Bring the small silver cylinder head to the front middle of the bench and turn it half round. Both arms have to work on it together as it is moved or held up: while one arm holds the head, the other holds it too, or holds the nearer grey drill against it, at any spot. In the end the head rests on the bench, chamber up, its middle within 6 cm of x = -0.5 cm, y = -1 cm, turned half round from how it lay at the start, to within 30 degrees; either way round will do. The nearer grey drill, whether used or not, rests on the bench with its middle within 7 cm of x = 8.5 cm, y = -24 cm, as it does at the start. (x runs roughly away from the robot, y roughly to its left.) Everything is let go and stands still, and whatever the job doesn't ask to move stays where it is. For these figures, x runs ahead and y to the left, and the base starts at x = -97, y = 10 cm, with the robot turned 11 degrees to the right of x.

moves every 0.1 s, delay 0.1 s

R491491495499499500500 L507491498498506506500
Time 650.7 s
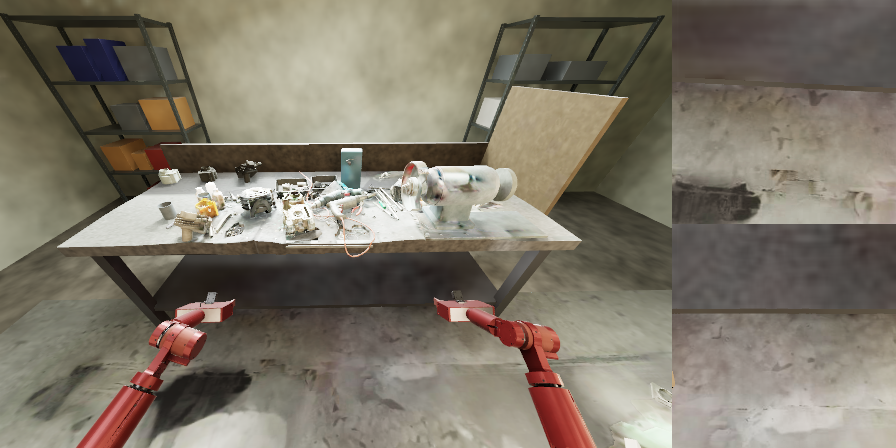C536 R599674368498566575600500502074e604641243 L390678366497568573600500504074e388641242 E500536

R479480491498498500500 L514481497496512511500
R470472487497497500500 L520473494495518516500
R464467484496496500500 L524467493494523519500
R462465484497496500500 L525467493493525519500
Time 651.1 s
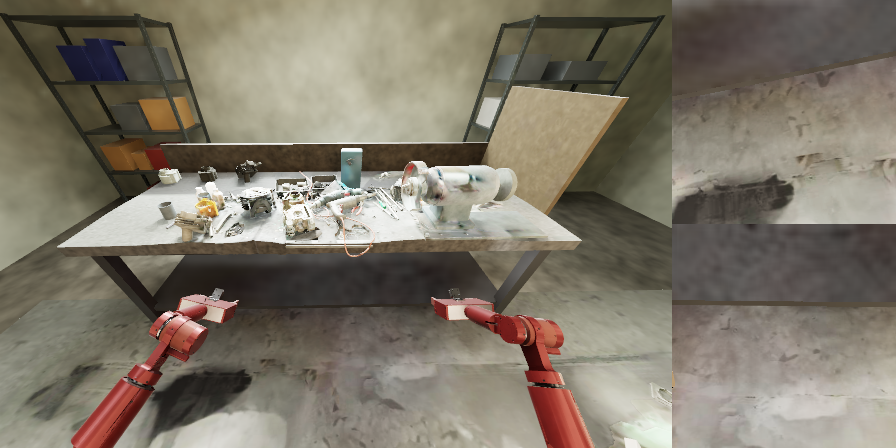C536 R591666363497570572600500504074e601641244 L397670363498573569596521481074e384638247 E500536

R463466484497496500500 L525467493493525519500
R463467484496496500500 L525468493494525518500
R463467483496496500500 L526468493495526517500
R463468483497496501500 L526470493495527516500
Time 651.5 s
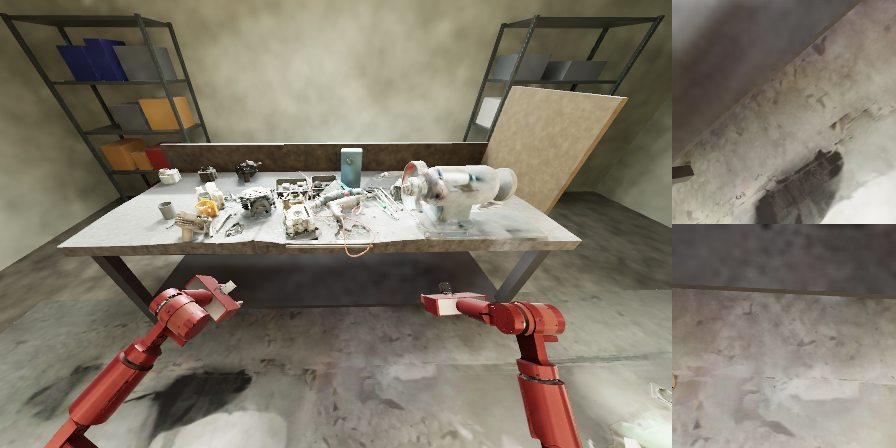C536 R576652356494574567600500509074e593640250 L408657359501580560571542443074e379632259 E500536

R462470483497496501500 L525471493494527516500
R462471483496496500500 L525471493495527515500
R463471483497495500500 L526472493496528514500
R463471483497495501500 L526474492495529513500
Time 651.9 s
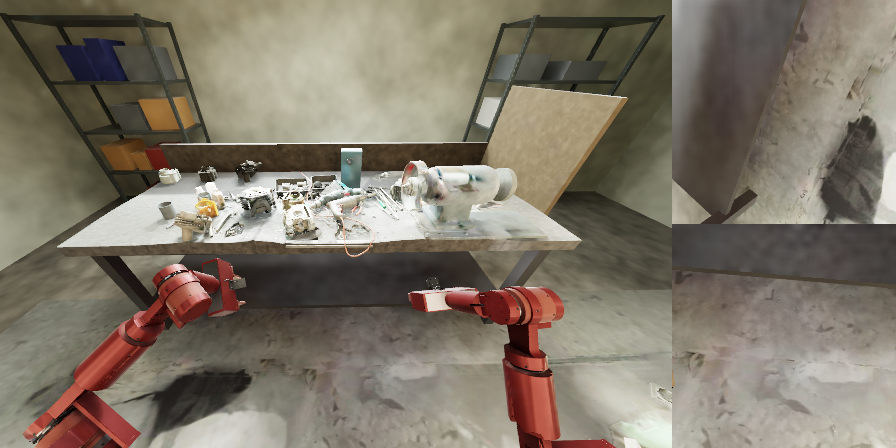C536 R561640349490578562599501514074e584637258 L419645355504586551528548417074e378622273 E500536

R463473483497496501500 L527474492495529513500
R463474483497496500500 L527474492496529512500
R463474483497495500500 L527475493497530511500
R463475483497495501500 L526477492497530510500
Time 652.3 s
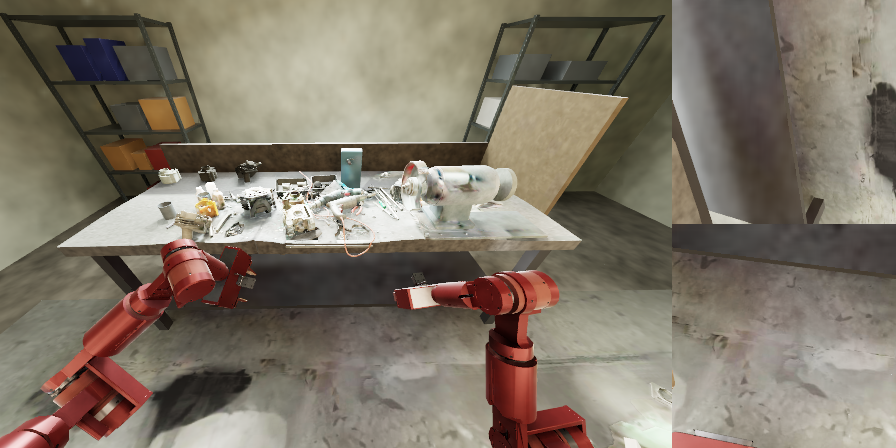C536 R545627341486581557598503520074e573630267 L431633351508591541471541414074e381610287 E500536

R464476482497496501500e483481521 L526478492496530509500
R464477482497496500500e485480521 L527479492497531508500
R464478482497495500500 L527480491497531508500
R463479482497495501500 L527481491497531507500
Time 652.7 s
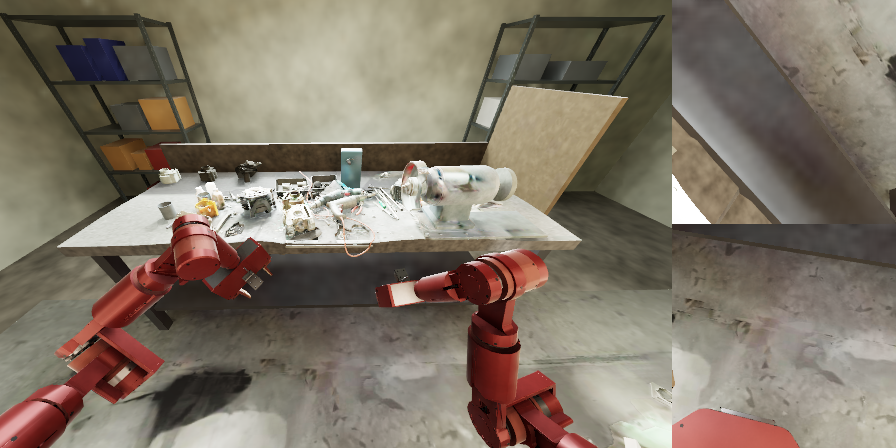C536 R532619335483584552597505523074e565623274 L441626348511594532433531433074e385600294 E500536

R464480482497495500500 L527481491498532506500
R464482481497495500500e480480510 L527483491498532505500
R464482481497495501500e482480508 L527484491498531504500
R465483482498495501500 L527485491498531503500
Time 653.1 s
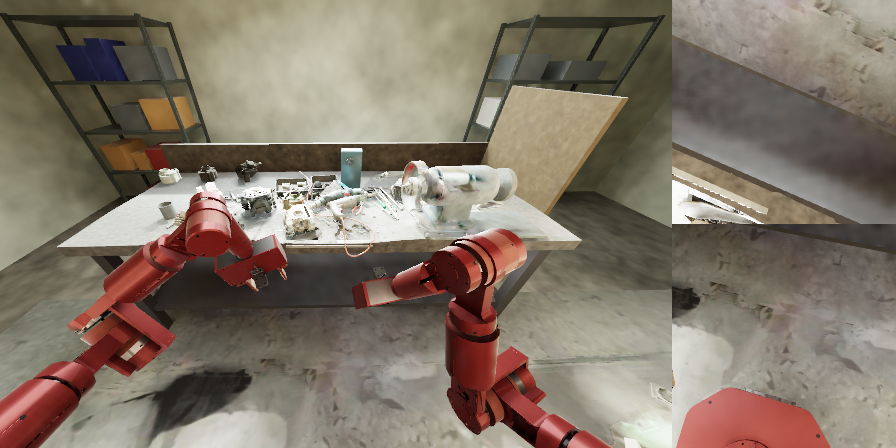C536 R517611327479586546596508528074e555615277 L452619344515596522406521473074e391590301 E500536

R464484481497495501500 L527486491498532502500
R470487484498496500500 L522488492499526501500
R477490487499496500500 L518491494500520501500
R488495493 L510495497500511500500
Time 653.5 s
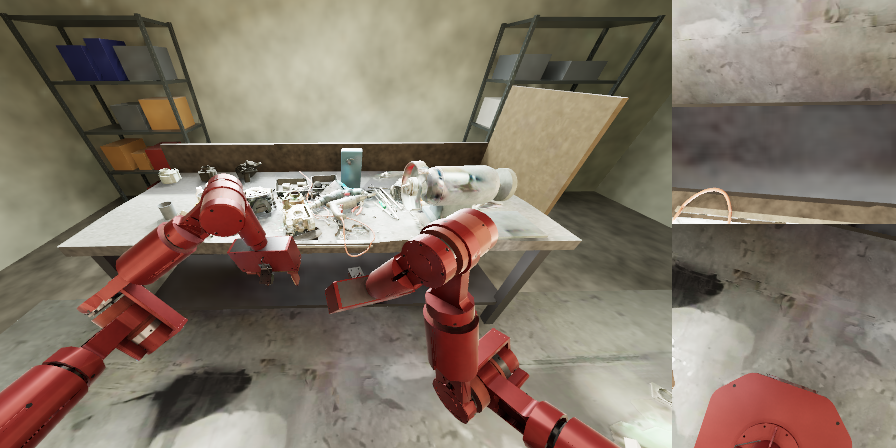C536 R503605321476588542594511532074e548608279 L462614340518598512403516516074e397583304 E500536

R496498497 L503498499
R498499498
R499499498
R499500498 L501499500
R499500498 L502499500
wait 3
B505501500
B510502500
B514504500
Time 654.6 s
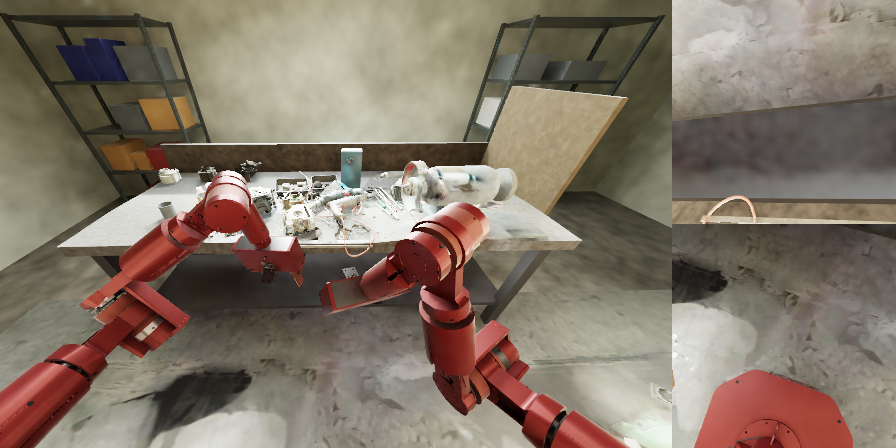C536 R501605320475588541593511534074e548606281 L464613340519598511404516522074e398582304 E500536

B518505500
B519506500
B519506500
B519505500
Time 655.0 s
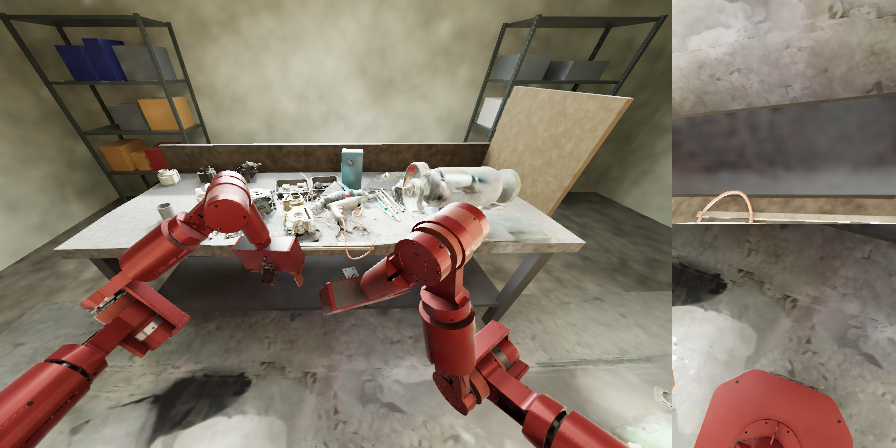C536 R501605320475588541593511534074e548606281 L464613340519598511404516522074e398582304 E500536

B518505500
B518505500
B518506500
B518506500
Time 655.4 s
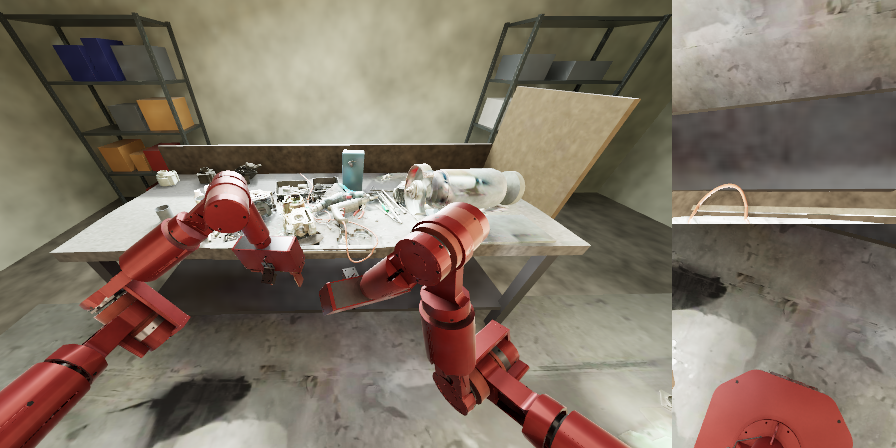C536 R501605320475588541593511534074e548606281 L464613340519598511404516522074e398582304 E500536

B519506500
B519506500
B519505500
B518505500
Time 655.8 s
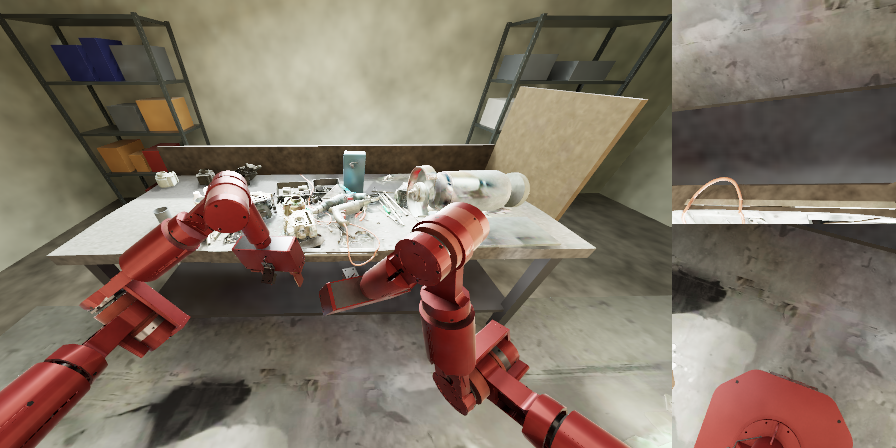C536 R501605320475588541593511534074e548606281 L464613340519598511404516522074e398582304 E500536

B518505500
B518506500
B518506500
B519506500
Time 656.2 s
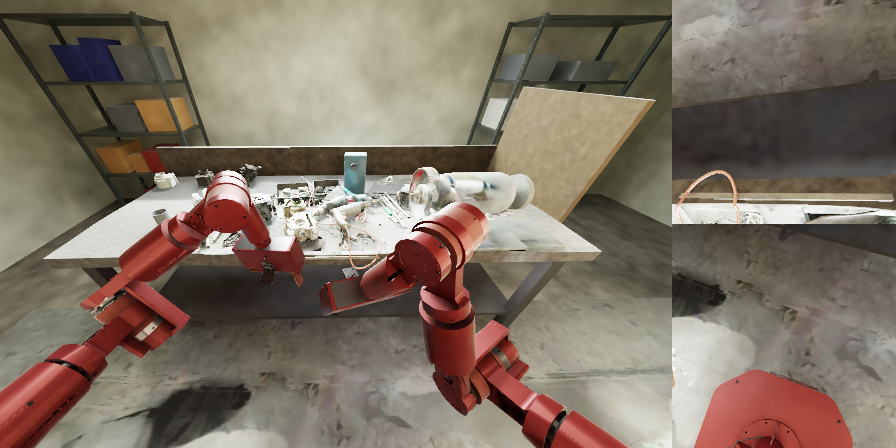C536 R501605320475588541593511534074e548606281 L464613340519598511404516522074e398582304 E500536

B519506500
B519505500
B518505500
B518505500
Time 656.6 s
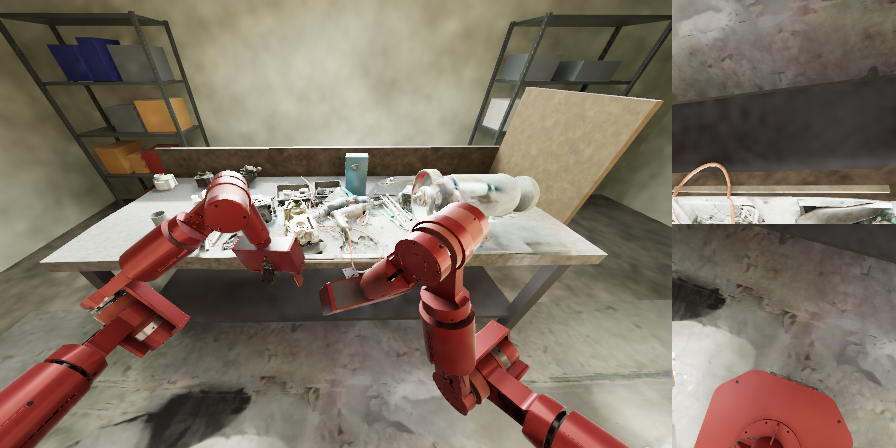C536 R501605320475588541593511534074e548606281 L464613340519598511404516522074e398582304 E500536

B518506500
B518506500
B519506500
B519506500
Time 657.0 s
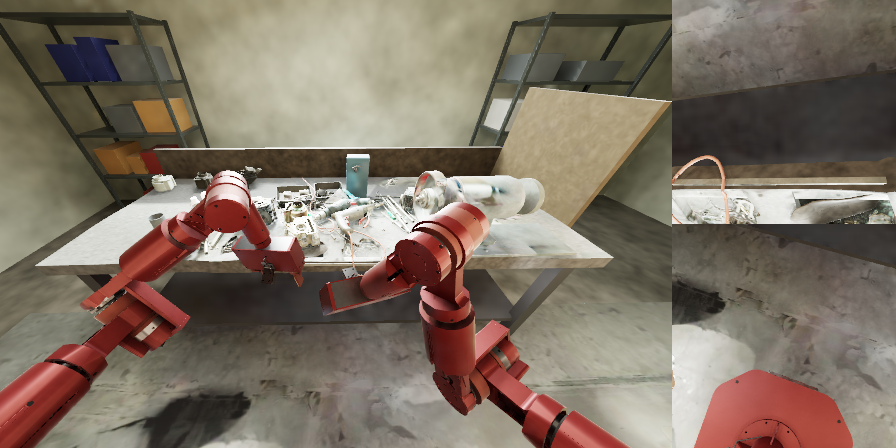C536 R501605320475588541593511534074e548606281 L464613340519598511404516522074e398582304 E500536

B519505500
B518505500
B518505500
B518506500
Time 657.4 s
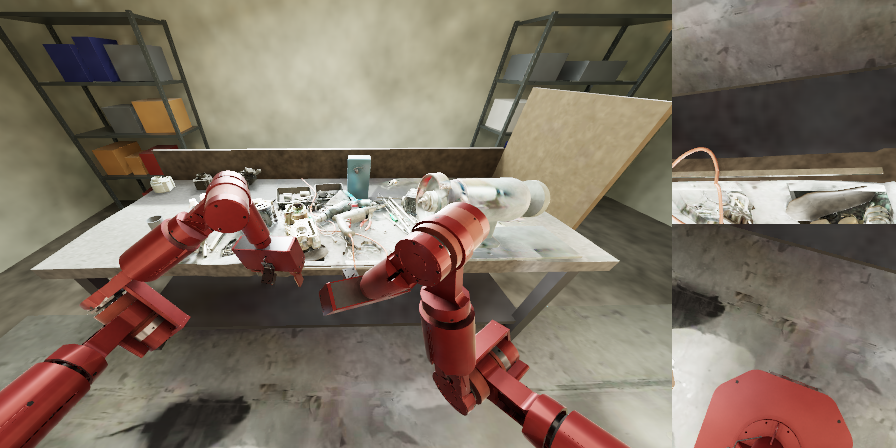C536 R501605320475588541593511534074e548606281 L464613340519598511404516522074e398582304 E500536

B518506500
B519506500
B519506500
B519506501
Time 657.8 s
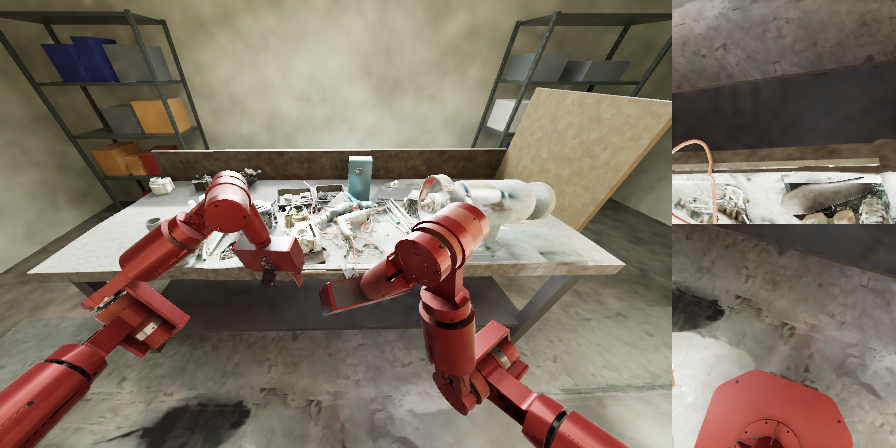C536 R501605320475588541593511534074e548606281 L464613340519598511404516522074e398582304 E500536

B519506500
B518505500
B518505500
B518505500
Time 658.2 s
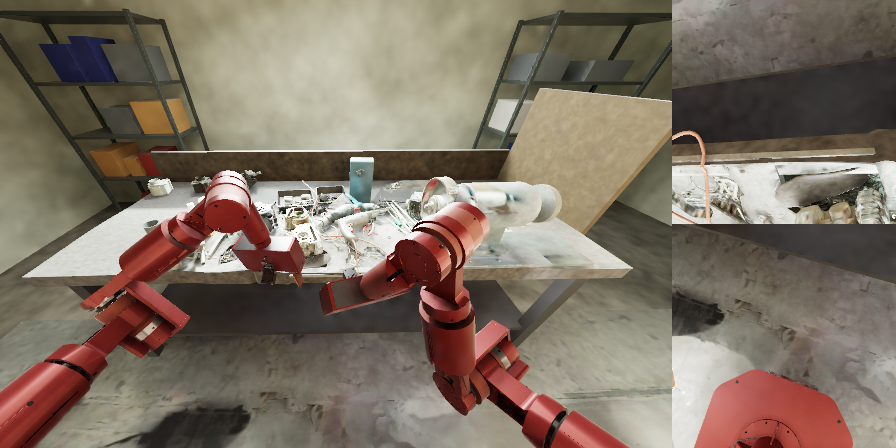C536 R501605320475588541593511534074e548606281 L464613340519598511404516522074e398582304 E500536

B518506500
B519506500
B519506500
B519506500
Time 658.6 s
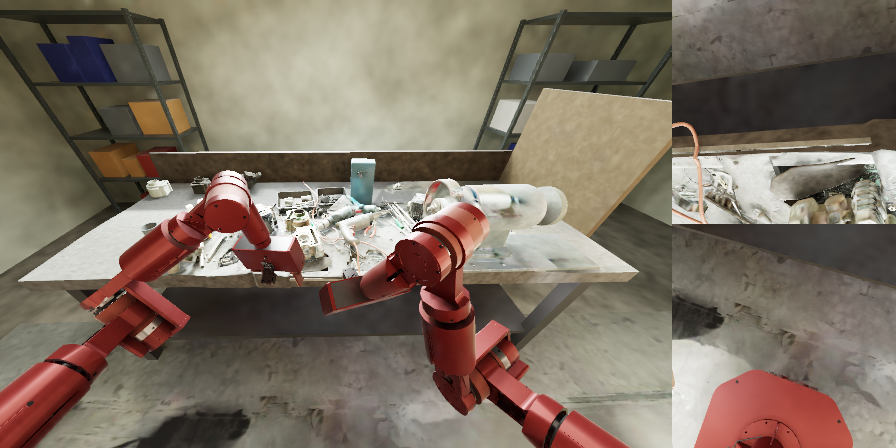C536 R501605320475588541593511534074e548606281 L464613340519598511404516522074e398582304 E500536

B519505500
B518505500
B518505500
B518506500
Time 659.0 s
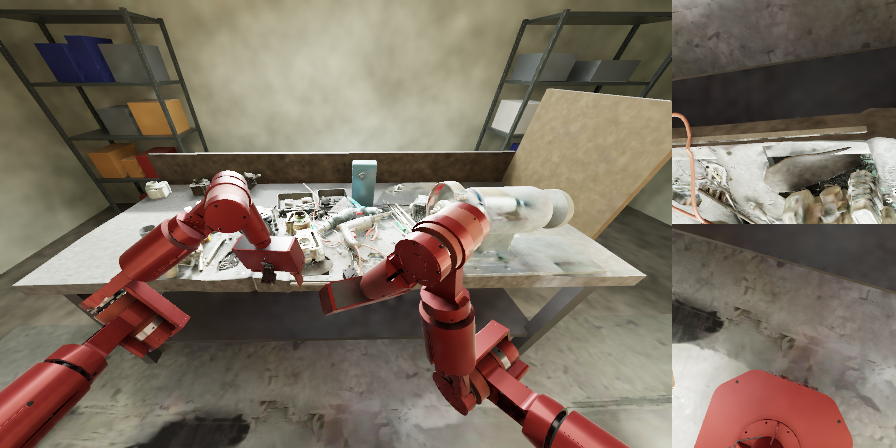C536 R501605320475588541593511534074e548606281 L464613340519598511404516522074e398582304 E500536

B518506500
B519506500
B519506500
B519505500
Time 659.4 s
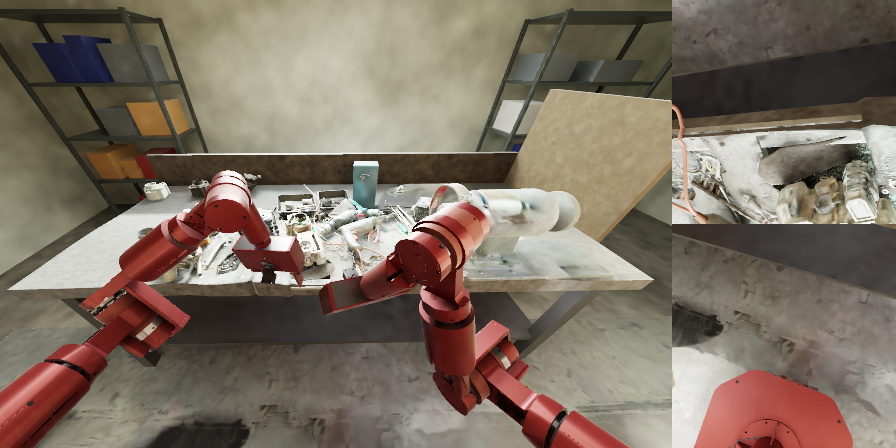C536 R501605320475588541593511534074e548606281 L464613340519598511404516522074e398582304 E500536

B518505500
B518505500
B518506500
B518506500
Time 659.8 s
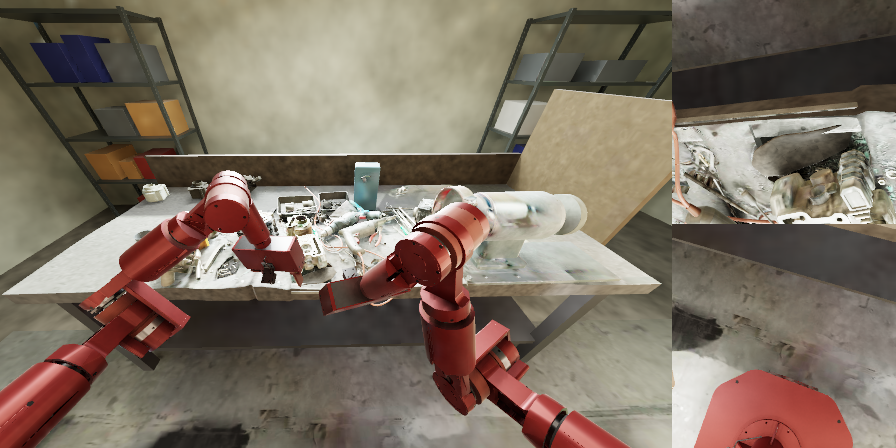C536 R501605320475588541593511534074e548606281 L464613340519598511404516522074e398582304 E500536

B519506500
B519506500
B519505500
B518505500
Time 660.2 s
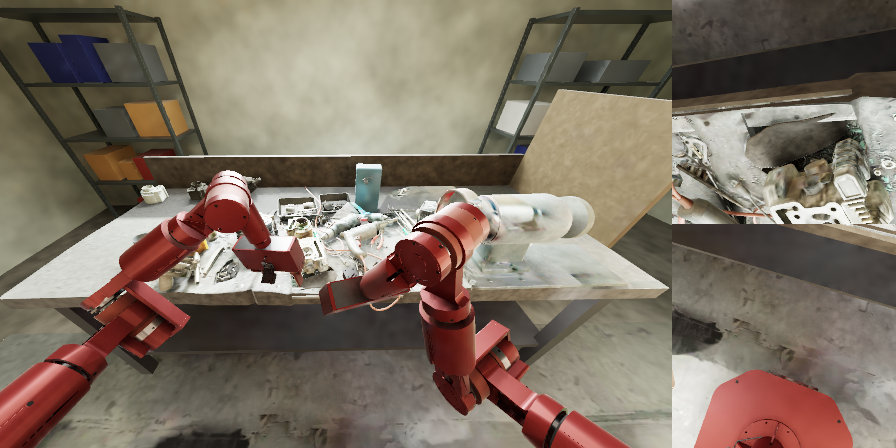C536 R501605320475588541593511534074e548606281 L464613340519598511404516522074e398582304 E500536

B518505501
B518506501
B518506500
B519506500
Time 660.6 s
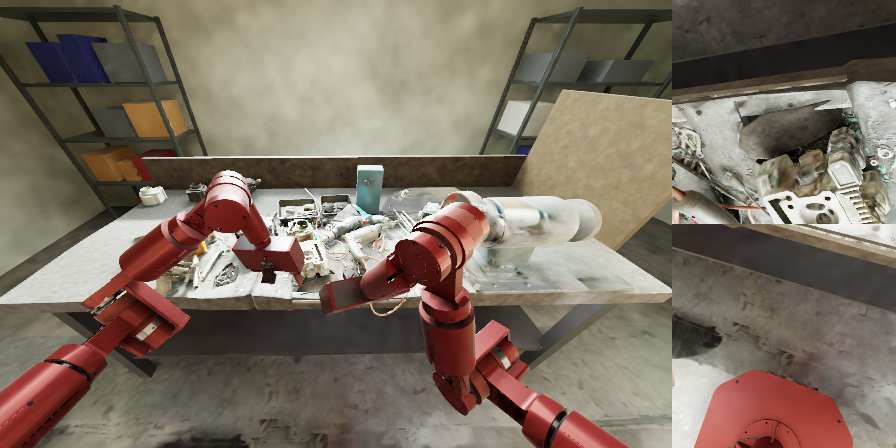C536 R501605320475588541593511534074e548606281 L464613340519598511404516522074e398582304 E500536

B519506500
B519505500
B518505500
B518505500
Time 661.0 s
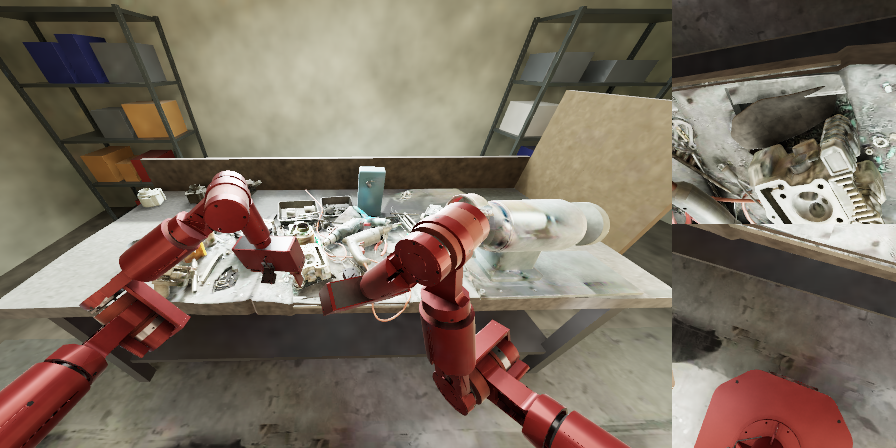C536 R501605320475588541593511534074e548606281 L464613340519598511404516522074e398582304 E500536

B518506500
B518506500
B519506500
B519506500
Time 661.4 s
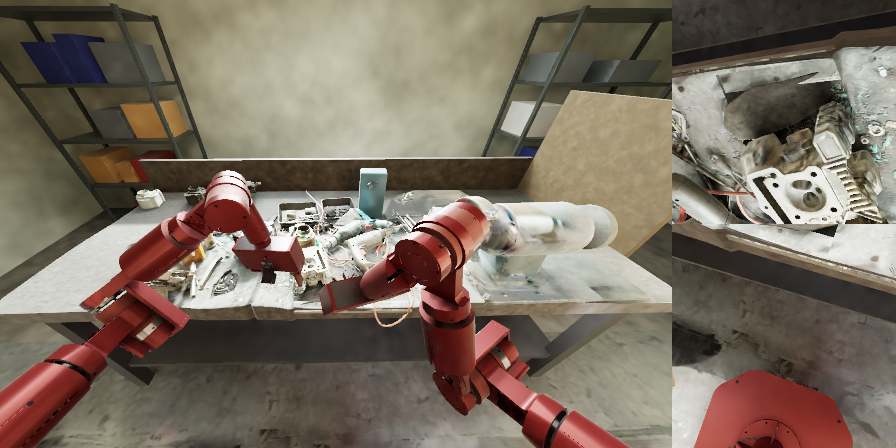C536 R501605320475588541593511534074e548606281 L464613340519598511404516522074e398582304 E500536

B519505500
B519505500
B518505500
B518506500
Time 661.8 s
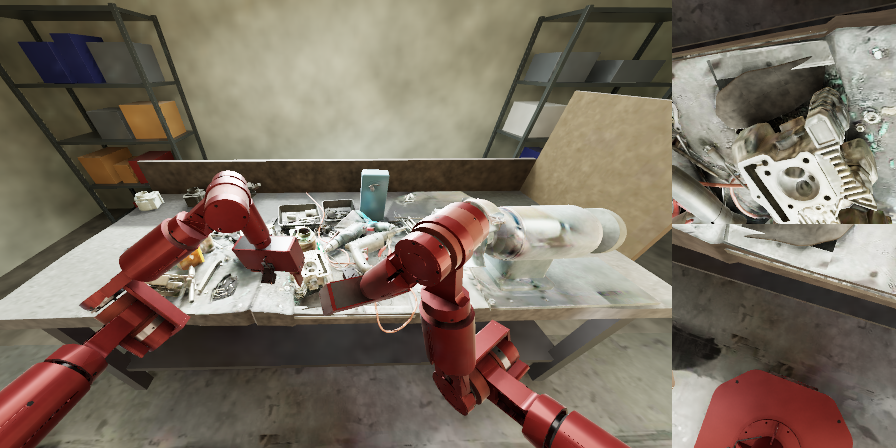C536 R501605320475588541593511534074e548606281 L464613340519598511404516522074e398582304 E500536

B518506500
B518506500
B519506500
B519506500
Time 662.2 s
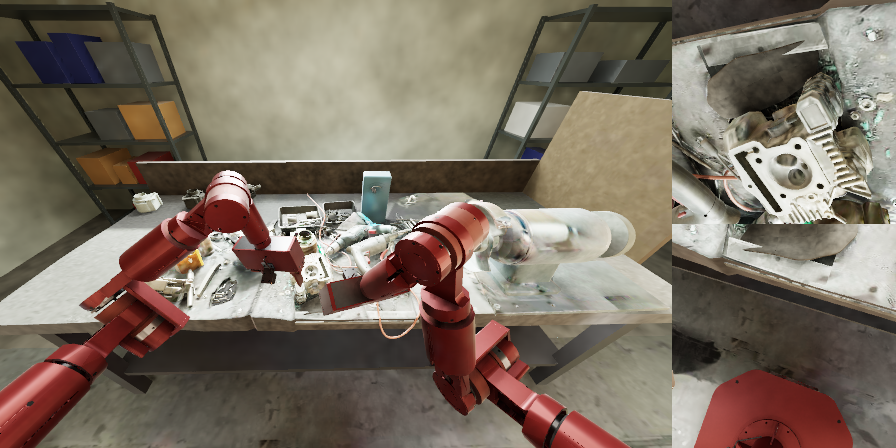C536 R501605320475588541593511534074e548606281 L464613340519598511404516522074e398582304 E500536

B519505500
B519505500
B518505500
B518506500
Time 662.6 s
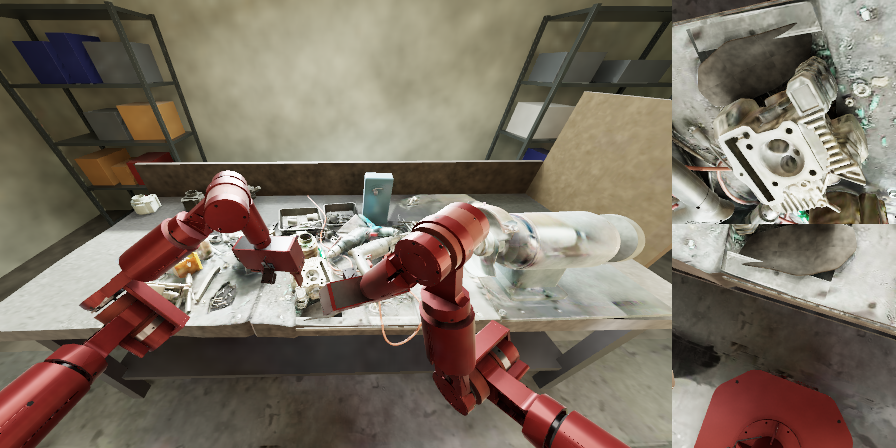C536 R501605320475588541593511534074e548606281 L464613340519598511404516522074e398582304 E500536

B518506500
B518506500
B519506500
B519505500
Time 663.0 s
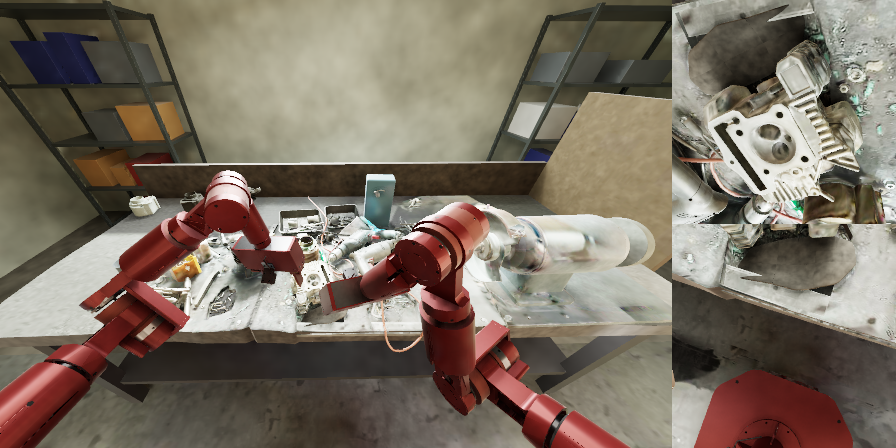C536 R501605320475588541593511534074e548606281 L464613340519598511404516522074e398582304 E500536

B519505500
B518505500
B518506500
B518506500
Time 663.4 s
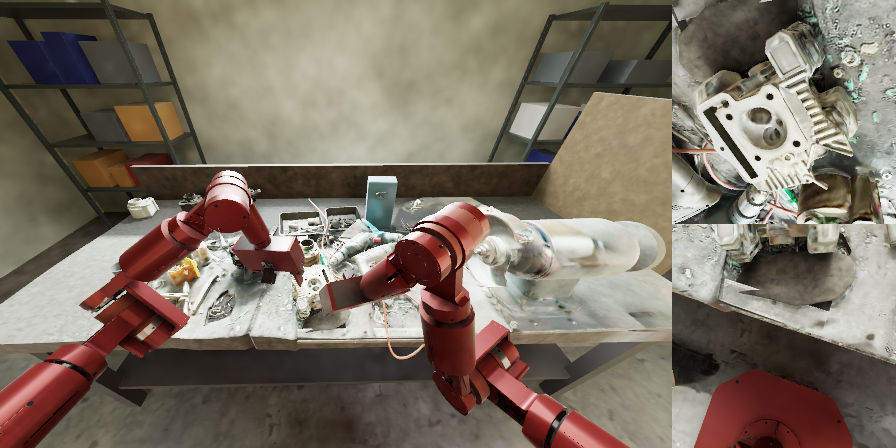C536 R501605320475588541593511534074e548606281 L464613340519598511404516522074e398582304 E500536

B518506500
B519506500
B519506500
B519505500
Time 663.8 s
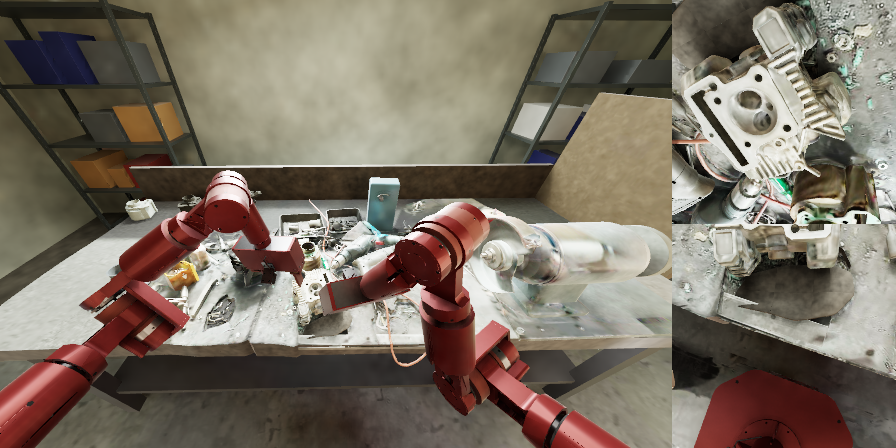C536 R501605320475588541593511534074e548606281 L464613340519598511404516522074e398582304 E500536

B519505501
B518505501
B518506500
B518506500
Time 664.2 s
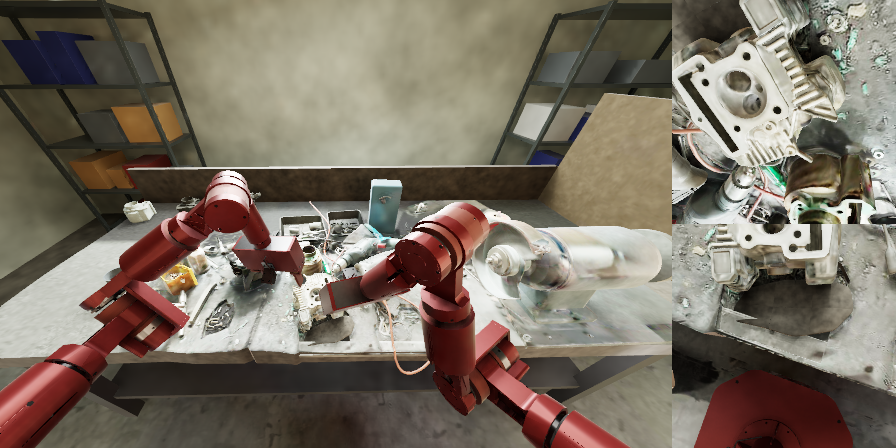C536 R501605320475588541593511534074e548606281 L464613340519598511404516522074e398582304 E500536

B518506500
B518506500
B519505500
B519505500
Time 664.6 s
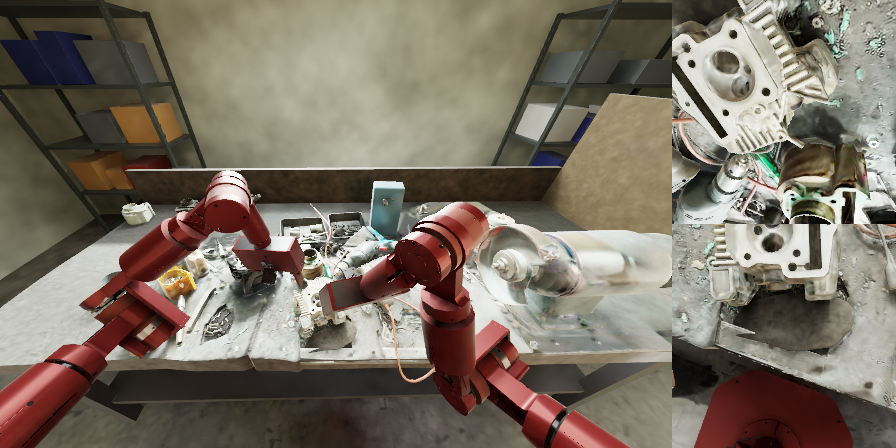C536 R501605320475588541593511534074e548606281 L464613340519598511404516522074e398582304 E500536

B519505500
B519506500
B518506500
B518506500
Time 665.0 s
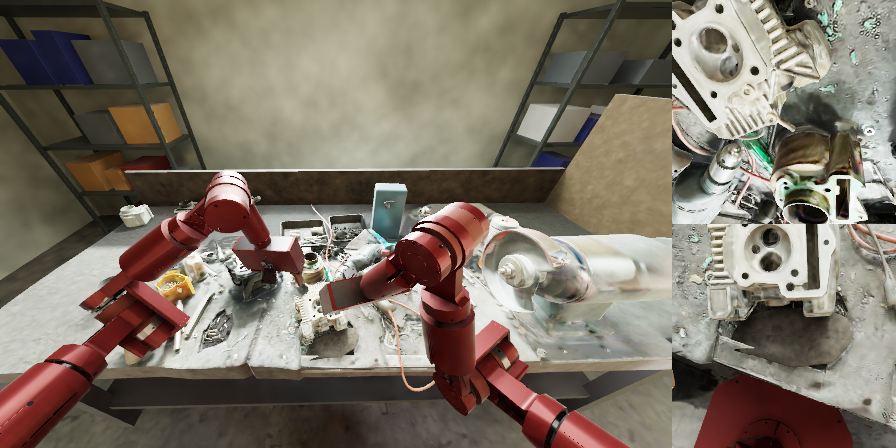C536 R501605320475588541593511534074e548606281 L464613340519598511404516522074e398582304 E500536

B518506500
B518505500
B519505500
B519505500
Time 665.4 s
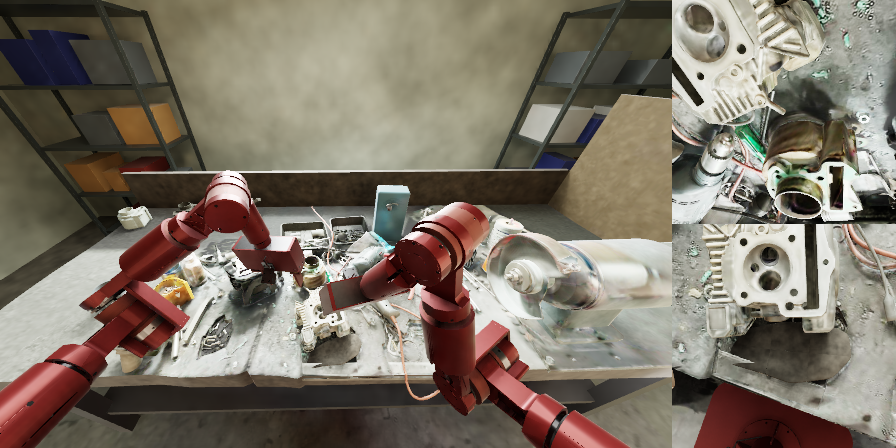C536 R501605320475588541593511534074e548606281 L464613340519598511404516522074e398582304 E500536

B519506500
B518506500
B518506500
B518506500
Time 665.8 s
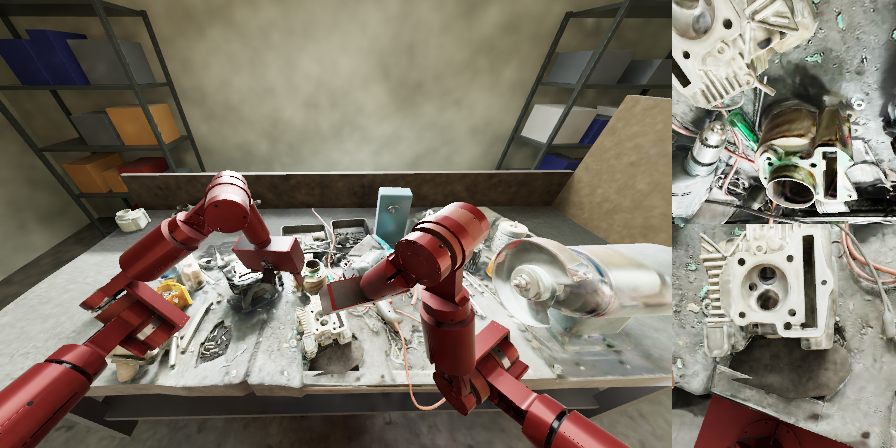C536 R501605320475588541593511534074e548606281 L464613340519598511404516522074e398582304 E500536

B518506500
B519506500
B519505500
B519505500
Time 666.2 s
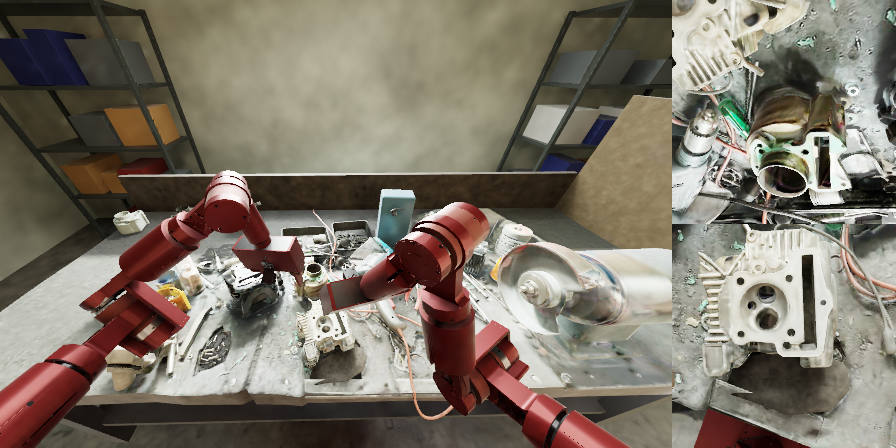C536 R501605320475588541593511534074e548606281 L464613340519598511404516522074e398582304 E500536

B519505500
B513504500
B509503500
hold
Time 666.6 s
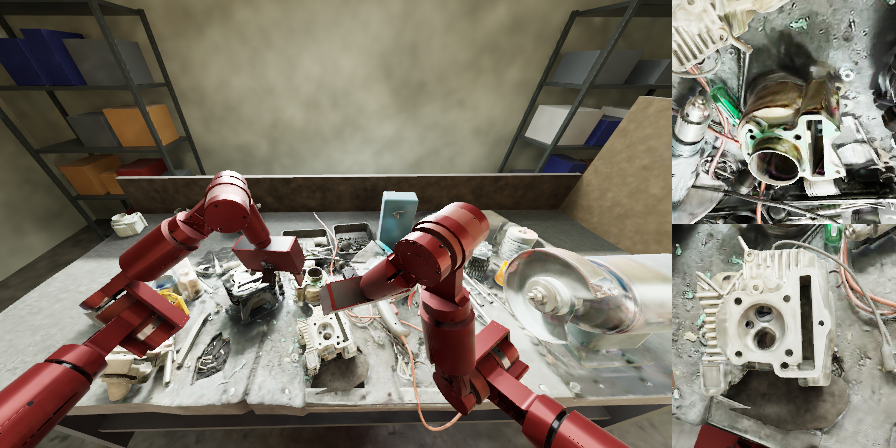C536 R501605320475588541593511534074e548606281 L464613340519598511404516522074e398582304 E500536

hold
hold
hold
hold
R495508496499500500476 L509505499499501501500
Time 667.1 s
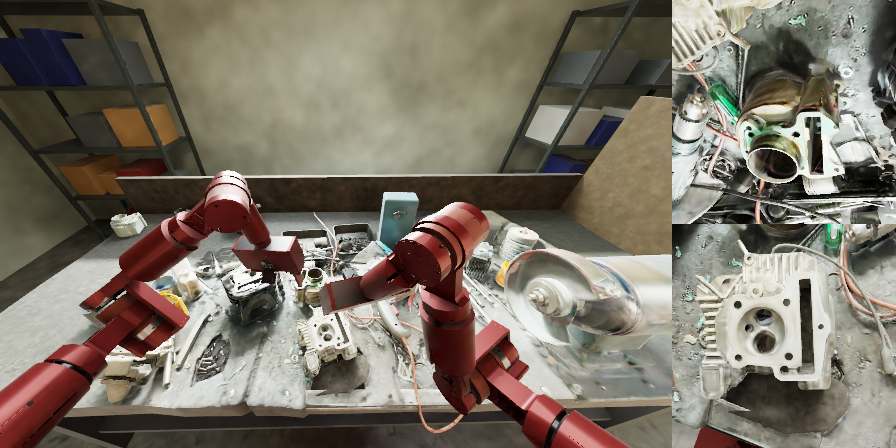C536 R501605320475588541593511534074e548606281 L464613340519598511404516522074e399582304 E500536

R490516492498499499476 L517510498498503501500
R484526487497498498494 L527516496498506501500
R480532484497498498500 L535521495498507502500
R479534483497498498500 L538522495498508502500
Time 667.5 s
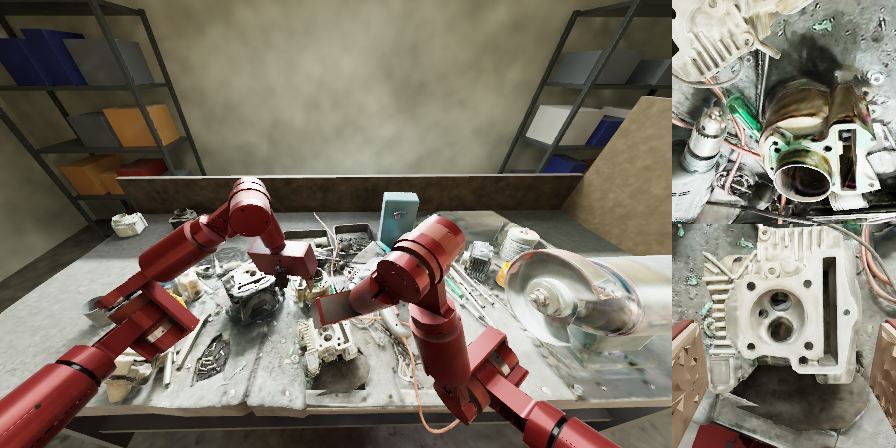C536 R496613316476589538593510535051e549609278 L473618339518598507405515528074e406582304 E500536

R479534483496498498500 L537522495497508502500
R480534483496498497500 L537522495497507502500
R480534483496498497500 L537521494498507502500e532488496
R484525487497498498500 L529516495498506502500e524487497
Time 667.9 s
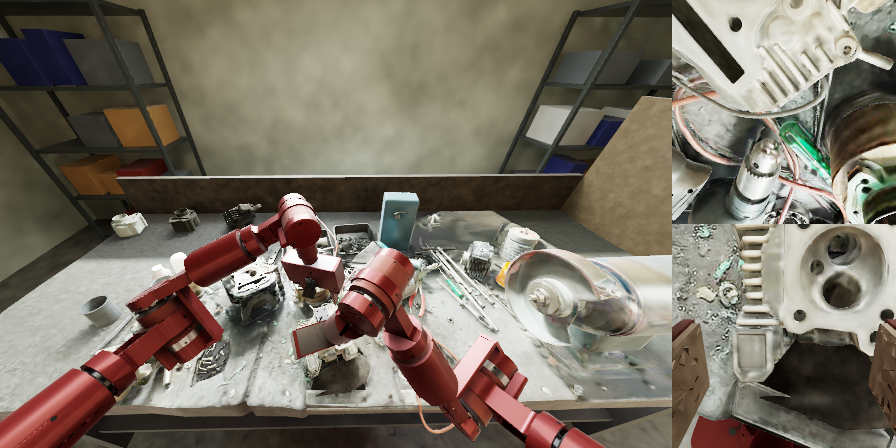C536 R486630307479592532592508537051e549614275 L491630336515599501409513539074e421581302 E500536

R489517491 L519510498499504501500
R495509496 L509505498
R499502499 L502502499
hold
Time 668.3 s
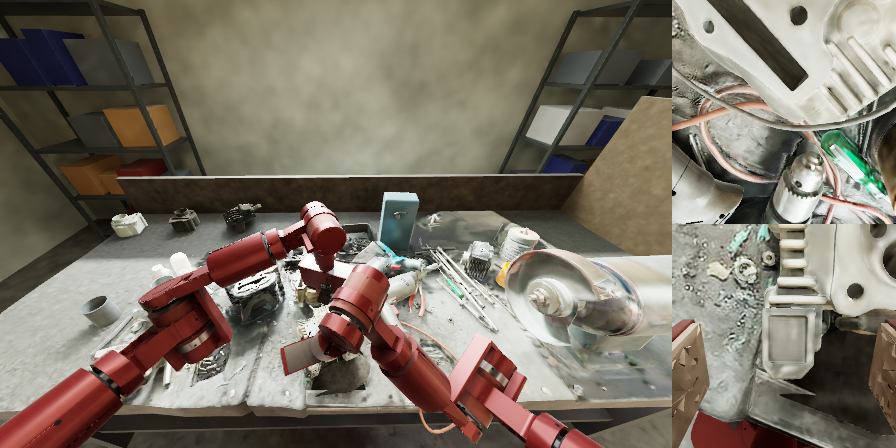C536 R483634305479593531592508538051e550615275 L496632336514599499410513542074e427578301 E500536

hold
R502505496499500498500 L503502507502500500500
R503510492499501496500 L505504514505500500500
R502515493500502495500 L504512514506500501500
R502519496500502495500 L503519513505500502500
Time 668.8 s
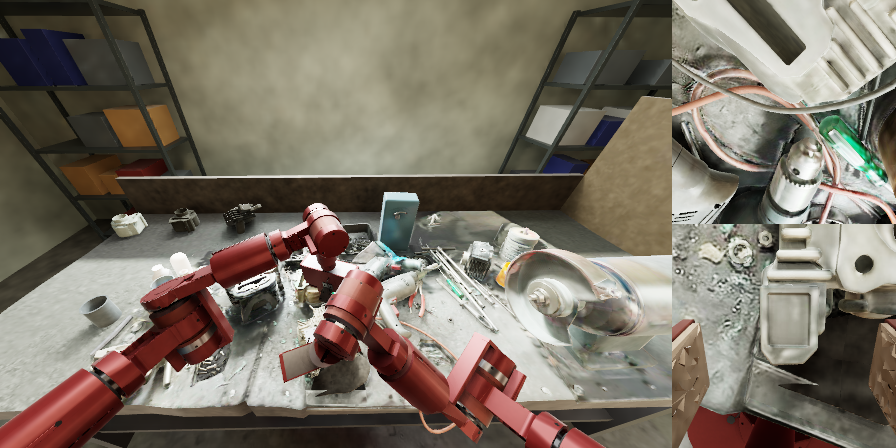C536 R484638302484594530593504537051e550615275 L497634341513599506410510543074e429578300 E500536

R501519499500501496500 L501523509503499503500e507498498
R499518501500501497500 L500524505501499504500e507497498
R499517503 L499523504500500503500
R499515504501500499500 L500524502499500503500
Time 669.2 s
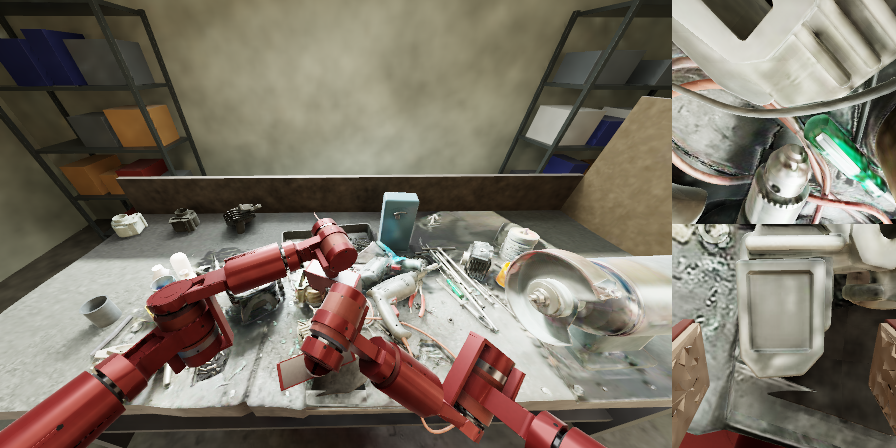C536 R483646302489595530593500536051e551616275 L497644344509599508410504543074e432579299 E500536

R500512503 L500520501
R500509502e499506491 L500514500500500501500
R499505502500500500495e497505492 L499508499499500501500
R499503502500500500495 L500504497498500502500e505492500
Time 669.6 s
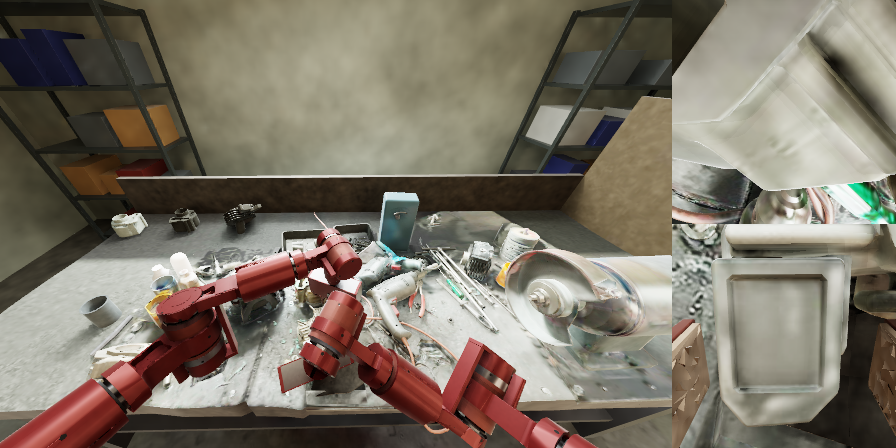C536 R483650303490595531593499536047e551618273 L497651344506600507409502542074e435580297 E500536

R499501503500500500489 L501502495e501491502
R498500504500500500490 L501500495
R499500503500500500489 L501501495500500500490
R499500501500500500491 L501501496500500500490
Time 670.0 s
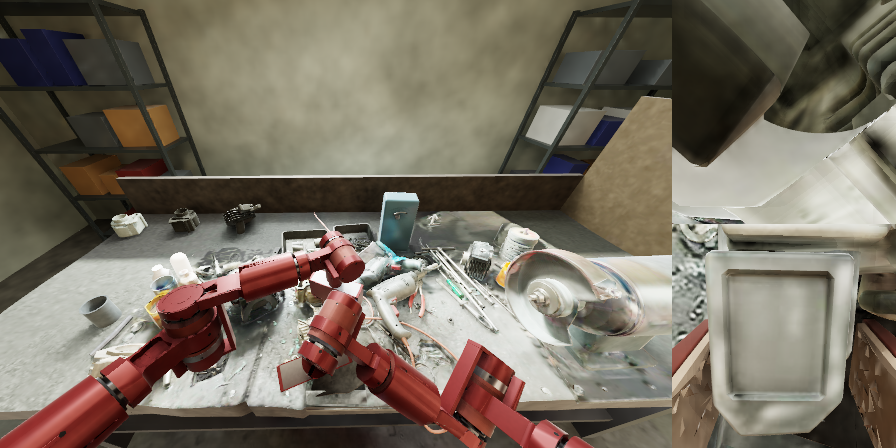C536 R482650304489595530593499536035e551618272 L498651342505600506410502543071e436578297 E500536

R500500501500500500488 L501501498500500500491
R500500501500500500488 L501500499500500500493
R500500500500500500467 L500500499500500500492e498493503
R501500501500500500467 L500501499500500500493e497492504
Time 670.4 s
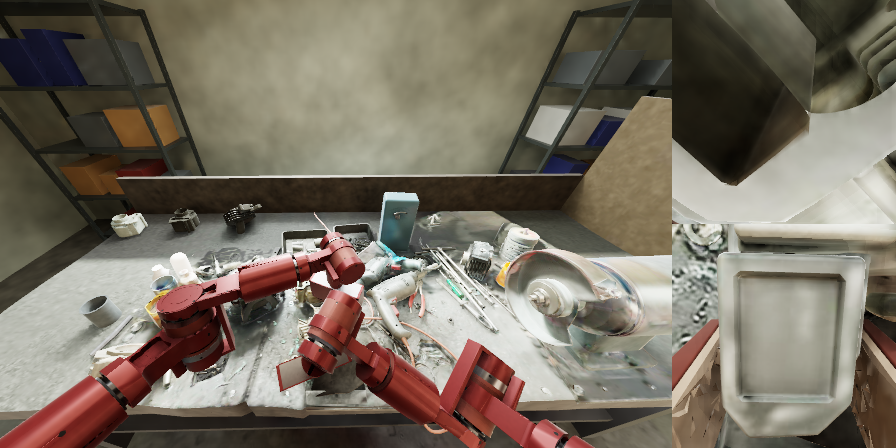C536 R482650304489595530593499536034e551618272 L498651342505600507410502543059e435578298 E500536

R501500501500500500467 L499500499499500500491
L499500498499500500492
L499501498500500500491
L499501497500500500492
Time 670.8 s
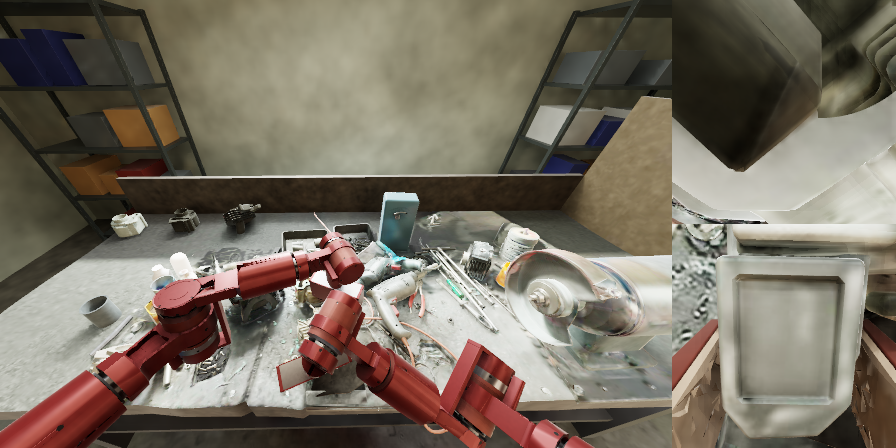C536 R482651304489595529593499537034e551618272 L498651341506600507409502542054e434576298 E500536

L499501497499500500492
L499501497499500500492
L498501497500500500493e496493503
L498501497e496492503
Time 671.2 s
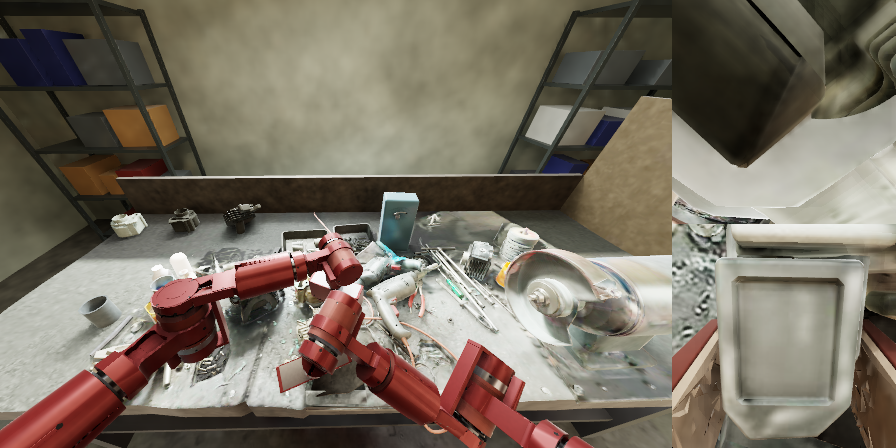C536 R482651303489595529593499537034e551618272 L498651341506600507410502543052e433576299 E500536

L499500498
L499501498
R500500502 L499501497
R500500502 L499501497
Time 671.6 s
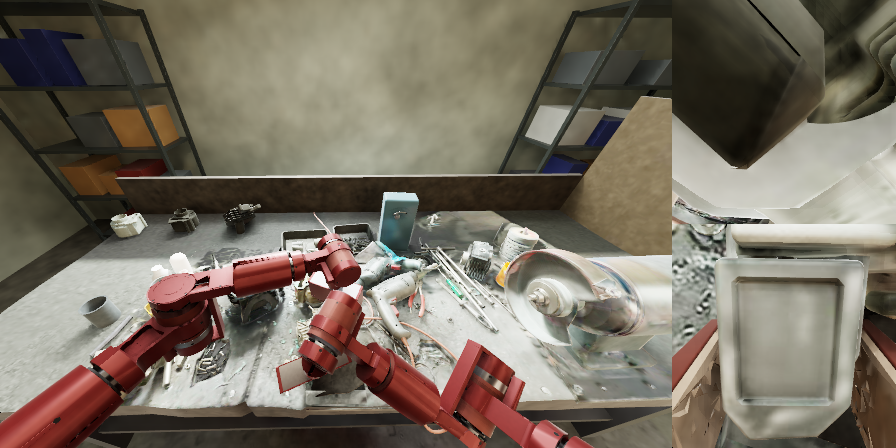C536 R482651303489595529593500537033e551618272 L498651341506600508409502542052e432575300 E500536

R501500502 L499501498
R501500502
R501499502 L500501498
R501499502 L500501498
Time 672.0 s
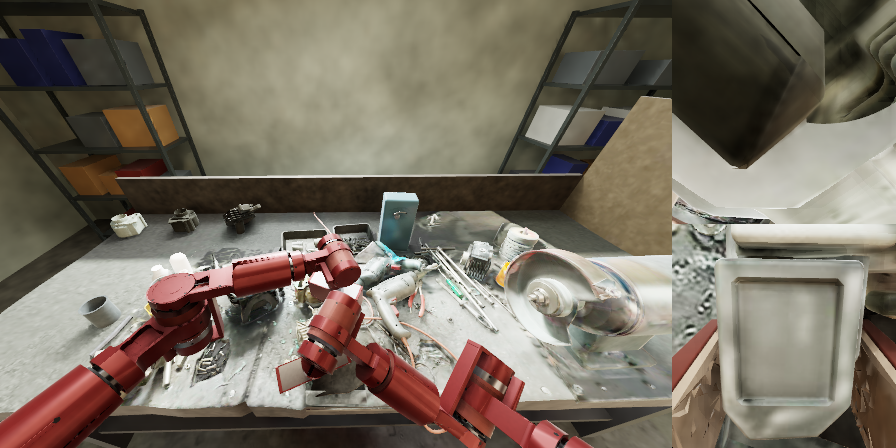C536 R482651303489595529593500537033e551618272 L498651341506600508409502542052e432575300 E500536

R501500502 L500501498
R501500502 L499501498
R501500502 L499501498
R501500502 L499501498
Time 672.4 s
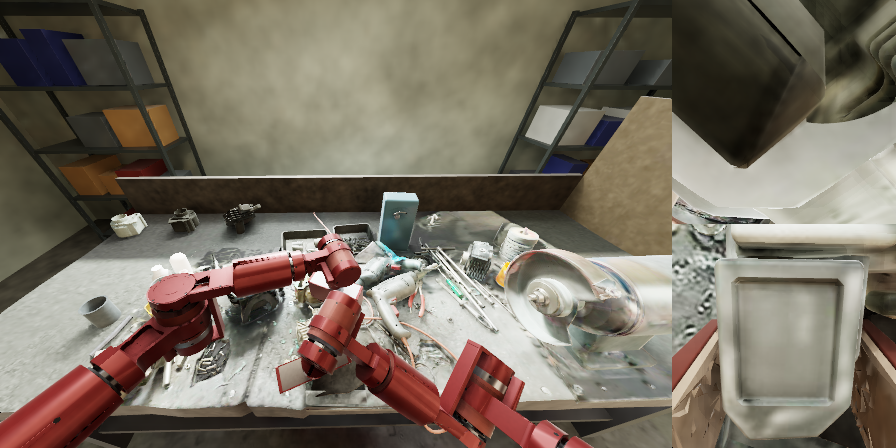C536 R482651303489595529593500537033e551618272 L498651341506600508409502542052e432575300 E500536

R501500502 L500501498
R501497503 L500498498
R501494503 L499496497
R501490503 L499492497499500500504
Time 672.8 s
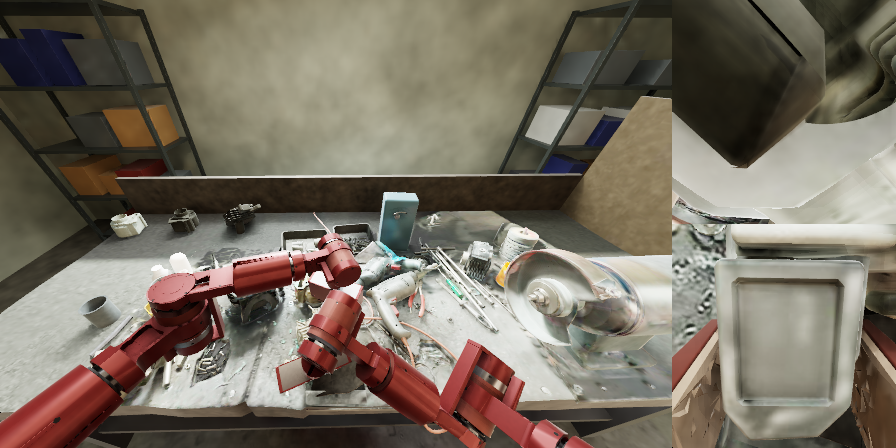C536 R482650303489595529593500537033e551618273 L498651341506600508409502542052e432574300 E500536

R501488503 L499489498
R503486502501499499490 L499488498499498501500
R506486501501497499490 L499487498499496501500
R508487500500494500490 L498488498499494500500
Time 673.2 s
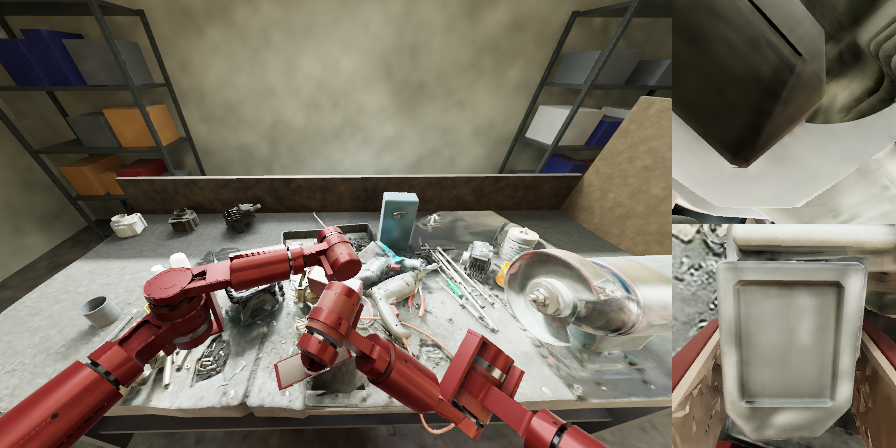C536 R483645303489595528592499539033e551615276 L497646341505600508408502540052e431571301 E500536

R510488500500492500490 L497489498499492500500
R513489499501490500490e509506500 L497491498499489500500e496488503
R515491498501488500490e510509498 L496492497499487500500e496488503
R516494499500486500490 L495494497499486500500
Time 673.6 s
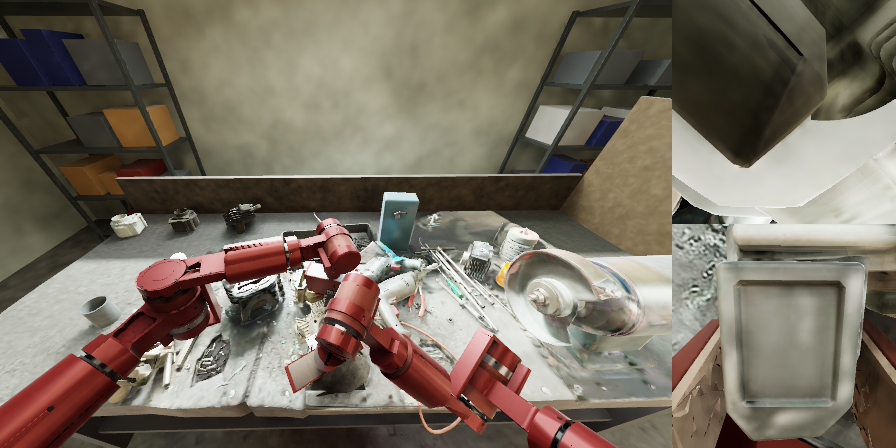C536 R487640301485595526585499553033e554615278 L496641342504600509403502525051e430568302 E500536

R517495499500485500490 L495497496499485500500
R518497499500485500490 L496498495498484499500
R518498500500485500490 L496499495498484499500
R517498501500485500490e516508499 L496500494499485500500
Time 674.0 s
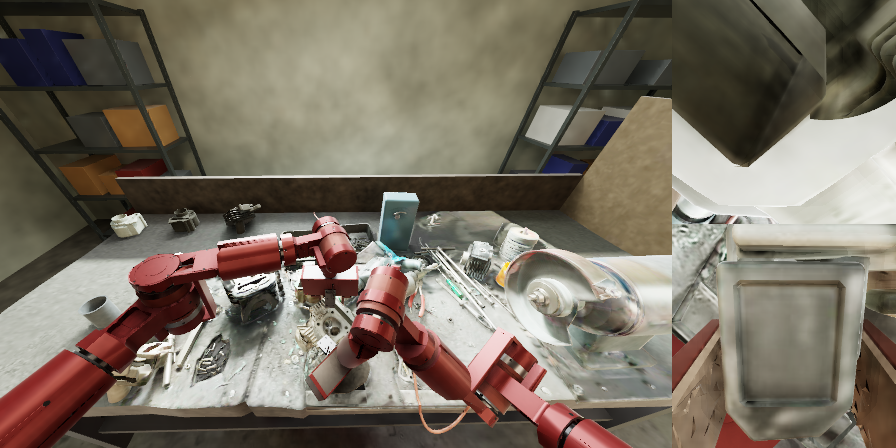C536 R495639300479596521570499572033e562618280 L493640341503600509400503501051e428566303 E500536

R517499502500485500490e515509497 L496500493499484500500
R516500502500485500490 L496501492499484499500
R516499503501485500490 L496501492499484499500
R516499504501485501490 L496501491499485499500
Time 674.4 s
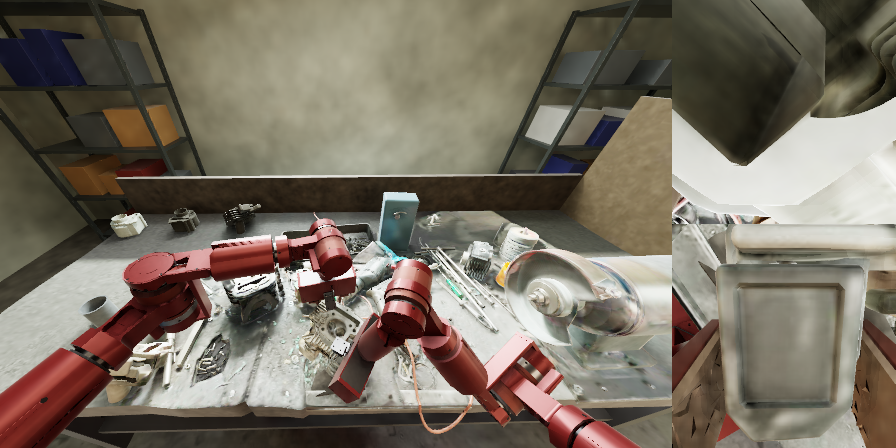C536 R502639299476596515549499587033e569620281 L490639339501600509403503476051e425566303 E500536

R515499504500485501490e514504500 L497501491499485499500
R514499504500485500490e511504499 L497501490499484500500
R514499504500485500490 L498501489499484500500
R513499506500484500490 L498501489499484499500
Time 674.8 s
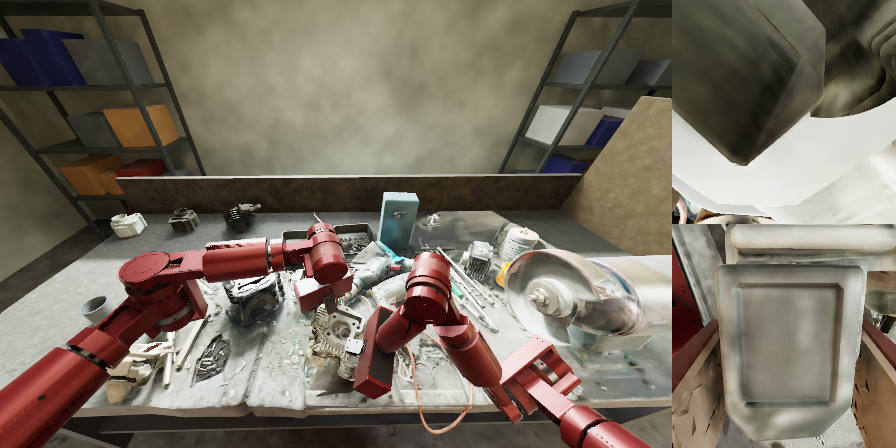C536 R509639300473596508527500596033e576621282 L488640336499600509412503452051e422567304 E500536

R513499507500484500490 L498501489499484499500
R512498507501485501490e507502500 L499501489499485499500
R511498507501485501490e504503498 L500501488499485499500
R510499506500485500490 L500500487499484499500
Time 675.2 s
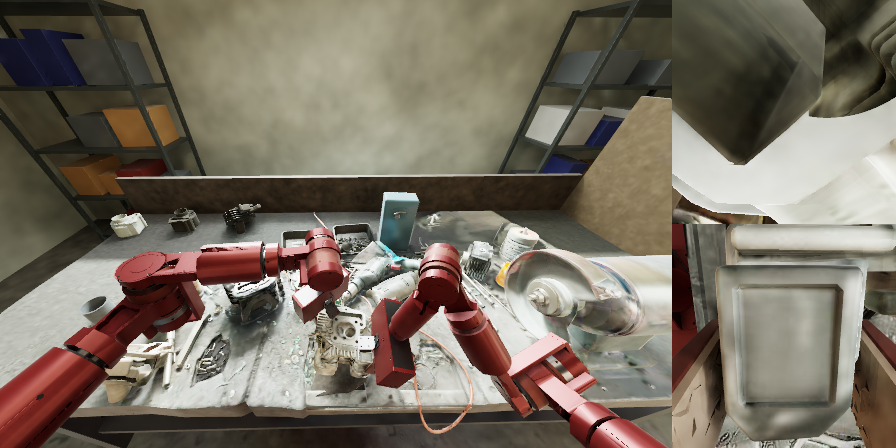C536 R516639303472596501502500600033e582621284 L487640332497600509427504432051e421567305 E500536

R510499508500484500490 L500500487500484499500
R509499508500484501490 L501501487500484499500
R508498508501485501490e502498502 L502501487499484498500
R508498509501484501490e498498502 L502500487499484498500
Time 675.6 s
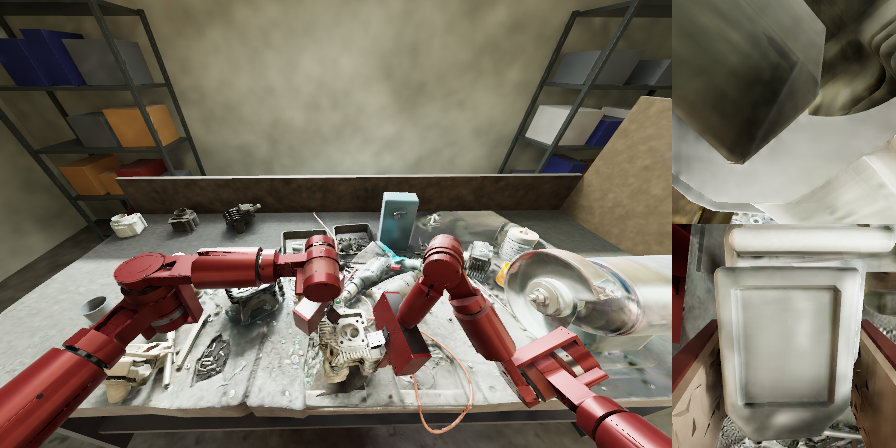C536 R521639305474596493477501597033e586619287 L486640327496600509446505416050e420568305 E500536

R506499509500484501490 L502501487500484499500e500497500
R504499508501487501490 L503501489500487499500e501496500
R503498506501490501490 L503500491500489499500
R501498504500493501490e494499500 L503500493500492499500
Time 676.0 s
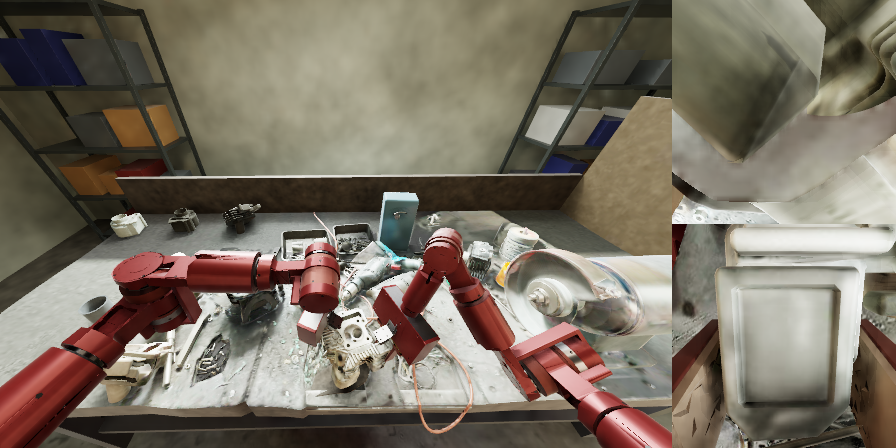C536 R525639309476596487456501590033e587617288 L486641321495600508467506406050e419568305 E500536

R499499503500495501490e491501498 L503500495500495499500
R497499502 L503500497
R497499501 L503500499
R497499500 L503500500
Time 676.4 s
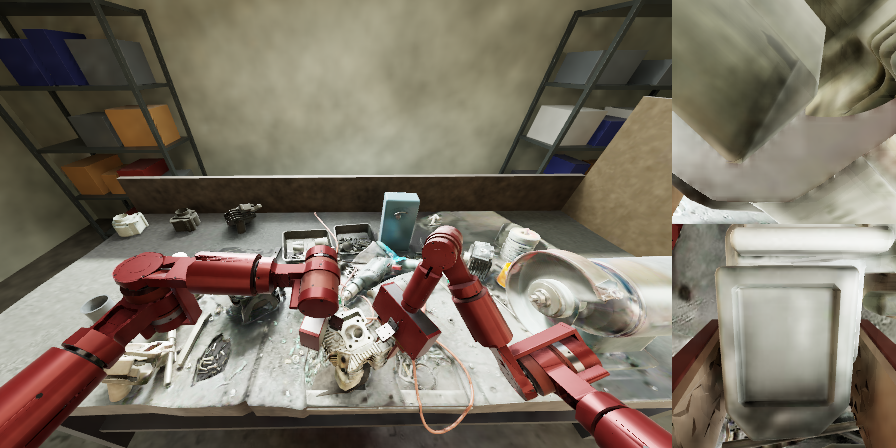C536 R526639309476596486452501588033e586617288 L486641320494600508471506404050e419568305 E500536

R497498501 L503500499
R497498501 L503500499
R497499500 L503500499
R497499500 L502500499
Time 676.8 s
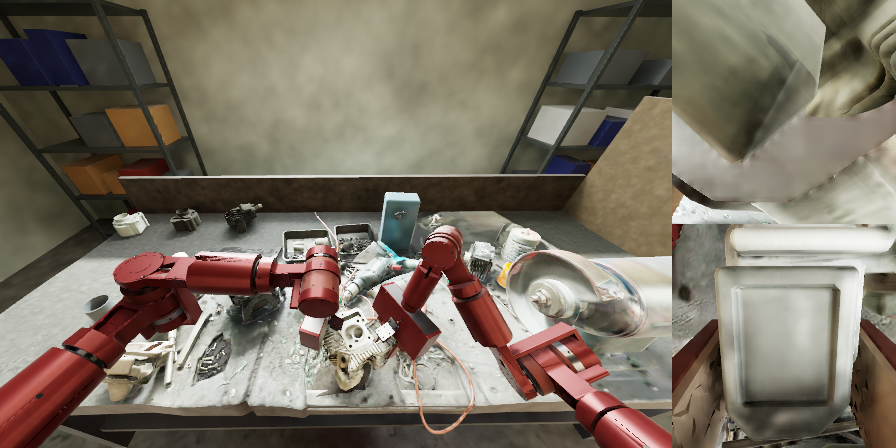C536 R526638309477596486452501588033e586617288 L486641320494600508471506405050e420568305 E500536

R497499501 L502500499
R497499501 L503500499 B500501495
R497499501 L503500499 B500501494
R497499501 L503500499
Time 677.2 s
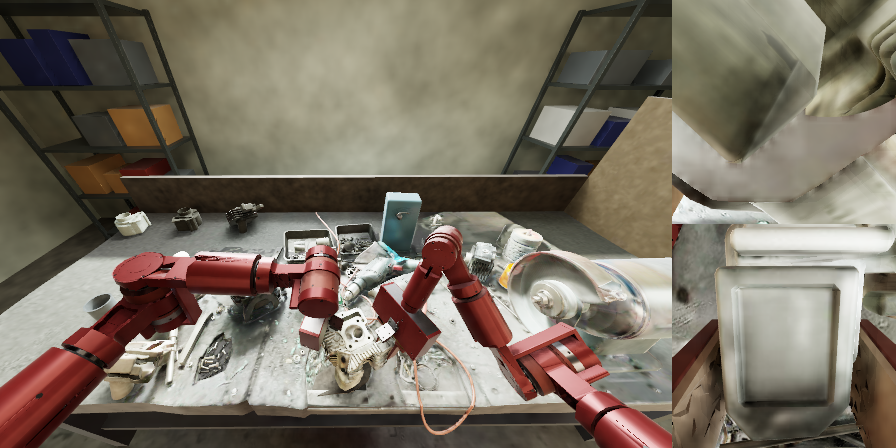C536 R526639309476596486452501588033e586617288 L486641320494600508471506404050e419568305 E500536

R497499500 L503500500
R497499500 L503500499
R497498501 L503500499
R497498501 L503500499
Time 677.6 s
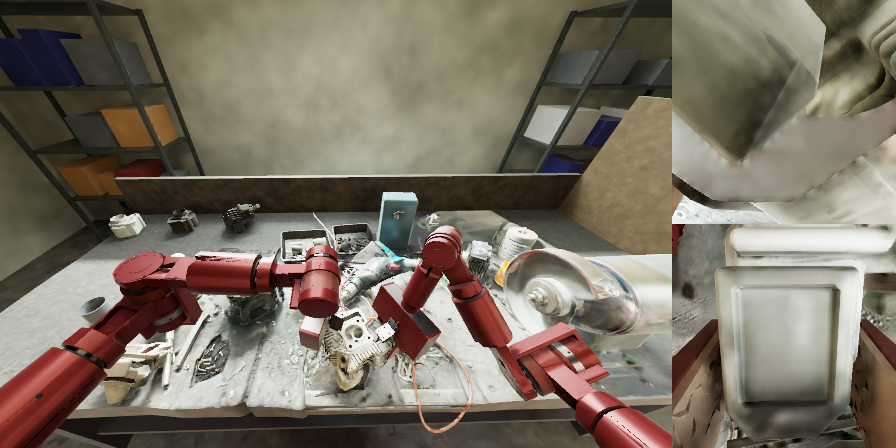C536 R526639309476596486452501588033e586617288 L486641320494600508471506405050e420568305 E500536

R498499502501497501490 L503500497499497499500 B500501506
R499499503501494501490 L503500495500494499500 B500501507
R501499506500490501490 L504500492500490499500 B500501508
R502498507500487501490 L505500490500487498500 B500501509
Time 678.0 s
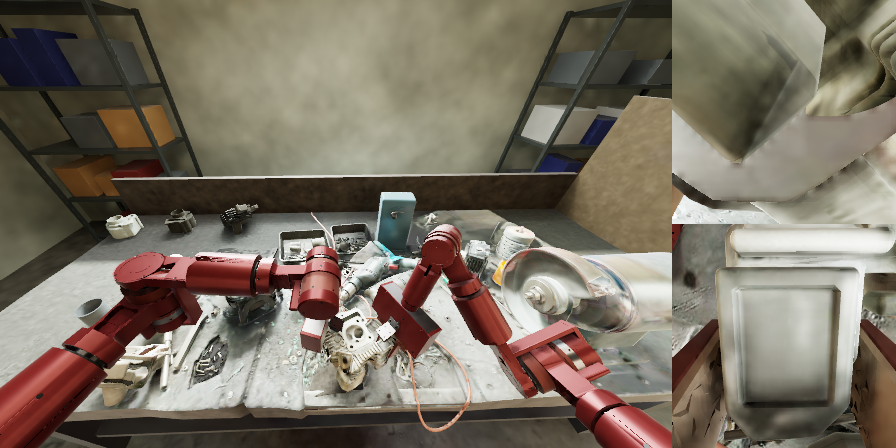C536 R527639311478596484445501583033e586615289 L486641318493600507479505402050e420568305 E500536

R502498508501486501490e494494504 L506500489500485498500 B500501510
R501499509501484501490e492494504 L506500488500484499500 B500501512
R500499508500484501490 L507500488500484499500 B500501514
R500498509501484501490 L507500489501485499500 B500501517
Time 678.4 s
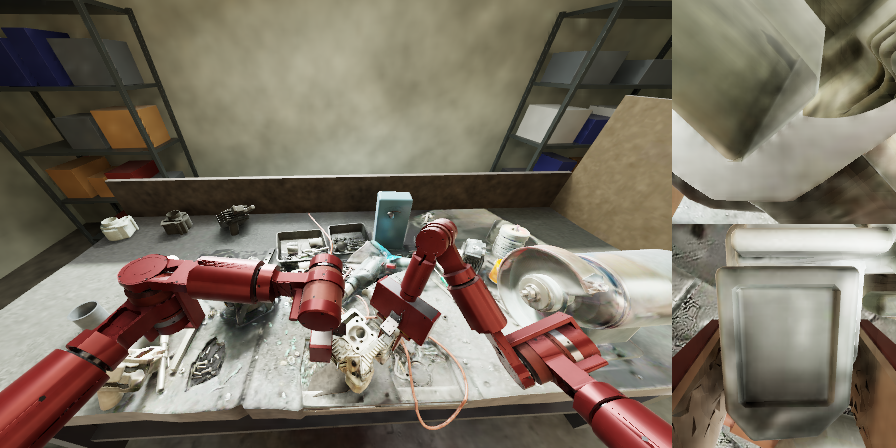C536 R528639314481596480429501571033e585613292 L487641313493600506500506400050e422568304 E500536

R499498509501484500490 L508500489501485499500 B500501519
R498498508500484501490e490491505 L509500489501484499500 B500501520
R497498508500484501490e484494501 L509500490501484499500 B500501521
R496498508500484501490 L509500490500484498500 B500501522
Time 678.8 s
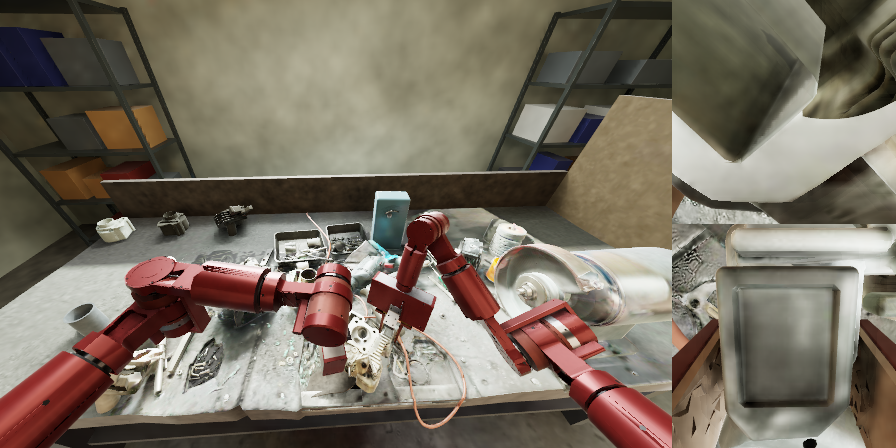C536 R529638318487596477414501552033e583608295 L490641307491599505523507403049e425569303 E500536

R495498507500484501490 L509499491501484498500 B500501524
R495499506500484501490 L510499492501484499500 B500501526
R494499506500484501490 L510500492501485499500 B500501528
R494499506500484501490 L510500493501485499500 B500501531
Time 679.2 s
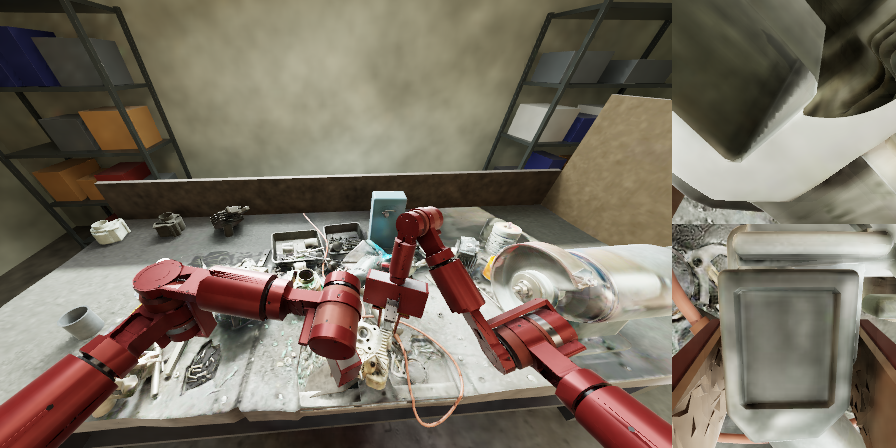C536 R529638322493596475404500529033e573606294 L493641302491600503546507412049e428570302 E500536

R493500505500485501490 L510501494501485499500 B500501534
R493501505500485501490 L510502495501485499500 B500501536
R493503504500487501490 L509504497501488500500e509497497 B500501539
R493505502500488501490 L508506497501490500500e508497497 B500501542
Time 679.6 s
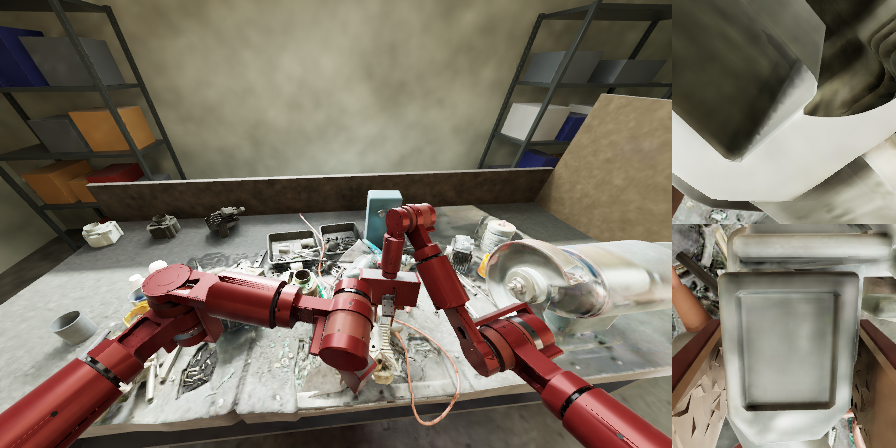C536 R527639326498597475400500505033e563603292 L497642298490600502566508426049e433571300 E500536

R494508502500491500490 L507508499502491499500 B500501544
R495509501500493500490 L506510500502493499500 B500501547
R496509499499495501490 L504510501501496499500 B500501549
R497510499499497501490 L503510502 B500501552
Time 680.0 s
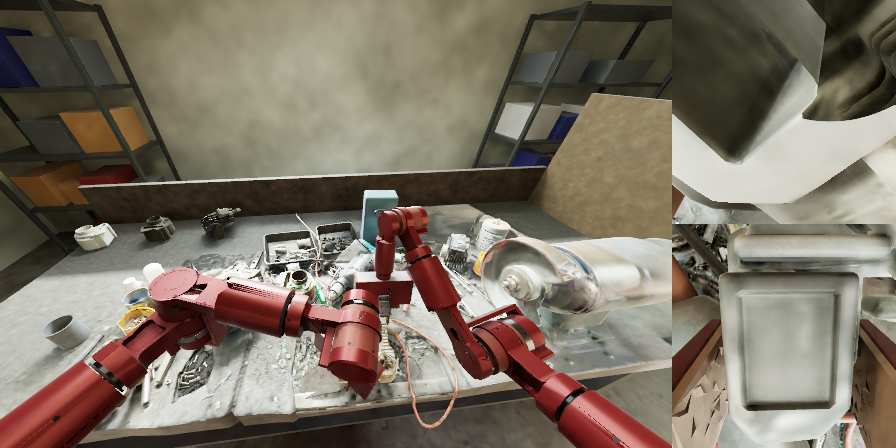C536 R525642327501597476400500495033e560602291 L499646296490600502574508433049e435571299 E500536

R497509499 L503509503 B500501554
R498508498 L502508503 B500501556
R498507497e509503504 L502507503 B500501559
R498506497e510502505 L502506503 B500501561
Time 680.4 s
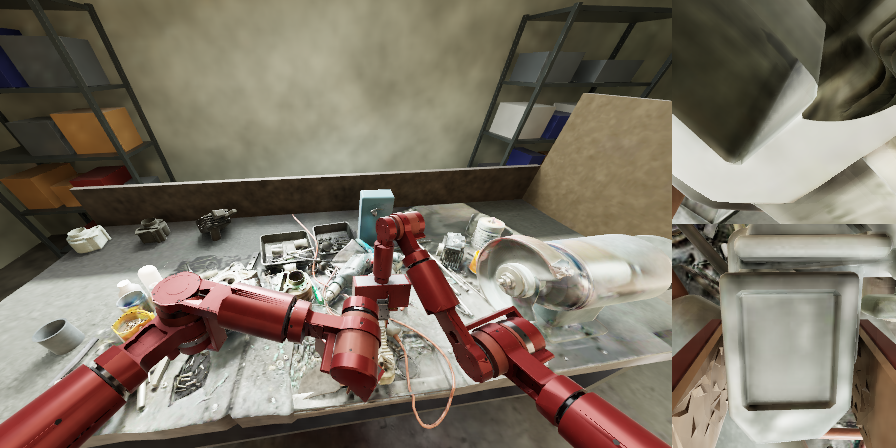C536 R525646327501597476400499493033e560603291 L499650296490600501575508434049e435573299 E500536

R499504498 L502504503 B500501564
R498503498 L502503503 B500501566
R499503498 L502503503 B500501567
R499502498 L502502503 B500501569
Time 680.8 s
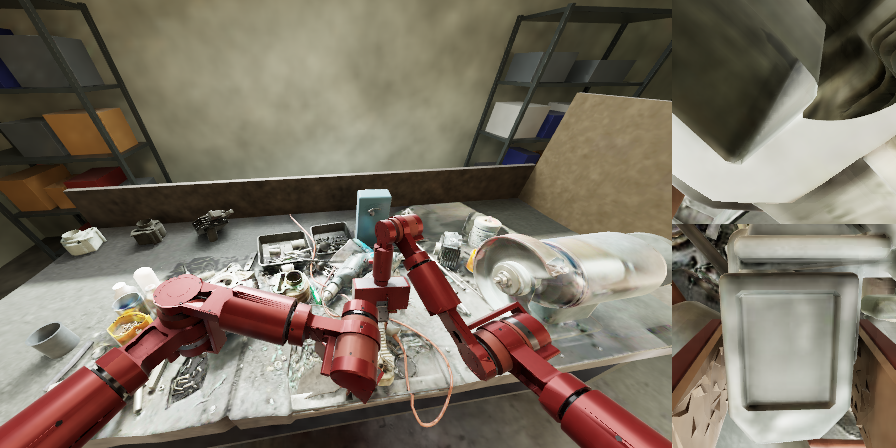C536 R525648327501597476400499493033e563604291 L499651296490599502575509434049e435574299 E500536

R499501499 L501502502 B500501571
R500502500 L501501502 B500501572
L502500501 B500501574
R501500499 L501500501 B500501577
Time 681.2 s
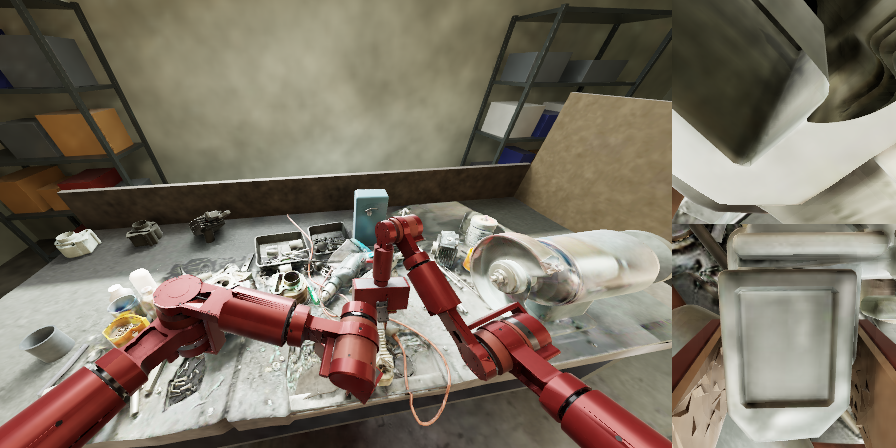C536 R525648327500597476400498493033e563604292 L499652296490600502575509434049e434575298 E500536

B500501578
L502500502 B500501579
L502500501 B500501574
B500501564
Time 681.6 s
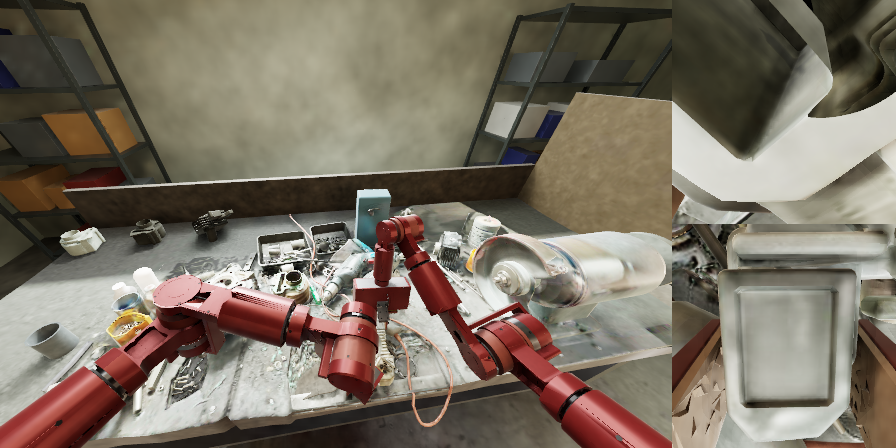C536 R525648327500597475400499493033e563604291 L499652296491600502575508434049e435575299 E500536

R498500499 B500501548
R498500499 B500501530
L500500502 B500501516
L500500502 B500501508
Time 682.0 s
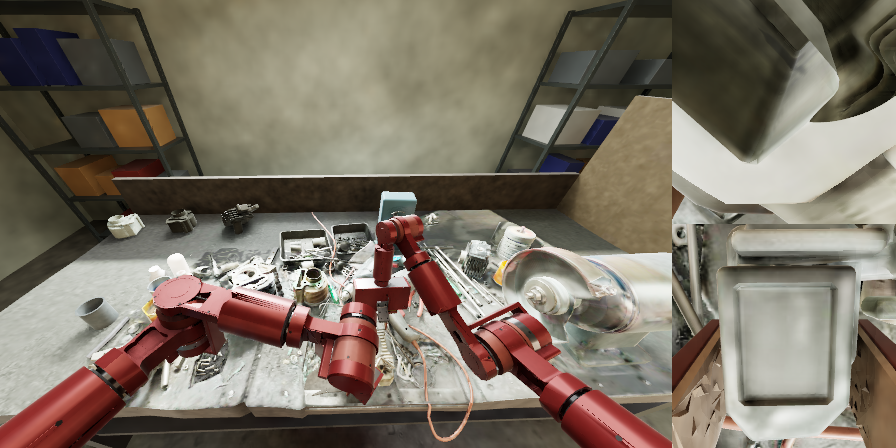C536 R525648327500597475400499493033e564604291 L499652296491600502575508434049e435575299 E500536

L501500502
L501500502
hold
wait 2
R499500500500499500504 L501500501501500500514
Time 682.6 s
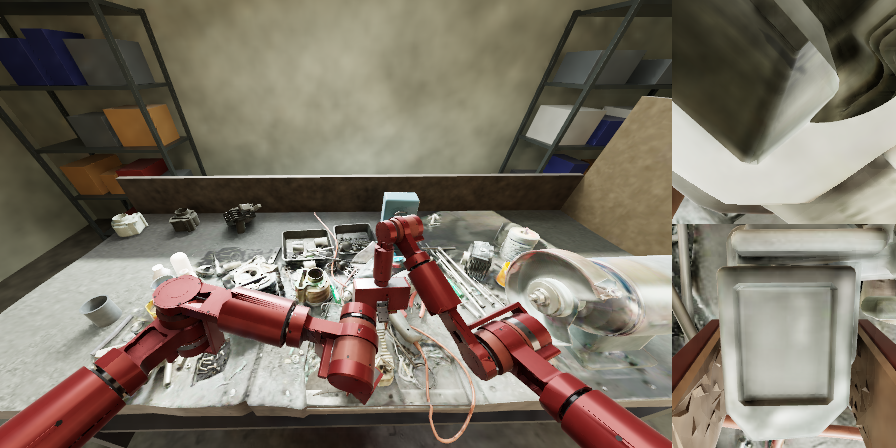C536 R525648327500597475400499493033e563604292 L499652296491600502575508434049e434575299 E500536

L500500501501499500509
R499500500499500500514 L500499497500499500514
L499499494500500500514
R500500502 L498500492
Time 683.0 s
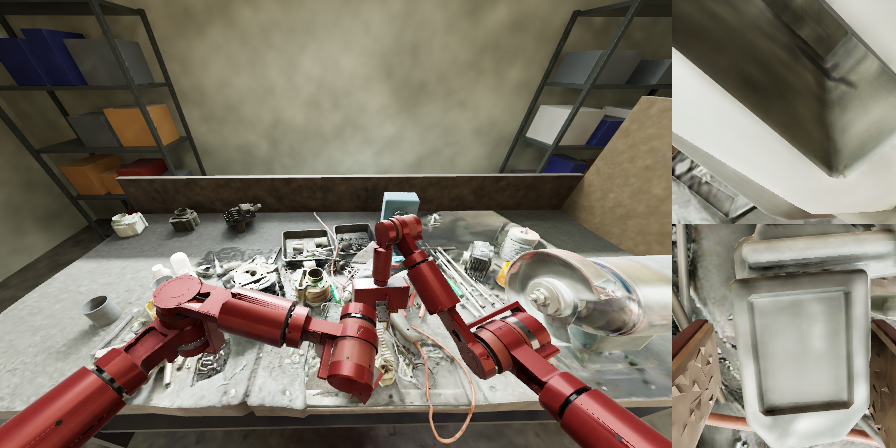C536 R525648327501597475400498492045e562603292 L499652296491600503575509434072e434575299 E500536

R500499503 L498500491
R500492503502500500500 L498497494
R500485502504500500500 L499493497
R500478501506500501500 L500482499
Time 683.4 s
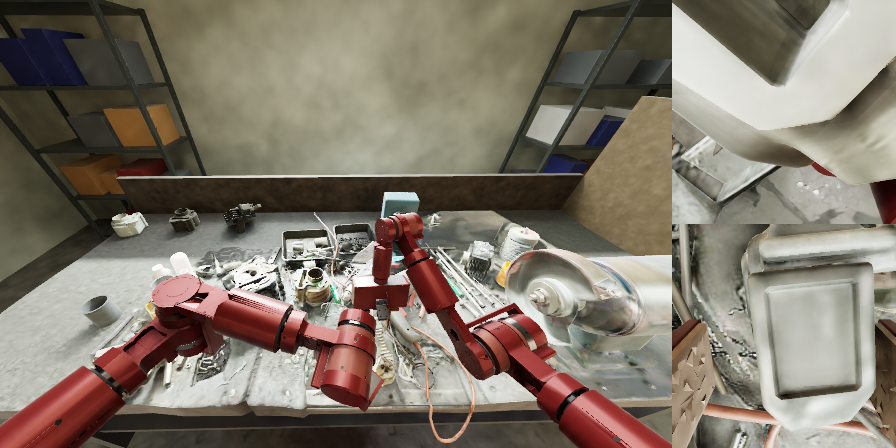C536 R525646328500597476400498492047e561603291 L499651293492600504575508434073e434574299 E500536

R500472501508500501500 L500472500
R499475498507500501500 L501469503501500499500
R499480495506500500500 L503469506502500498500
R499486493504500500500 L504475508502501498500
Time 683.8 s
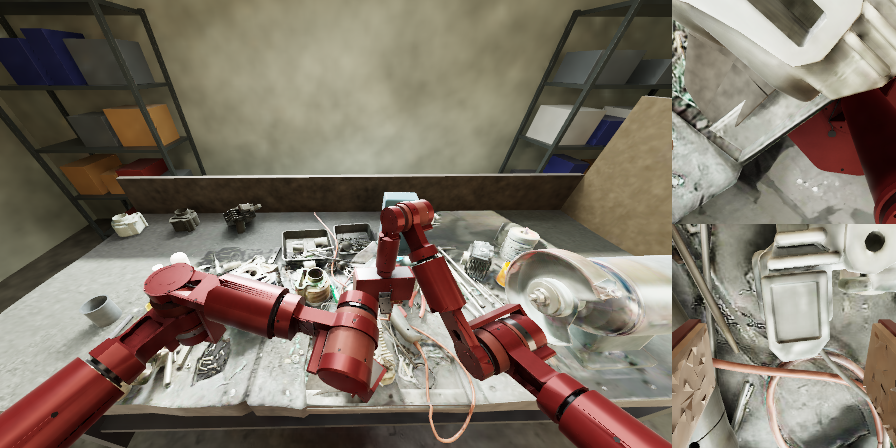C536 R524634327499599487400498491047e561603291 L499637295494600505575508435073e433568300 E500536

R498491492 L504481509503501498500
R499496495e506500503 L502491505
Re508500504
hold
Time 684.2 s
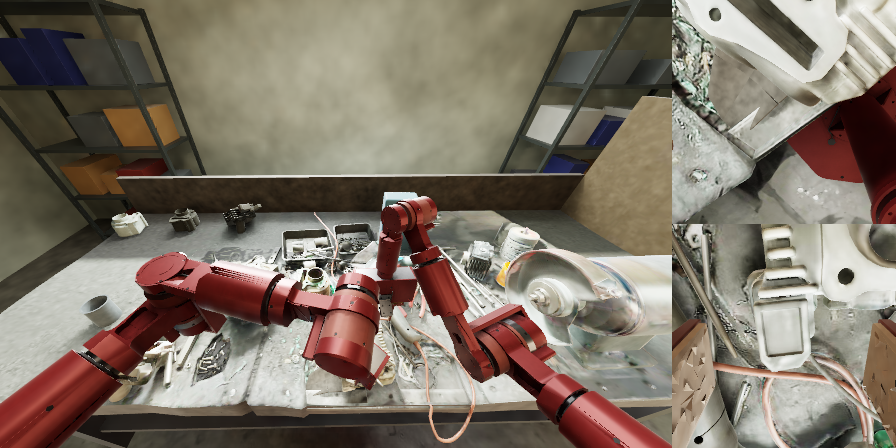C536 R524632325499599488400498491047e561603291 L501632297496600508575508434073e433564301 E500536

hold
hold
hold
hold
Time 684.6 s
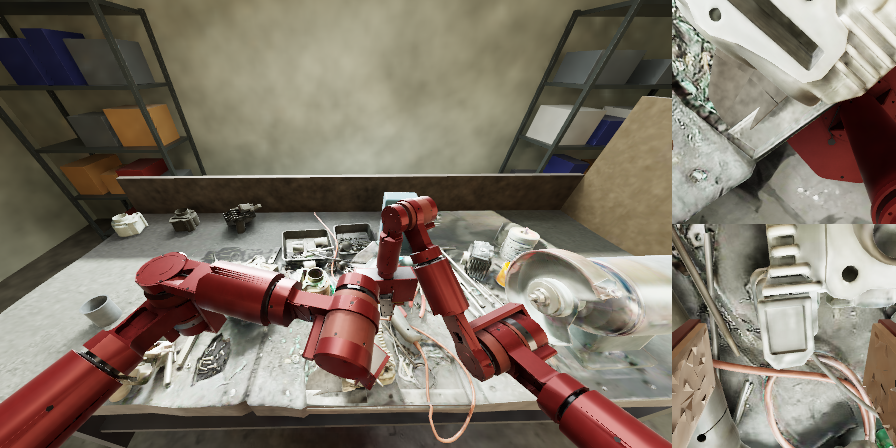C536 R524632325499599488400498491047e561603291 L501632297496600508575508434073e433564301 E500536

hold
hold
hold
hold
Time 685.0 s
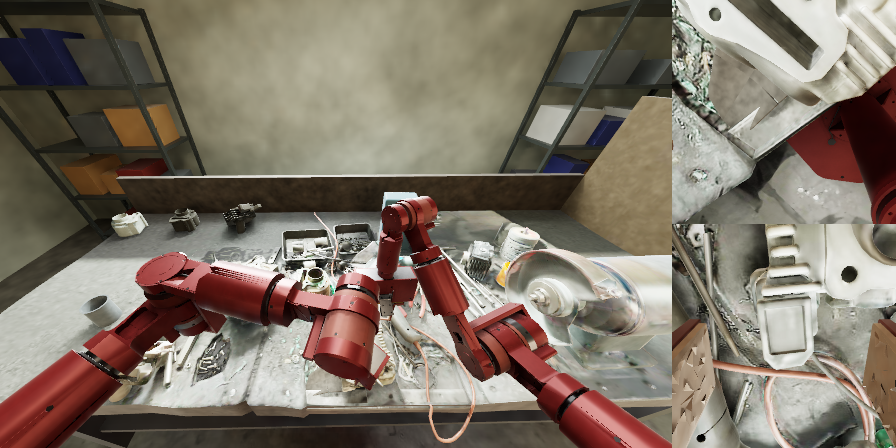C536 R524632325499599488400498491047e561603291 L501632297496600508575508434073e433564301 E500536

hold
hold
hold
hold
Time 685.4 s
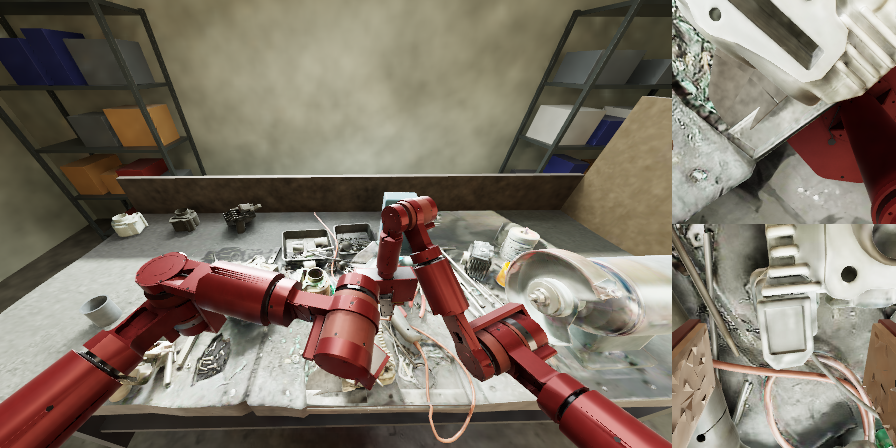C536 R524632325499599488400498491047e561603291 L501632297496600508575508434073e433564301 E500536

hold
hold
hold
hold
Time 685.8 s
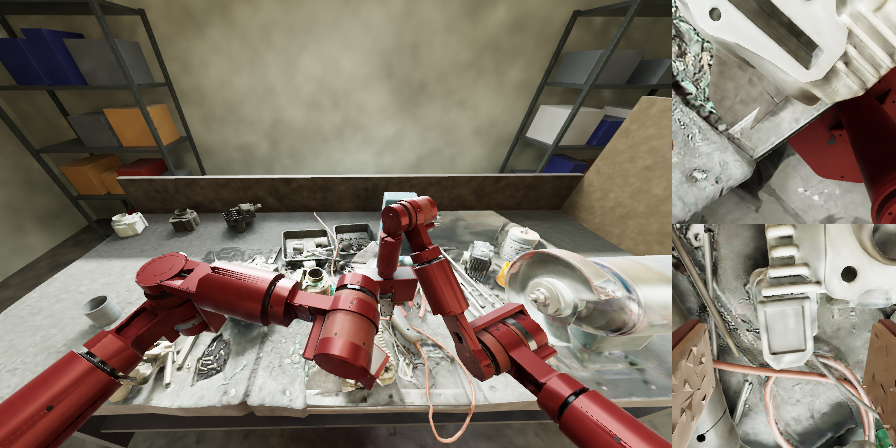C536 R524632325499599488400498491047e561603291 L501632297496600508575508434073e433564301 E500536

done
